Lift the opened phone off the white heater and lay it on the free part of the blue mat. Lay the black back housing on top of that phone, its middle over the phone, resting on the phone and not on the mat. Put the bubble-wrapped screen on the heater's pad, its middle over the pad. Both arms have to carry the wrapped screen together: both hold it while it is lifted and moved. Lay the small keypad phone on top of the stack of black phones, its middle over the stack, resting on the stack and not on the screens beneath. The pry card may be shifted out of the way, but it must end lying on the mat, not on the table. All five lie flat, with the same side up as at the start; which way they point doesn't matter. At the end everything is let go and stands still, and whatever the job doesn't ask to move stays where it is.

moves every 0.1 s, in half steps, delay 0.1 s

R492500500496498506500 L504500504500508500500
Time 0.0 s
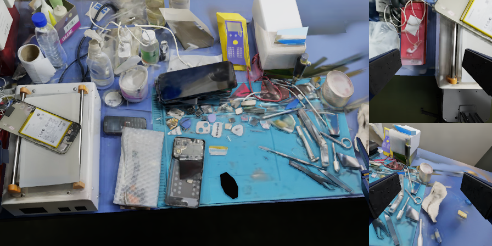C564 R601696336495536593595472516086e625679195 L402696324498595531600500507086e399681263

R484502499489498513500 L509498509502518500500
R466502496478494529500 L515494515502536500500
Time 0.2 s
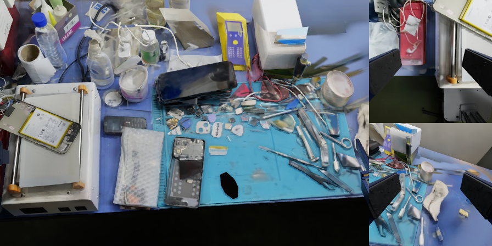C564 R601697336493539592595475517086e626679196 L402696324499595531600500504086e398681263

R452504493467492540500 L521492521502550500500
R440502494457484545500e550518599 L524490528504558498500
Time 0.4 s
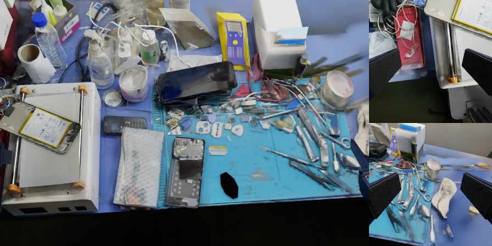C564 R597697335486547587597489521086e630680202 L404695326503595531599500488086e396680263

R432500494453480551500 L526490528504564498500
R430498492451476549500 L528490528504566498500
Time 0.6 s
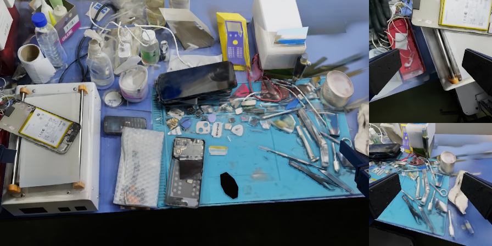C564 R590698334472557577596511527086e635682213 L407694328511595531594500465086e392678264

R427500489447470547500 L528490528504566496500
R407510486444466531495 L526490528502564496500
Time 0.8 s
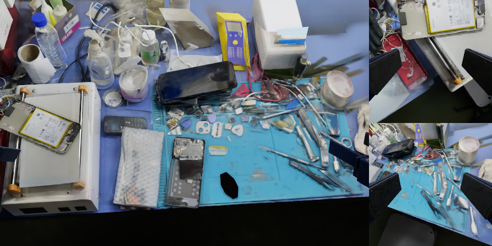C564 R583699333454564562589534531086e641681226 L410694331519594528582500443086e388675266

R387520481445460515495 L526490528502564498500
R381534479457466485491 L526490528502564498500
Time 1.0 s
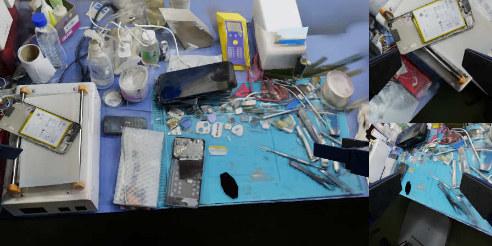C564 R569702331438571534578552534082e642679247 L413693335528594521561500421086e385671270

R375540478468472460492 L526488528502566496500
R377542480477480445489 L528486528502566496500
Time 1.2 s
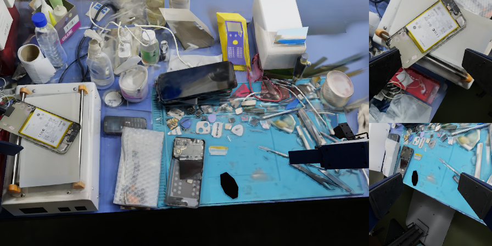C564 R557708328447583518582545535076e634677264 L415692338533593514540499408086e382666275

R385546481484486435491 L526488528502564496500
R381540481486490433488 L526488528502564494500
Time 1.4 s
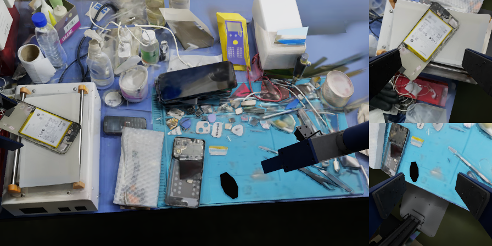C564 R548712326463592511588531536069e622676276 L417691340536593508522499402086e382661278

R385538479484496433491 L528488528500564496500
R423542485490496459495 L528486528500564496500
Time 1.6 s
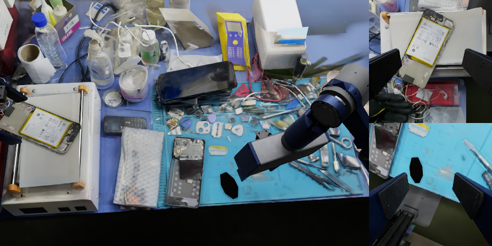C564 R536718324487599504593511536061e602672287 L419691342538592498498499400086e382655284

R460548492497498484500 L528486530500564496500
R490540497498500494500 L519512519500540498500
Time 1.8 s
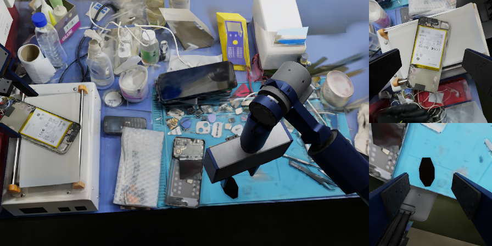C564 R530724323500600501593499536058e589669290 L423690346538592486467499405086e386646291

R494518498 L511536511502518498500
R496506498 L504536504500508498500
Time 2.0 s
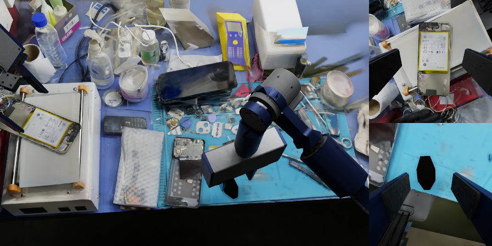C564 R529726323500600501593500537058e588669289 L424693347537591484461500408086e388643293

L502522502
R496498500 L502508500
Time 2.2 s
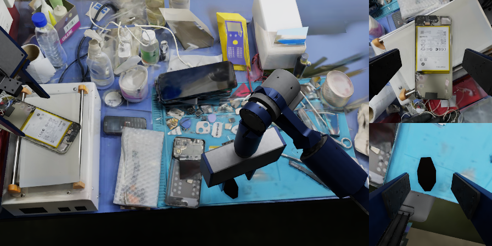C564 R529727323500600501593500537058e588669289 L424695347537591483461499408086e388644293

R496498500
hold
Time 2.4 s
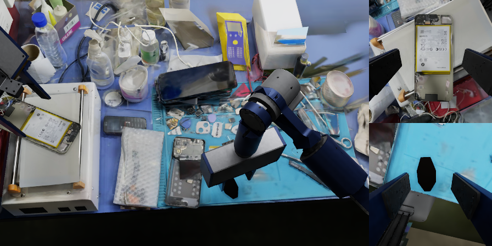C564 R529727323500600501593500537058e588669289 L424696347538591483461499408086e388644293

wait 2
R496502498500498500495 L506500496504500504500
R494506498500498500495 L509502491504500508500
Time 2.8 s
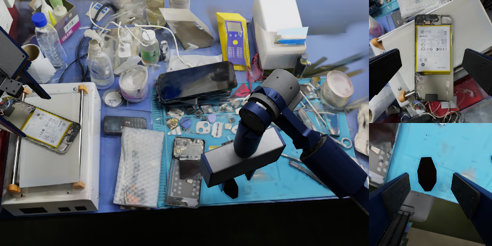C564 R528727323500600500593500538055e587669289 L425696347537592484461500408086e388645292

R492518498500496500492 L509510489504500508500
R492528498500496500494 L509516489504500508500
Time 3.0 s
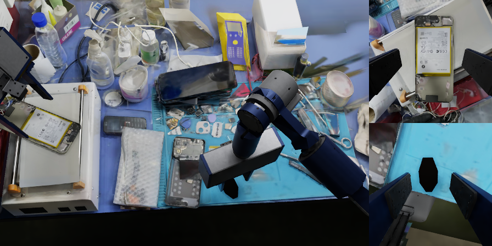C564 R527728323500600501592500539050e587670289 L426696346534593486461500408086e388647291

R496530498 L504528492
R500528498 L500536498
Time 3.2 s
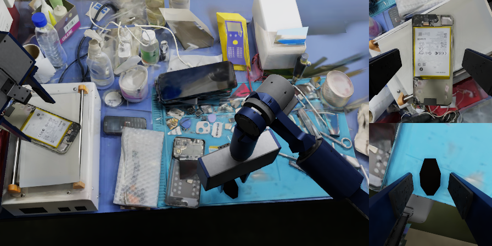C564 R527731323500600501592500539049e587670288 L426699345531594486460500408086e388649290

R500520500 L500532500
R500514500 L500526500
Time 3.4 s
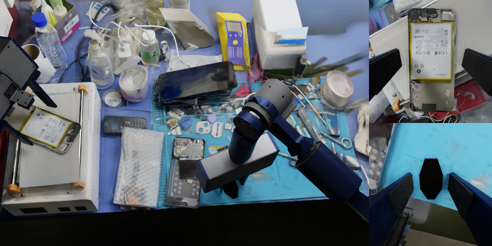C564 R527733322500600501592500540049e587671287 L426702345531594486461500408086e388650290

R500506500500500500471 L500514500500500500477
R500502500500500500471 L500504500500500500477
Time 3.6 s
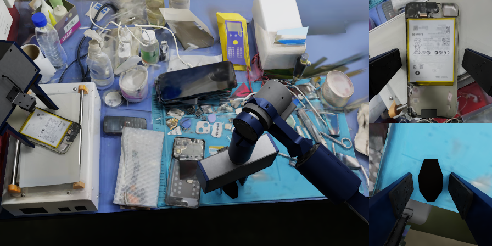C564 R527734323500600501592499540041e587671287 L426704345531594486461499408080e388651289

R500500500500500500488 L502500500502500500490
R500500500500500500488 L502500500502500500491
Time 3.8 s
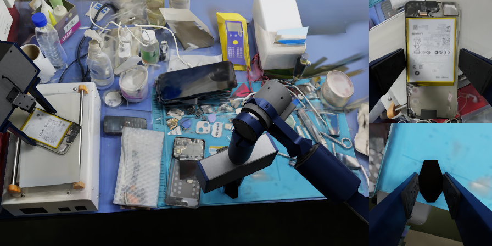C564 R527734323500600501592499540032e587671287 L426704345531594486461499408074e388651289

R500500500500500500488 L500502500500500500491
R500494498 L500486500
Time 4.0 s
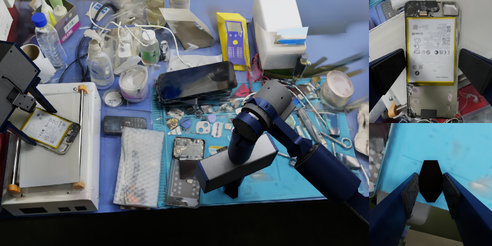C564 R527734323500600501592499540032e587671287 L426704345531594487460500408074e388652289

R500486498 L500470500
R500482500 L500464500
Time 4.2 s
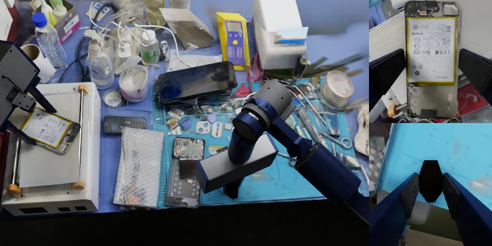C564 R527733322500600501592499540032e587671287 L426702345531594486461499408074e388651290

R500482500 L500464502
R500490500 L500480502
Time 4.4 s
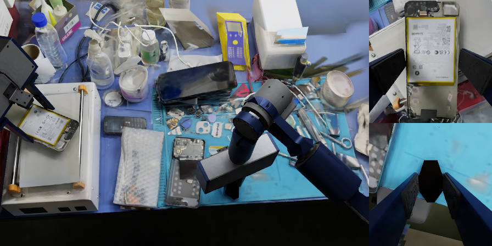C564 R527731322501600501592499540032e587671287 L426699345531594486461499408074e388649290

L502492500
hold
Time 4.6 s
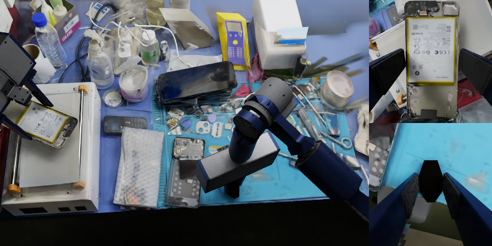C564 R527731322500600501592499540032e587671288 L426698345531594487461500408074e388649291

hold
hold
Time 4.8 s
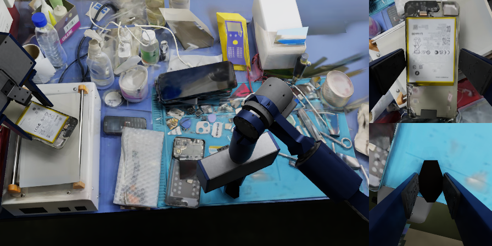C564 R527731322500600501592499540032e587670288 L426698345531594486461500408074e388649291

hold
R506498508498506500490 L516500495500496500490
R509498517500514500490 L531500492500492500490
R516498533500530500490 L545500487500490500490
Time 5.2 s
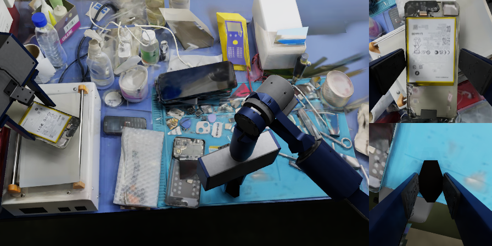C564 R527731324500600500593500536032e586670288 L429697344532594487463500407074e389651290

R523498548500544500490 L557500483500488500490
R529496558500552500490 L561500482500488500490
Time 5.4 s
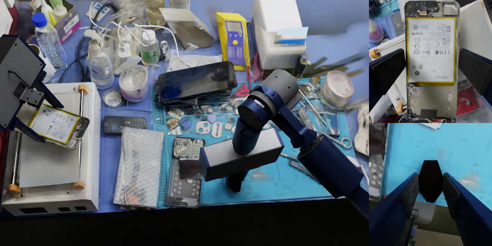C564 R530730328500600500598500519032e586670289 L435697343532594489468500405074e392653290

R532494564500558500490 L561500482500488500490
R532494566500560500490 L561500482500488500490
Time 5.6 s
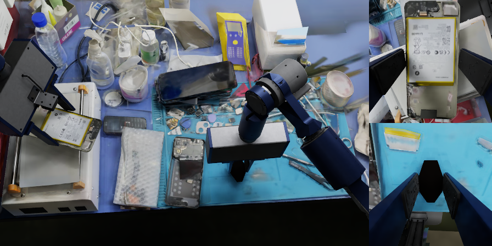C564 R533730333501600500600499503032e586669289 L440697341533594490472500404074e394655289

R532494568500560500490 L563498482500488500490
R525506552500546500490 L561498482500486500490
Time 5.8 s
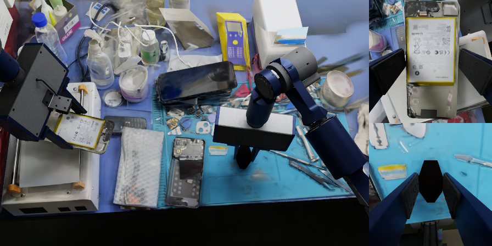C564 R537730341501600500598499479032e585667291 L447697339533594492477500403074e398658289

R518518535500532500490 L561500482500486500490
R509522519500518500490 L561500482500488498490
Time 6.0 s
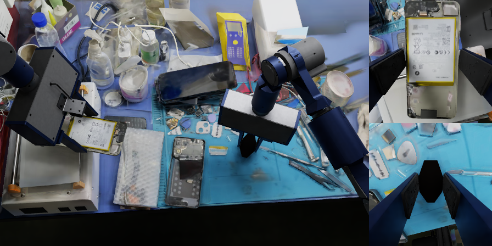C564 R540731346501600499592499462032e584666292 L455697337533594494484500401074e402661288

R502522504 L561500482500488498490
R500512500500500500514 L563500482500488500490
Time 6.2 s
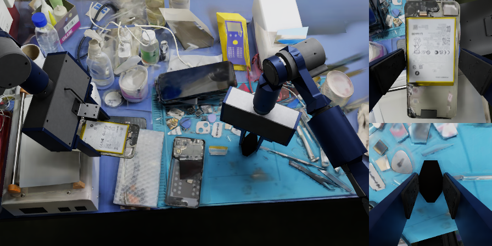C564 R540733347501600500591499459032e583666292 L460697335534594495487499401074e405662287

R500502500500498500514 L567500480500488500490
R500500500500500500506 L571504482500486500490
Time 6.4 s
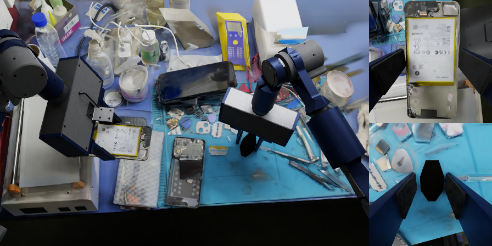C564 R539733348500600500591500459042e583666292 L467697333534594497492499400074e410664286

L575508483500488500490
R500486500 L587514483502490500490
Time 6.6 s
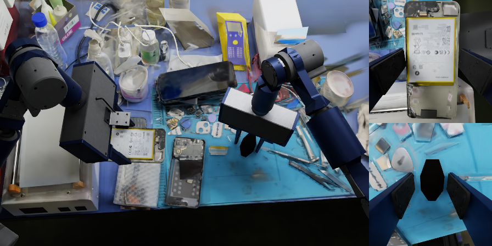C564 R539733348500600500592500460045e583666292 L475697331534594498497499400074e415665286

R500472500 L593522484502490500490
R520450493502496498506 L601534486
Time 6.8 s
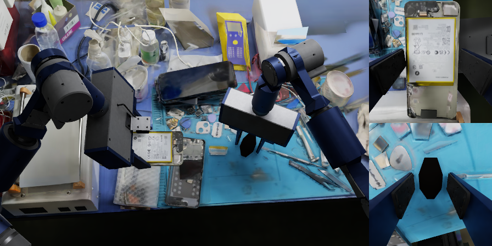C564 R540731347501600500592499460045e584666292 L487700329534594501502500400074e423666284

R539432488506492498506 L607542491
R569438482508486496513 L609548493
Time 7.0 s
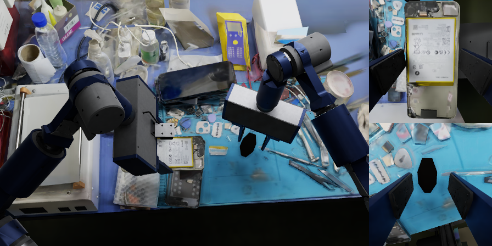C564 R542725347501600501592500461050e586666293 L495703328534594501503500400074e428667283

R592448474510482495511 L611552493
R602450472512482495515 L613552493
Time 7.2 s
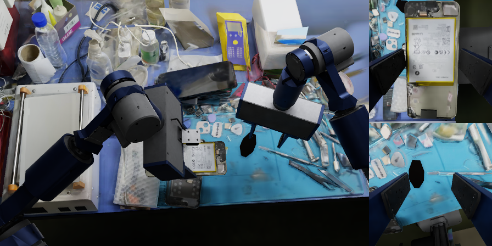C564 R550718344502600505594500467060e593668292 L507709328534594501503500400074e435666282

R598448474514480497512 L609552493
R592456476512482497512 L611550493
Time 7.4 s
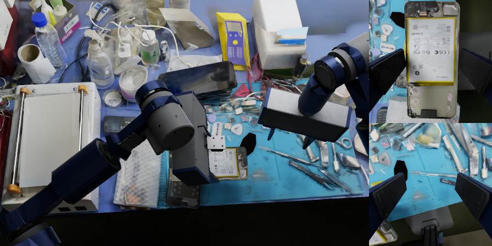C564 R563711341503599512597500476073e605670290 L522717327534594501503500400074e444663281

R584460477510486497509 L611552493
R559472484506490498506 L582558495
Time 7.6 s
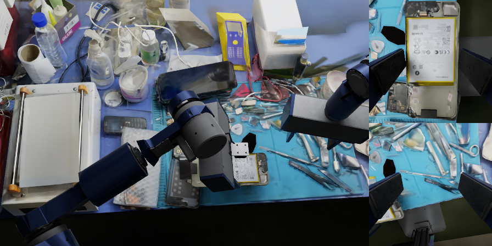C564 R572707338503599516598500482082e613670288 L534723326534594500503499400074e452659280

R537484490504494498500 L550564497e551474483
R516492495 L522550499e531488486
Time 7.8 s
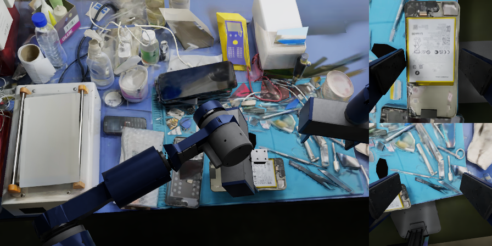C564 R576705337504599517599499484085e616670287 L538728325534594501502500400074e457656279

R504498498 L508530496
L502512500500498500514
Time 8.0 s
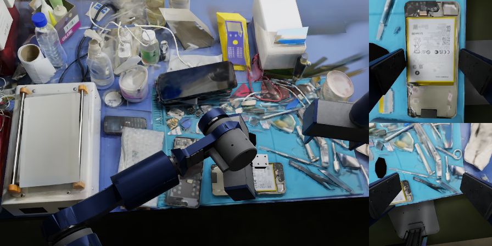C564 R577705337504598517599499484085e618670287 L539733325533594501503500400074e460655278

L500502500500498500514
L500500500500500500505
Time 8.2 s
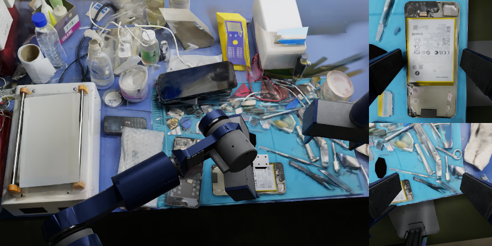C564 R577705337504598517599499484085e618670287 L540734325534594501503500400086e460655277

hold
hold
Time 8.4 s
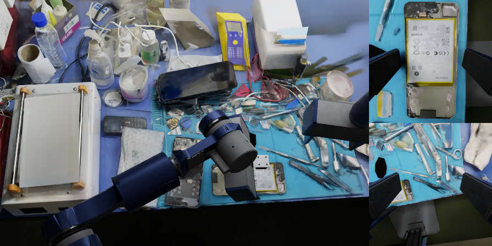C564 R577705337504598517599499484085e617670287 L540734325534594501503500400086e460655277

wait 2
R494502500 L500484500
R486502499 L500470500
R468504500498500502500 L475450511500508502500
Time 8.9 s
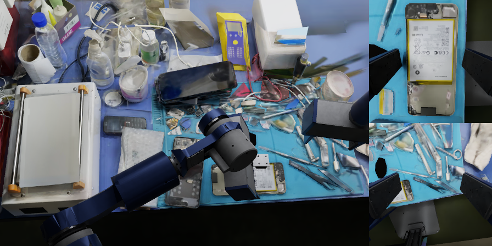C564 R576705337504598517599499485085e616671287 L540731325534594501503500400086e459655278

R452506499496500502500 L449432519502514506500
R436508498496498502500 L418448529503522510500
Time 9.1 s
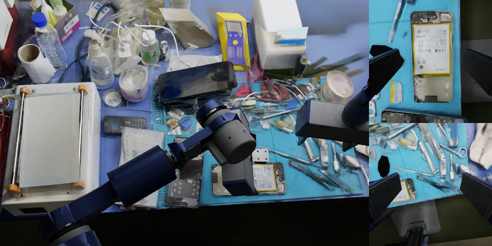C564 R572706336503599516599499484085e614671287 L537725326533595500499500400086e458655279

R422510499494498502500 L396466536503530512500
R416512499 L383472541505530514500
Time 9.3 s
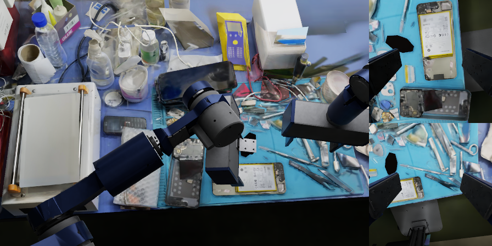C564 R563707336503599513599499485085e606671289 L524719330527596497486501401086e452654284

R416510499496500500500 L385472541505530514500
R414510499494498502500 L387472541505530512500
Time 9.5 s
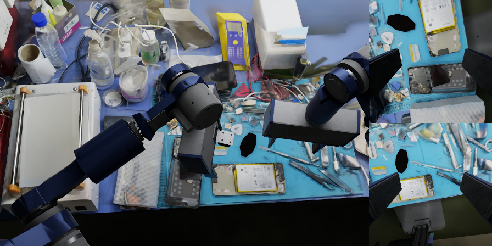C564 R556708336503599512599499485085e601670290 L515717334523597497477502403086e447654286

R414510499494498502500 L389472541507530512500
R412512497494500502500 L385470541509530513500
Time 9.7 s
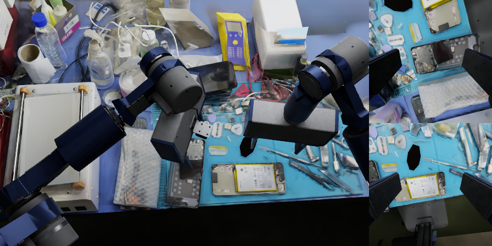C564 R547710336502599510599499485085e593669291 L503714338518598497465503406086e441652290

R412512497494500502500 L387470541509530513500
R414510499494498500500 L385472541509530511500
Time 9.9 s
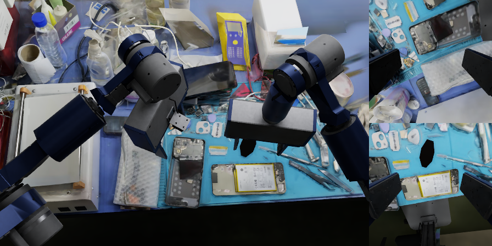C564 R538711336502600508599499485085e586667291 L491711342514599498454505411086e435651293

R414510499496498500500 L385470541509530511500
R414510497496500502500 L396472538509528509500
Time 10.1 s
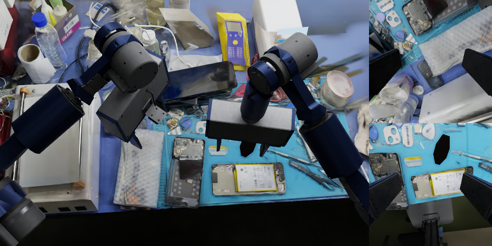C564 R529713336502600506599499486085e578664292 L479707347510600500444506418086e427650295

R412510497494500502500 L404474536509526509500
R414510499494498502500 L430482524506516506500e464496504
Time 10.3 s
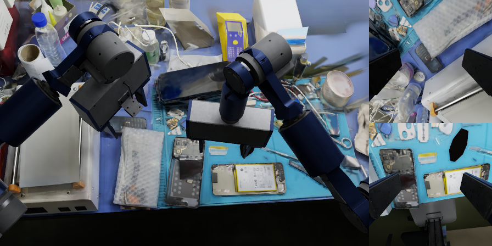C564 R518714336502600503599499486085e569660291 L466704352506600504433507426086e420649296

R416508499494498502500 L459490514504508502500
R436520498 L482496507
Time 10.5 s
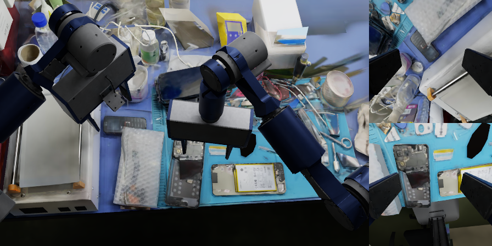C564 R511716336501600501599499486085e564656291 L462702353505600504431507428086e417649297

R458532497 L494500502
R482534499
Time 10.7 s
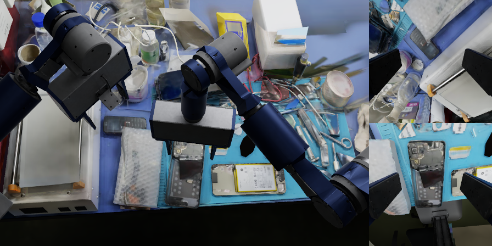C564 R504719336501600500599499487085e559652291 L460702354505600505430507429086e416649297

R496526500
R500518500
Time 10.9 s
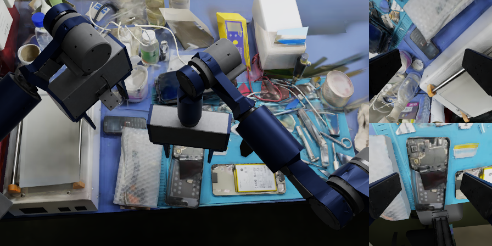C564 R504721336501600500599499487085e558652291 L460702354505600505430507429086e416649297

R500512498
R500506500
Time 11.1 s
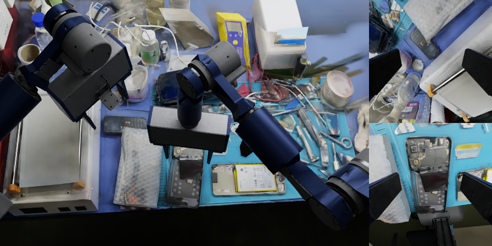C564 R504723336501600500599499486085e558653290 L460702354505600505430507429086e416649297

hold
hold
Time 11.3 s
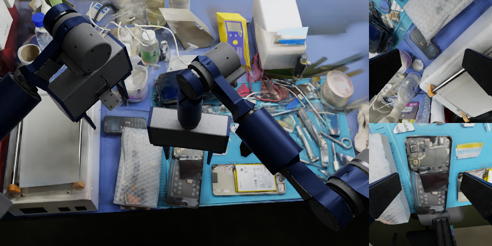C564 R504723336501600500599499486085e558653290 L460702354505600505430507429086e416649297

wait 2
R498510498
R496520498500496500500
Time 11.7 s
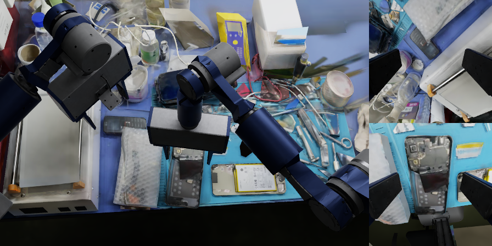C564 R504724336501600501599499486085e558653290 L460702354505600505430507429086e416649297

R496538498
R498550498
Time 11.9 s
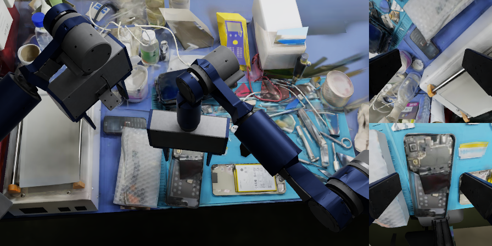C564 R503728336501600501599499488085e558653290 L460702354505600505430507429086e416649297

R500540498
R500524500
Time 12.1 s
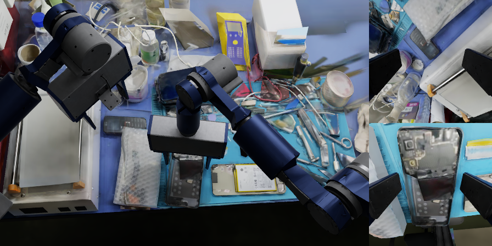C564 R503733335501600500599499488085e557654289 L460702354505600505430507429086e416649297

R500512500500498500480
R500502500498498500480
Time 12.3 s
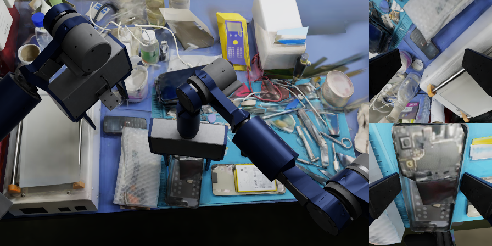C564 R503734335501600500599499488080e557654289 L460702354505600505430507429086e416649297

R498500500500500500490
R500500498500500500490
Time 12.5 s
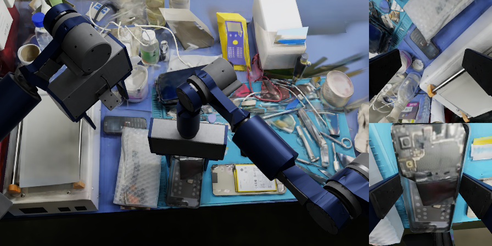C564 R503734335501600500599499489075e557653289 L460702354505600505430507429086e416649297

R500500498500500500490
R502488500
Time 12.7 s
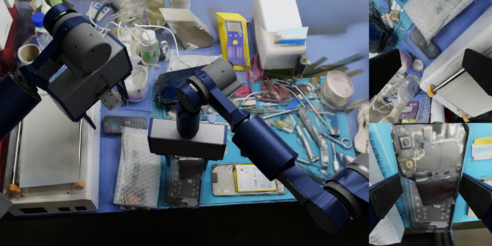C564 R503734335501600500599499489075e557653289 L460702354505600505430507429086e416649297

R504474500
R504470500
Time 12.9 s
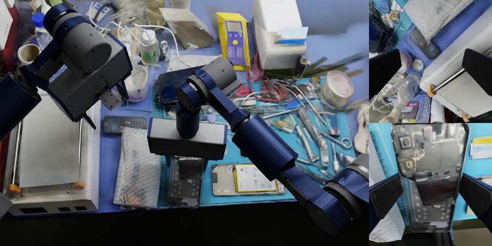C564 R503732335501600500599499489075e557654289 L460702354505600505430507429086e416649297

R506470500
R502482500
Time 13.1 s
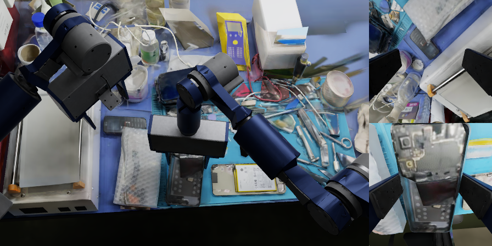C564 R504728335501600500599499489075e558654289 L460702354505600505430507429086e416649297

hold
hold
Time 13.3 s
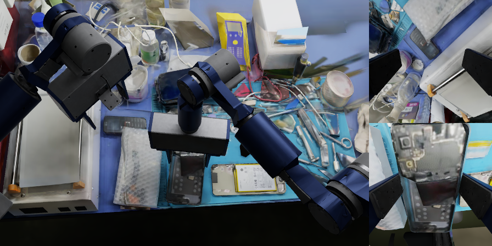C564 R504727335501600500599499489075e558654290 L460702354505600505430507429086e416649297

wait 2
R506500498500492500490
R510500497500484500490
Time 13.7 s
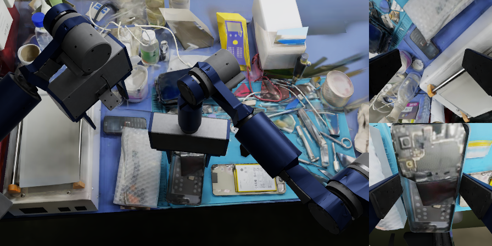C564 R504727335500600500600500491075e558654290 L460702354505600505430507429086e416649297

R523500491500466500490
R533498488500448500490
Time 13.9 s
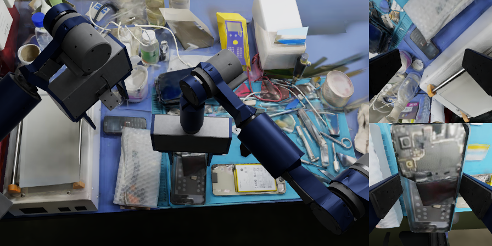C564 R506727334500600501600500504075e561656290 L460702354505600505430507429086e416649297

R539500488500440500490
R541500488500436500490
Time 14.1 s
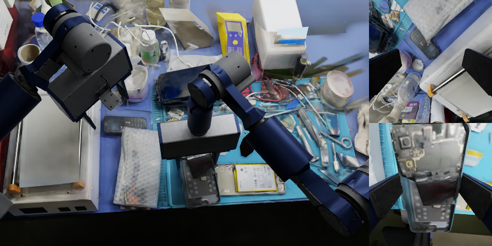C564 R509727334500600501598500521075e564659290 L460702354505600505430507429086e416649297

R543500487500436500490
R543500487500436500490
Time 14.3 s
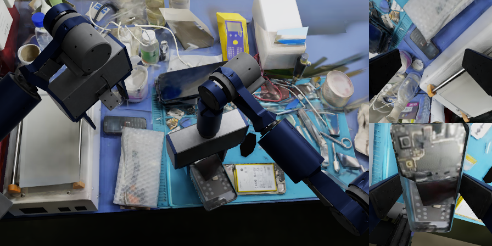C564 R513727332500600501590500544075e570661290 L460702354505600505430507429086e416649297

R543500487500436498490
R543498487500434498490
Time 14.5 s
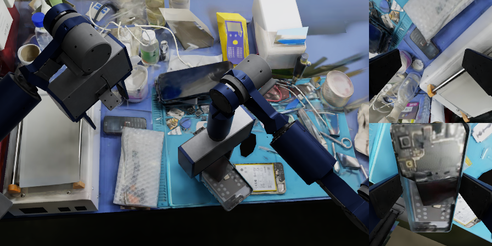C564 R517726331500600501576500565075e575663291 L460702354505600505430507429086e416649297

R543498487500434500490
R543500487500436500490
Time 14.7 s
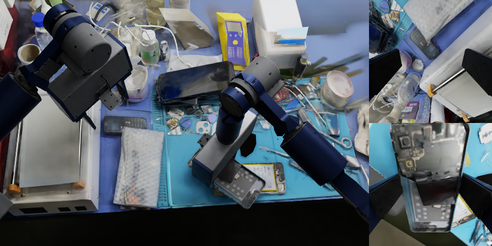C564 R521726329500600501557500582075e581664292 L460702354505600505430507429086e416649297

R543500489500436500490
R541498488500436500490
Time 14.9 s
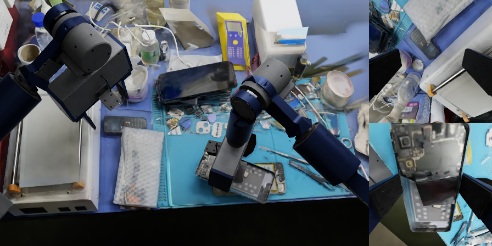C564 R527726327499600500528500596075e588665293 L460702354505600505430507429086e416649297

R535512490500448498490
R527524492500460498490
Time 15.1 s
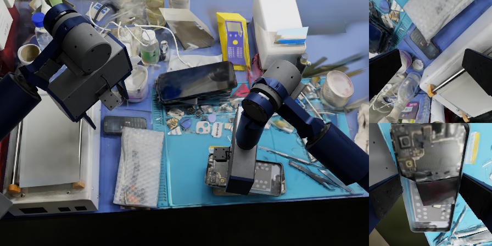C564 R531727326500600501507499600075e592665294 L460702354505600505430507429086e416649297

R514528497500480500490
R504526498
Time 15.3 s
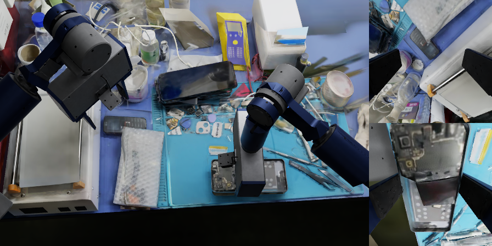C564 R532730326500600501498499600075e594665294 L460702354505600505430507429086e416649297

R500514500500500500514
R500504500500500500511
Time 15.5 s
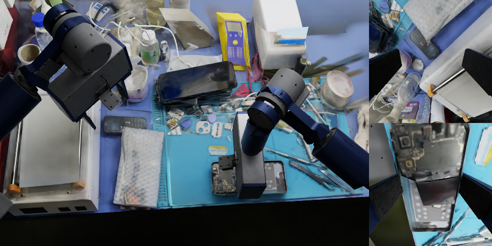C564 R532732325500600500498500600081e595666293 L460702354505600505430507429086e416649297

R500500500500500500505
hold
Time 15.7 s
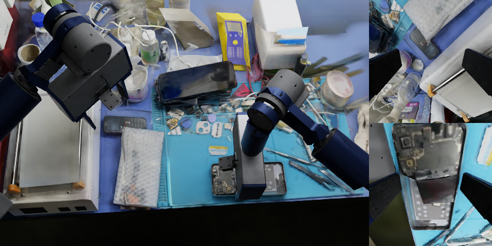C564 R532732326500600500499500600085e595666293 L460702354505600505430507429086e416649297

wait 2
R500484500 L502504500
R500468500 L506508498
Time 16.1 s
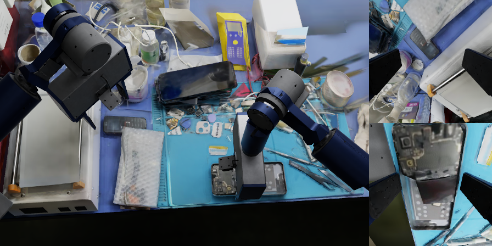C564 R533731325500600500498500600085e595666293 L460702354505600505430507429086e416649296

R466450492500516508500 L514520495
R433440484501534518500 L520528493
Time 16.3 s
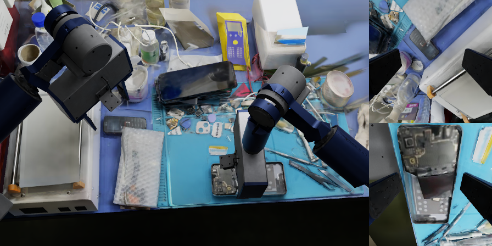C564 R532727325499600500501500600085e594665294 L461703353505600505430507429086e416649296

R399454478504548526500 L527540492
R383474473506556528500 L531546492
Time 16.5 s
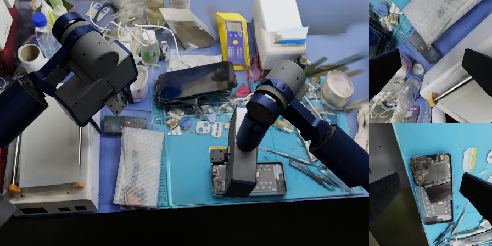C564 R520720323489599504523499597085e589667291 L464708352505600505430507429086e418651295

R376480468510558529500 L520548495
R376480468514560529500 L508544498
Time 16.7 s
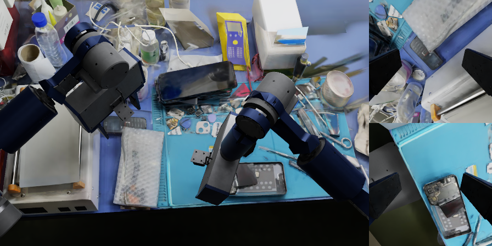C564 R510719321482598509539499592085e584670287 L467712352505600505430507429086e419653294

R376480468516560527500 L500532498
R376480470519558523500 L500520498
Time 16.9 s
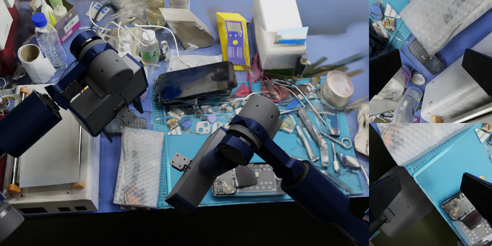C564 R497717318475595519560499580085e576673280 L467716352505600505430507429086e420654294

R413506479515538515500 L500512500
R455534487507518508500 L500510500
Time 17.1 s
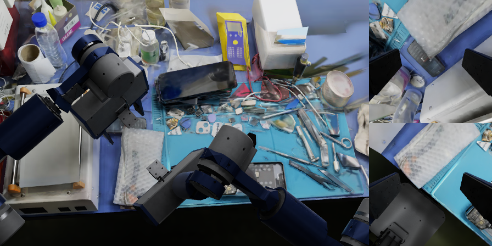C564 R485715315473591531574499567085e569675274 L467718351506600505430507429086e420655293

R484536495502510502500 L500506502
R496522496
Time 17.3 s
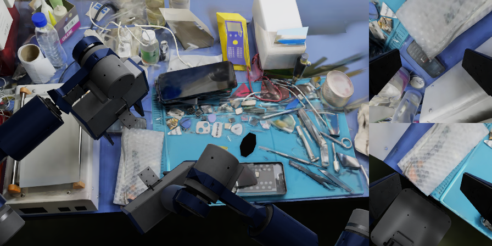C564 R482721314473590534578500562085e567676270 L467719351505600505430507429086e420655293

R500510498
hold
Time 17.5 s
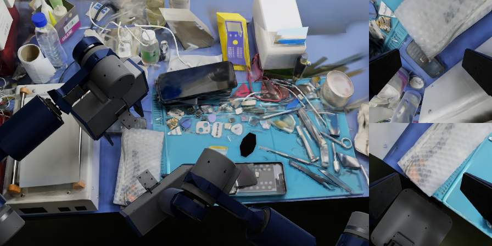C564 R482721314473590534578500562085e567676269 L467719351505600505430507429086e420655293

hold
hold
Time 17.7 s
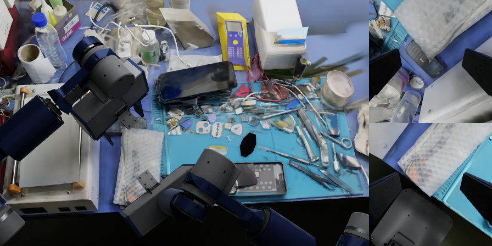C564 R482721314473590534578500562085e567677269 L467719351505600505430507429086e420655293

R504512496500498500500 L500510502500504500500
R506526492500496500500 L500522504498506498500
R506546494 L500542504
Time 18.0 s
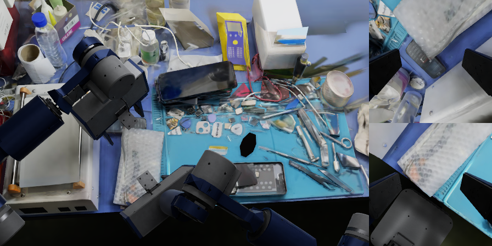C564 R482724314473590534578500563085e568678268 L467721352506600505428507431086e420656293

R502558498500496500500 L500554502500502498500
R498540504 L502542496500502498495
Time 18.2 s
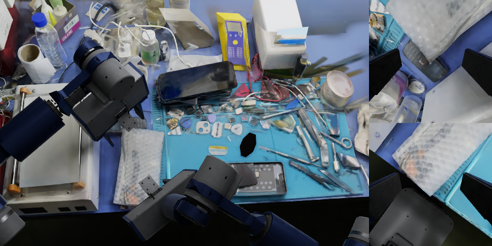C564 R482728313472590534577500564085e569679267 L467725353506600504428508431086e420656292

R493522510 L506526494498500500495
R496508508500500500495 L504512496500500500490
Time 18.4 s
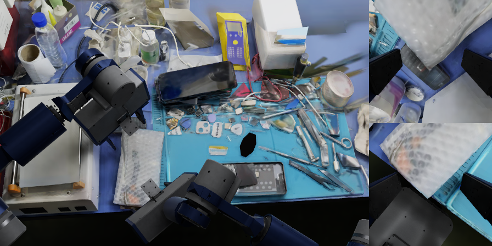C564 R482733314472590534576499564085e570679267 L467730352507600504428507431083e420658291

R498502502500500500495 L502502500500500500490
R500500500500500500490 L500500500500500500490
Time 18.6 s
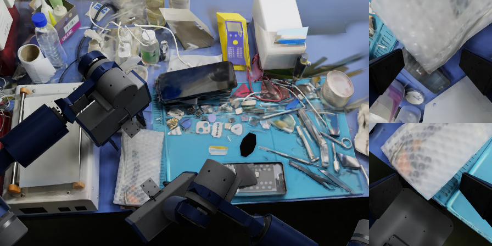C564 R482732314472590534577499564082e570679267 L468730352507600504428508431077e421658291

R500500500500500500490 L500500500500500500490
R498502502500500500490 L502500498500500500490
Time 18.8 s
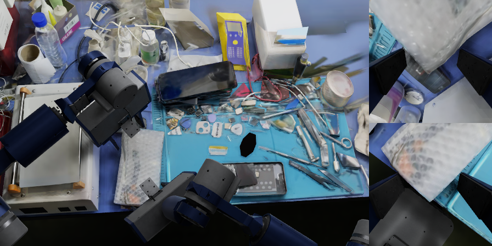C564 R482732314472590534577500564075e570679267 L468730352507600504428508431070e421658291

R498500500500500500490 L500500500500500500490
R500500500500500500490 L498502500500500500490
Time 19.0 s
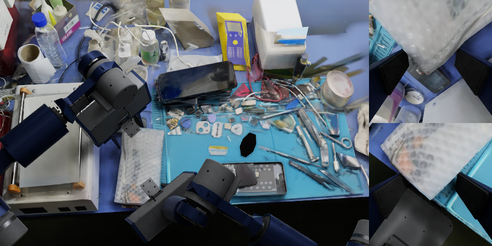C564 R482733314473590534576499564066e570679267 L468730352507600504428508431062e421658291

R500500500500500500490 L500500500500500500490
R500500500500500500490 L500500500500500500490
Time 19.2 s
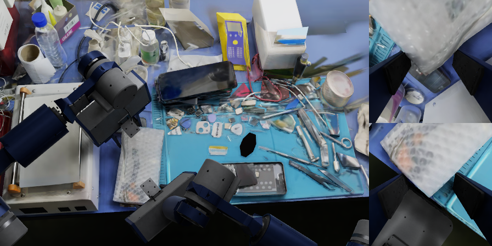C564 R482733314473590534576499565061e570679267 L468730352507600504428508431055e421658291

R500500500500500500490 L502500500500500500490
R500500500500500500490 L500500500500500500490
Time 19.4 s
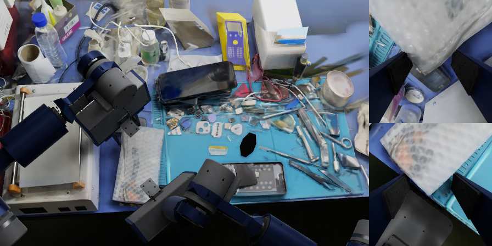C564 R483733314473590534576499565057e570679267 L467730353507600505428508431053e421658291

R500500500500500500490 L500500500500500500490
R500500500500500500490 L500500498500500500495
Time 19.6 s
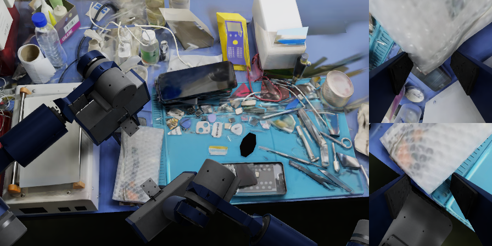C564 R483733314473590534576499565054e570679267 L467730353507600505428508431052e420658291

R500500500500500500490 L500500498500500500495
R498500500500500500490 L500502498498500500495
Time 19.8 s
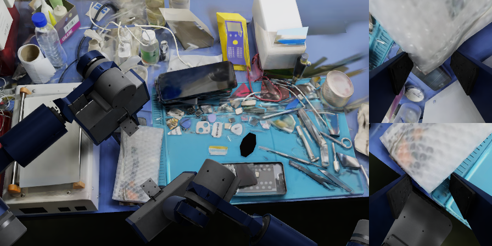C564 R483733314473590534576498565051e570679267 L467730353506600505428508431052e420658291

R498500500500500500490 L502502498498500500505
R500500500500500502490
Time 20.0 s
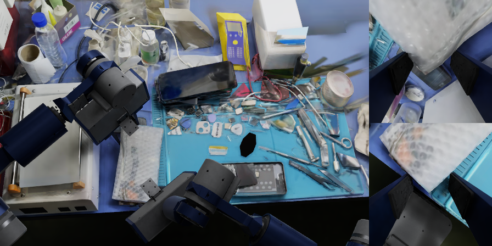C564 R483733314473590534576498565049e570679267 L467730353506600505428508431052e420658291

R500500502500500502490
R498500500500502500490
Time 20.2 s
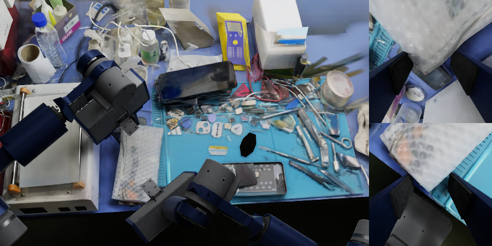C564 R483733314473590534576499565048e570679267 L467730353506600505428508431052e421658291

R498498500500502500505
hold
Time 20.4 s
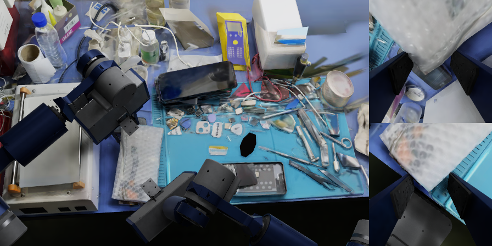C564 R483733314473590534576498565047e570679267 L467730353506600505428508431052e421658291

hold
L502500496
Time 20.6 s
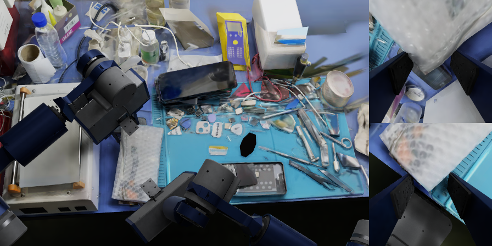C564 R483733314473590534576498565047e570679267 L467730353506600505428508431052e421658291

R498488502 L502488496
R496474502 L502474496
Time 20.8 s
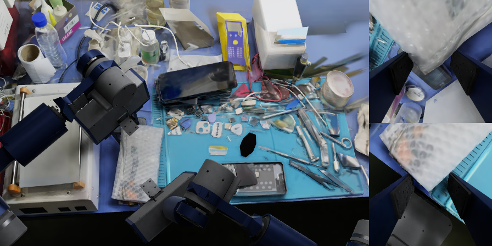C564 R483733313473591533576499565046e570679267 L467730353506600505428508431052e420657292

R498468504 L502470500
R498468506 L502470500
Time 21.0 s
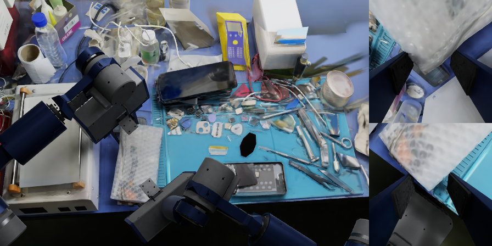C564 R483730313473591533576499564046e569679267 L467727353506600505428508431052e420657292

R498482504 L502482498
R498494502 L502496498
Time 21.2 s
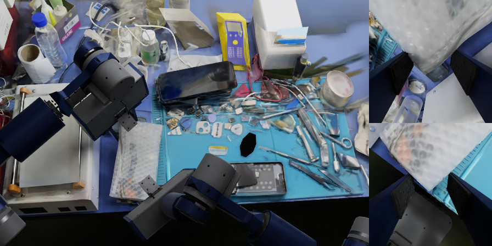C564 R482728313473591533576499564046e568678268 L467724353506600505428508431052e420656292

hold
hold
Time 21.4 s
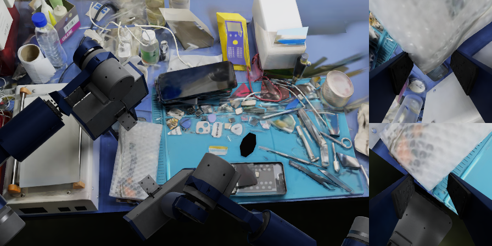C564 R482727313473591533577499564046e568678268 L467724353506600505428508431051e420656293

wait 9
R500488502 L502490498
R500478502 L502480498
R498452502498498502500 L502456498498498500500
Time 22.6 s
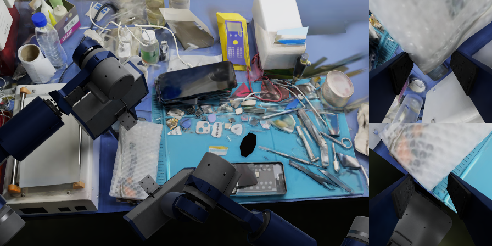C564 R483725313473591532576499564046e568677268 L467722353506600505428508431051e420655293

R498430502 L502436498496498502500
R496410506498498504500 L498418498494498502500
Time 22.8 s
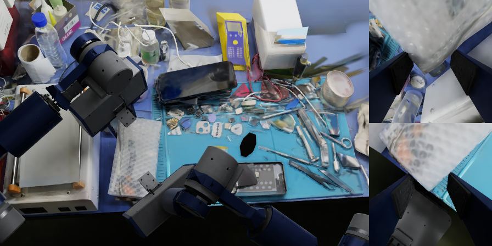C564 R483720313473591531576500565046e567676269 L466717353505600504428507431051e420653294

R494400504496498504500 L494406500494498502500
R465406510496494504500 L464414504496494502500
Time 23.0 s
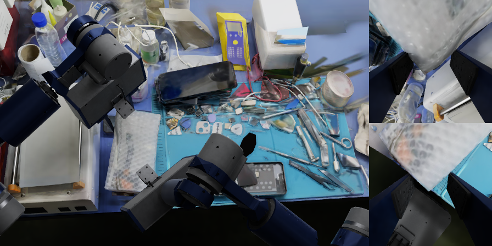C564 R482708313471591529575503566046e562672272 L465705353504600501429504430051e420647297

R439420514496490504500 L434428506496490502500
R421454519498488502500 L407462506496488502500
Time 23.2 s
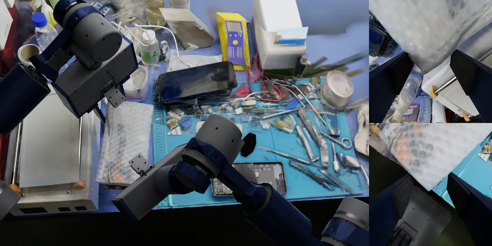C564 R478702314470592527574505567045e558668274 L460699354503600501431503428051e419645298

R410484523500488502500 L397488510498486500500
R402492522500486502500 L389502509496484500500
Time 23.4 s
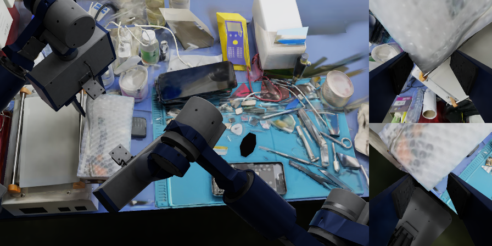C564 R467698317468592524570506572045e550660276 L447696355503600500435502424051e411644299

R405498520498486502505 L391504507496486500500
R406496522500486502500 L393504508498486500500
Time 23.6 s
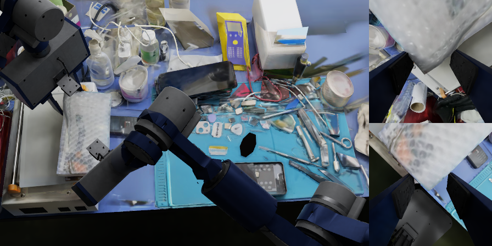C564 R456699319466592521565507575045e544652277 L435696356503600499440501420051e404644298

R413498521500488500500 L399504508498488500500
R439514512500492500500 L434518504498492500500
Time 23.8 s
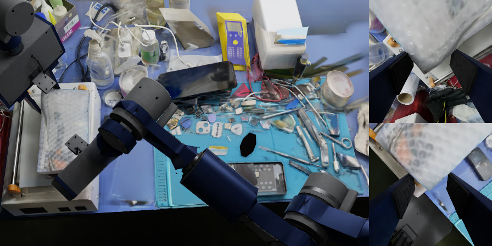C564 R449699321466592519563507578045e540645277 L426696357503600500443501418051e399644297

R465526508 L466532500
R486524503 L490530499
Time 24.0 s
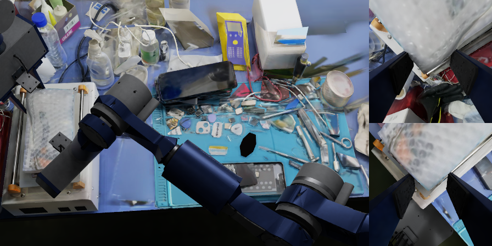C564 R444701322465592518561508579044e536637277 L420698358503600499444501417051e396645296

R496516504 L498522498
R502506500500498502528 L498510500498498500526
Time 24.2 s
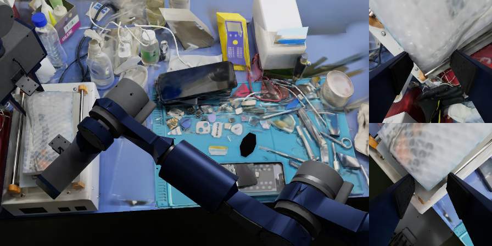C564 R443704322465592518561507579044e535636277 L419702358503600499444501417051e395646295

R504500496500498502528 L494504504498498500526
R510498493500500500509 L490498507500500500509
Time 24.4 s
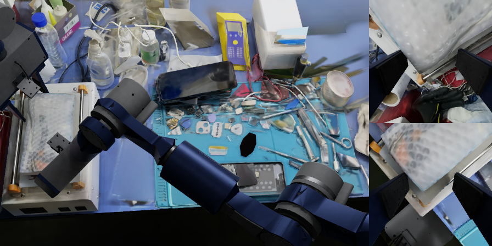C564 R442702323463591519561508579067e536637277 L419703357503600498445500416072e395646295

R515496489 L485492511
R510498493 L490494507
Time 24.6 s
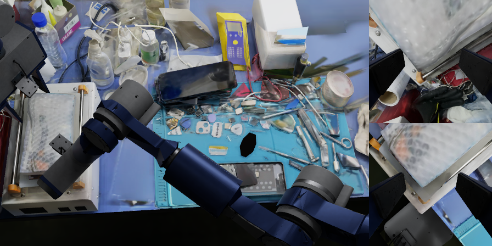C564 R444702322463591519560507579072e537640277 L419702358503600497445499417077e395645295

R504500498 L496498504
hold
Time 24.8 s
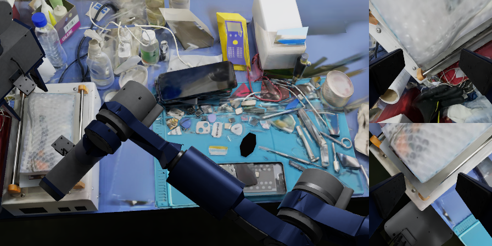C564 R444702321464591519560507579072e537641277 L418702358503600497445499417077e395644296

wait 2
R504486498 L500482500
R506472496 L500466500
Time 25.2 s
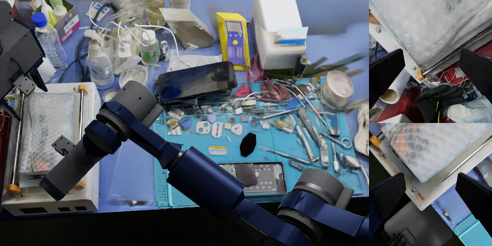C564 R445701321464591519560508579072e537641277 L418701358503600497445500417077e395644296

R536460494 L534456500496490492500
R566454494 L568452498493478484500
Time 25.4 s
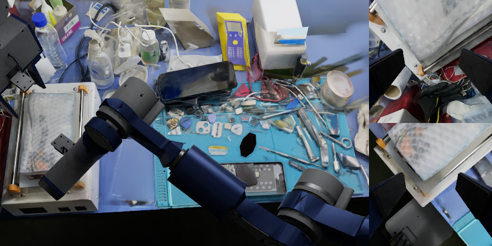C564 R446697321463591519560508579072e538643277 L419697358504600497446500416077e396642297

R594474498 L602470498491468475500
R616494501 L626492498490462469500
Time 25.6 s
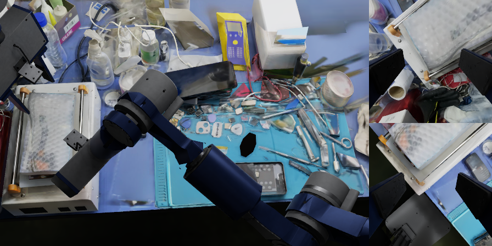C564 R457692320463591519561508579072e545652278 L430692358515599495459501409077e401641298

R622500503502502500500 L632498496490462465500
R624504506502506500500 L633500494492462465500
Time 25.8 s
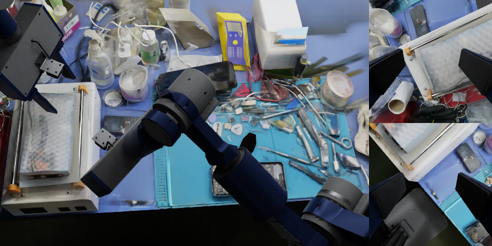C564 R468692320463591520561508579072e551658279 L441692358525597494470502405077e405642298

R622506507504510500500 L621526495496466472495
R622508507506514498500 L612552499499472476495
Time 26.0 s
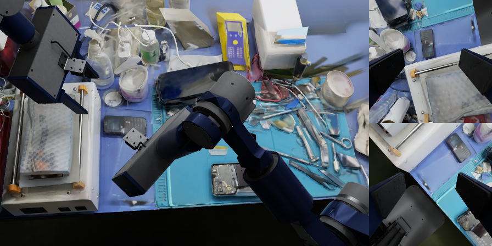C564 R481692321464591522563506577072e559665279 L455693357537593496484503401076e410647297

R622512509506518498500 L586588501499486486490
R624514512508522500500 L562612504498496496490
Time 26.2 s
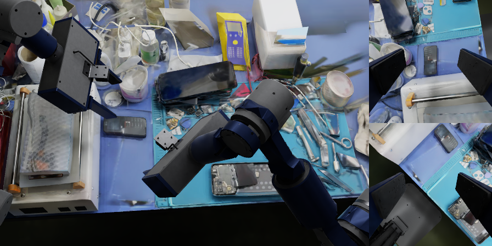C564 R494693322466590526567504574072e568671279 L466700358545589500493503400071e414654293

R614514511508522498500 L534598502500498500490
R608512511508522498500e560536474 L518582499500500500492
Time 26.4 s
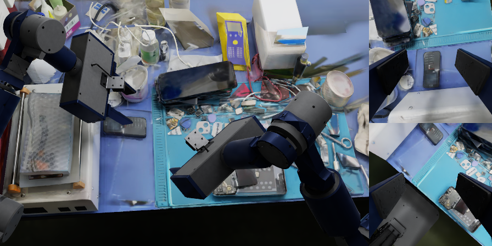C564 R506694323468589531573502568072e576676277 L472711358546589500494503400064e417657291

R572508508506514498500e539524478 L506552498
R544508505502508498500 L502526502
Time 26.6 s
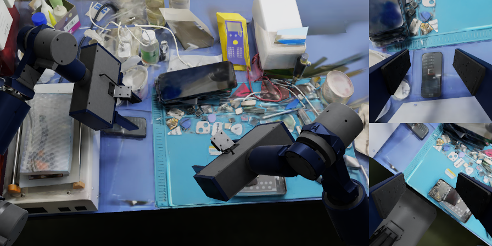C564 R517696324471589536578500563072e581679275 L473719358546589500494503400060e418659290

R520502501 L500510502
R506502500
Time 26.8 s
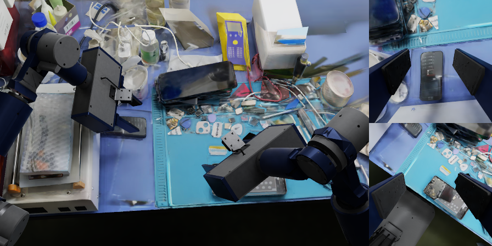C564 R520696324472588538579499561072e584680274 L473721358546589500494503400059e418659290

hold
hold
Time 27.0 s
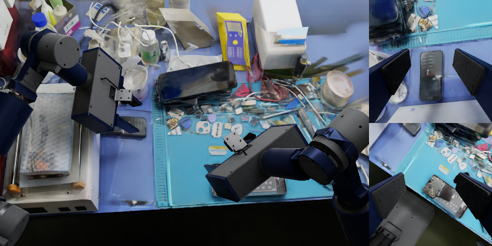C564 R521696324472588538580499561072e584681274 L473721358546589500494503400059e418659290

L500514502
L500526502500504500500
L502544500
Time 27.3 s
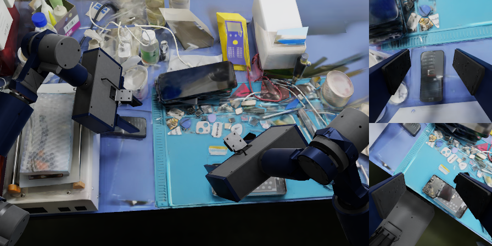C564 R521696324472588538580499561072e584681274 L473723358546589500494503400059e419659290

L504556502500504500500
L502546500
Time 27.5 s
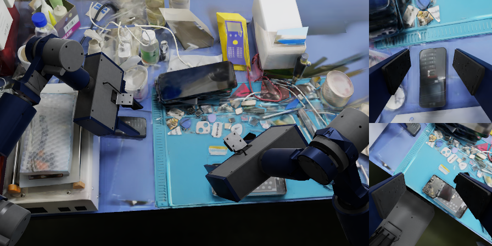C564 R521696324472588538580499561072e584681274 L473729359545589499492503400059e419658290

L502528500
L502512500500500500495
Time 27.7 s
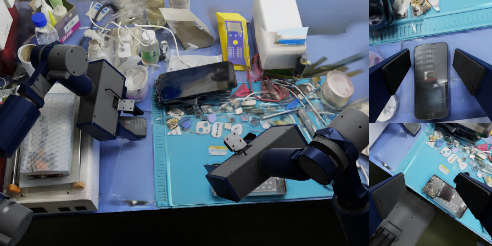C564 R521696324472588538580499561072e584681274 L473734359545589499491503400059e420658291

L500502500500500500495
L500498500500500500490
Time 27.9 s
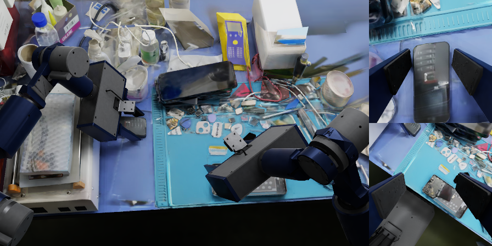C564 R521696324472588538580499561072e584681274 L473734358545589498491503400056e420658291

L500500500500500500490
L500500500500500500490
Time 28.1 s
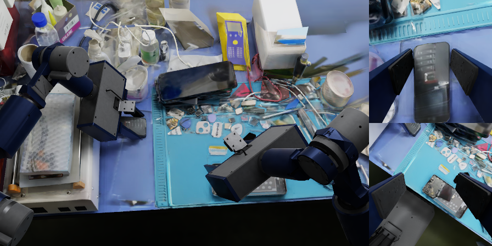C564 R521696324472588538580499561072e584681274 L473734358545589498491503400050e421658291

L500500500500500500490
L502500500500500500495
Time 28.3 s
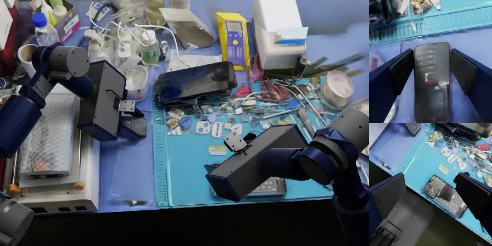C564 R521696324472588538580499561072e584681274 L473734358545589498491503400049e421658291

L500500500500500500495
L502480498500500500495
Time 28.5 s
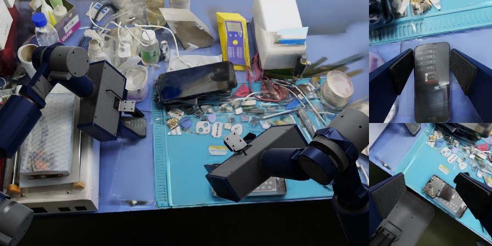C564 R521696324472588538580499561072e584681274 L473734358545589498491503400049e420658291

L504460496500500500505
L504454496
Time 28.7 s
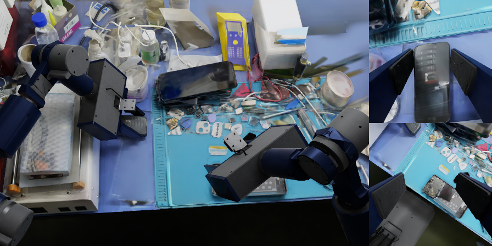C564 R521696324472588538580499561072e584681274 L474731358546589499491503400049e420658291

L504456494
L502474498
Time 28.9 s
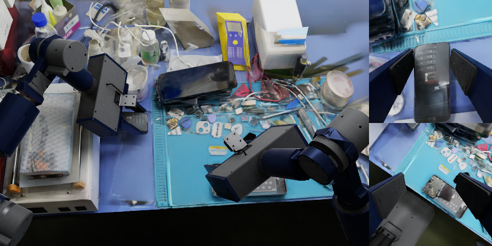C564 R521696324472588538580499561072e584681274 L475726358546589499491503400049e420658290

L500496500
hold
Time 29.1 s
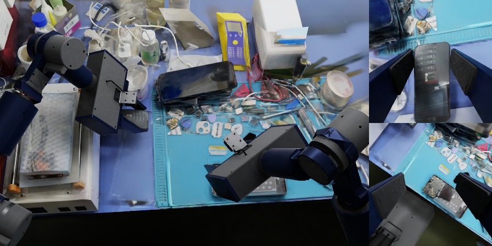C564 R521696324472588538580499561072e584681274 L475723358546589498491503400049e420658290

hold
hold
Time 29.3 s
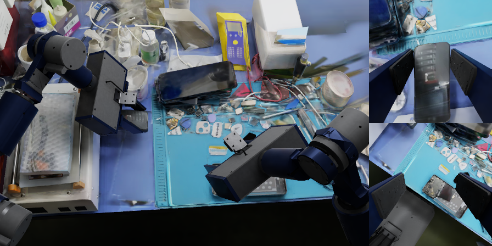C564 R521696324472588538580499561072e584681274 L475724357546589498491503400049e420658290

L508488500500492500500
L518476501500482500500
L538454504500464500500
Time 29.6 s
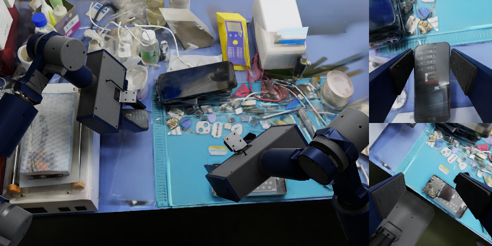C564 R521696324472588538580499561072e584681274 L476722358546589501496503400049e420660289

L556436507500448498500
L576444535502444492500
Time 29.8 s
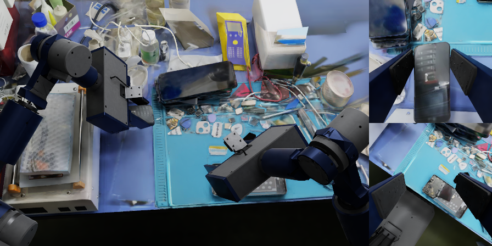C564 R521696324472588538580499561072e584681274 L480716359545589508513502401049e423662287

L584466561505442490500
L587482583507446488500
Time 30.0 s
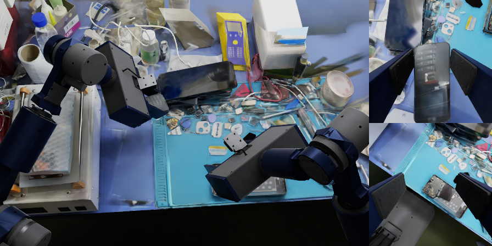C564 R521696324472588538580499561072e584681274 L488711364544588519535503406049e429663286

L587494591509452487500
L580496593511454487500
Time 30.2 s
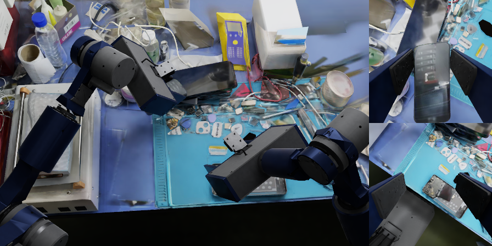C564 R521696324472588538580499561072e584681274 L498710373543585530553503415049e436660286

L579496589511458487500
L549520555508474493500
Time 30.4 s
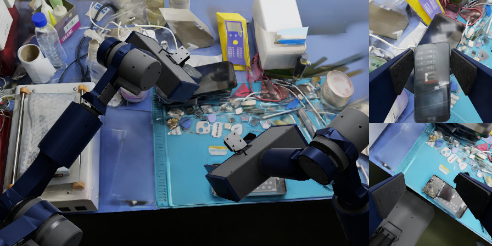C564 R521696324472588538580499561072e584681274 L508711385540581543570502429049e444654287

L517544517504492500500
L504536506
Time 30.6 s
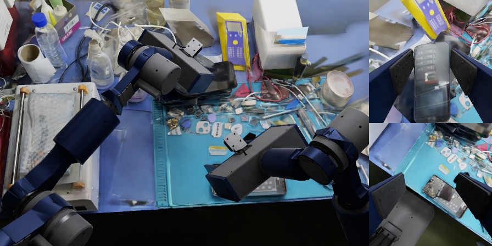C564 R521696324472588538580499561072e584681274 L511715387539580546573503432049e447651288

L502522502
L502510500500500500517
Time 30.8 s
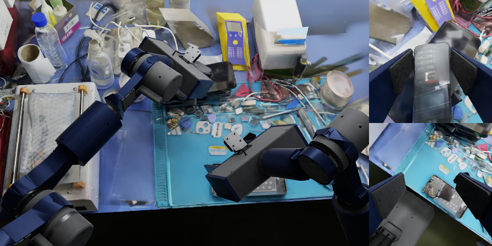C564 R521696324472588538580499561072e584681274 L510717388539580546573504432050e447651288

L500500500500500500517
L500498500500500500507
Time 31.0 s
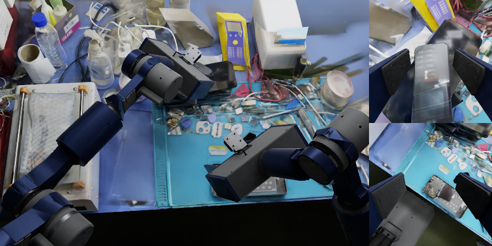C564 R521696324472588538580499561072e584681274 L511718388539580546573504432063e447650288

hold
hold
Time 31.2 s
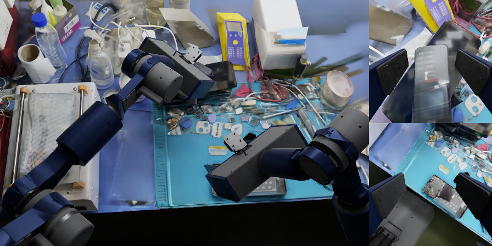C564 R521696324472588538580499561072e584681274 L511718388539579546573504432066e447650288

hold
L496488498
L494478494
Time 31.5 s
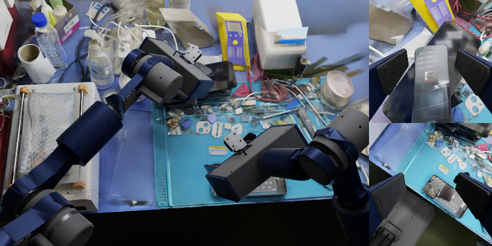C564 R521696324472588538580499561072e584681274 L511716388539579546573504432066e447651288

L481456481
L470440468
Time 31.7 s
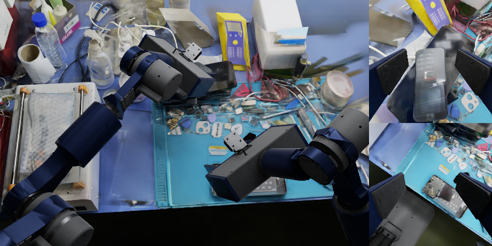C564 R521696324472588538580499561072e584681274 L509712386540579546573503432066e446655286

L461446458
L453454451
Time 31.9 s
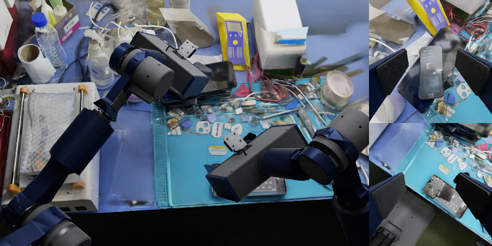C564 R521696324472588538580499561072e584681274 L507706383540579546573503432066e445659284

L464468464
L477482477
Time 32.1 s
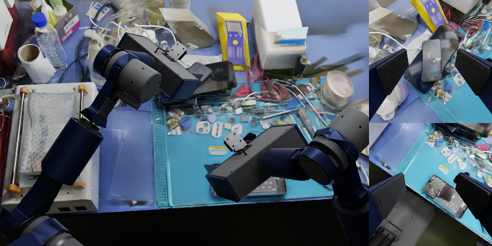C564 R521696324472588538580499561072e584681274 L501700378540579547573503432066e443664281

L491494489
hold
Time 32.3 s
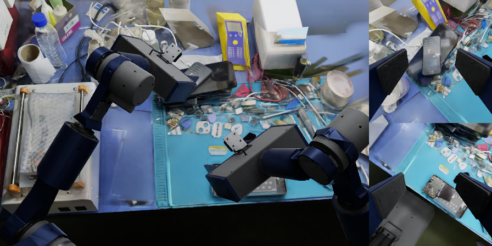C564 R521696324472588538580499561072e584681274 L500699376540579546573503432066e442665280

hold
hold
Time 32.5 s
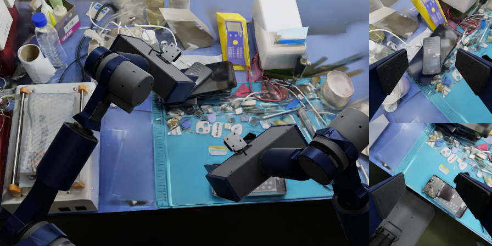C564 R521696324472588538580499561072e584681274 L500700376540579546573503432066e442665280

hold
hold
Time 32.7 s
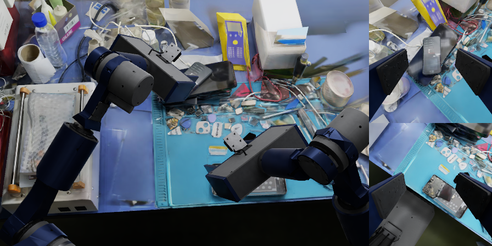C564 R521696324472588538580499561072e584681274 L500700376540579546573503432066e442665280

hold
hold
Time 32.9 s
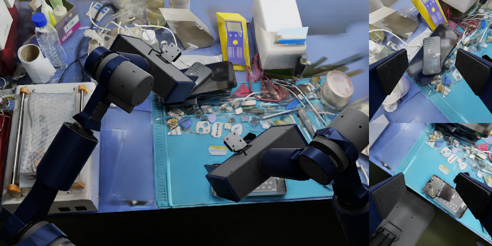C564 R521696324472588538580499561072e584681274 L500700376540579546573503432066e442665280

hold
hold
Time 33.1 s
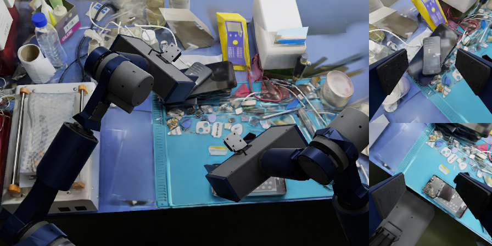C564 R521696324472588538580499561072e584681274 L500700376540579546573503432066e442665280

hold
hold
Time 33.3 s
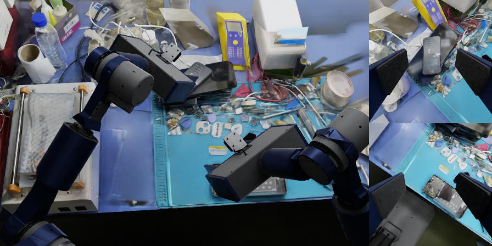C564 R521696324472588538580499561072e584681274 L500700376540579546573503432066e442665280

hold
hold
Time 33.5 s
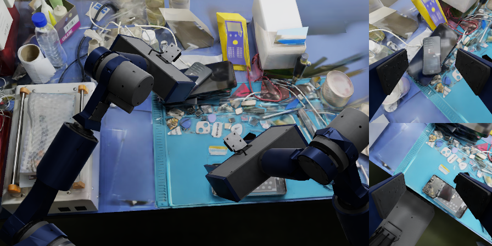C564 R521696324472588538580499561072e584681274 L500700376540579546573503432066e442665280

done
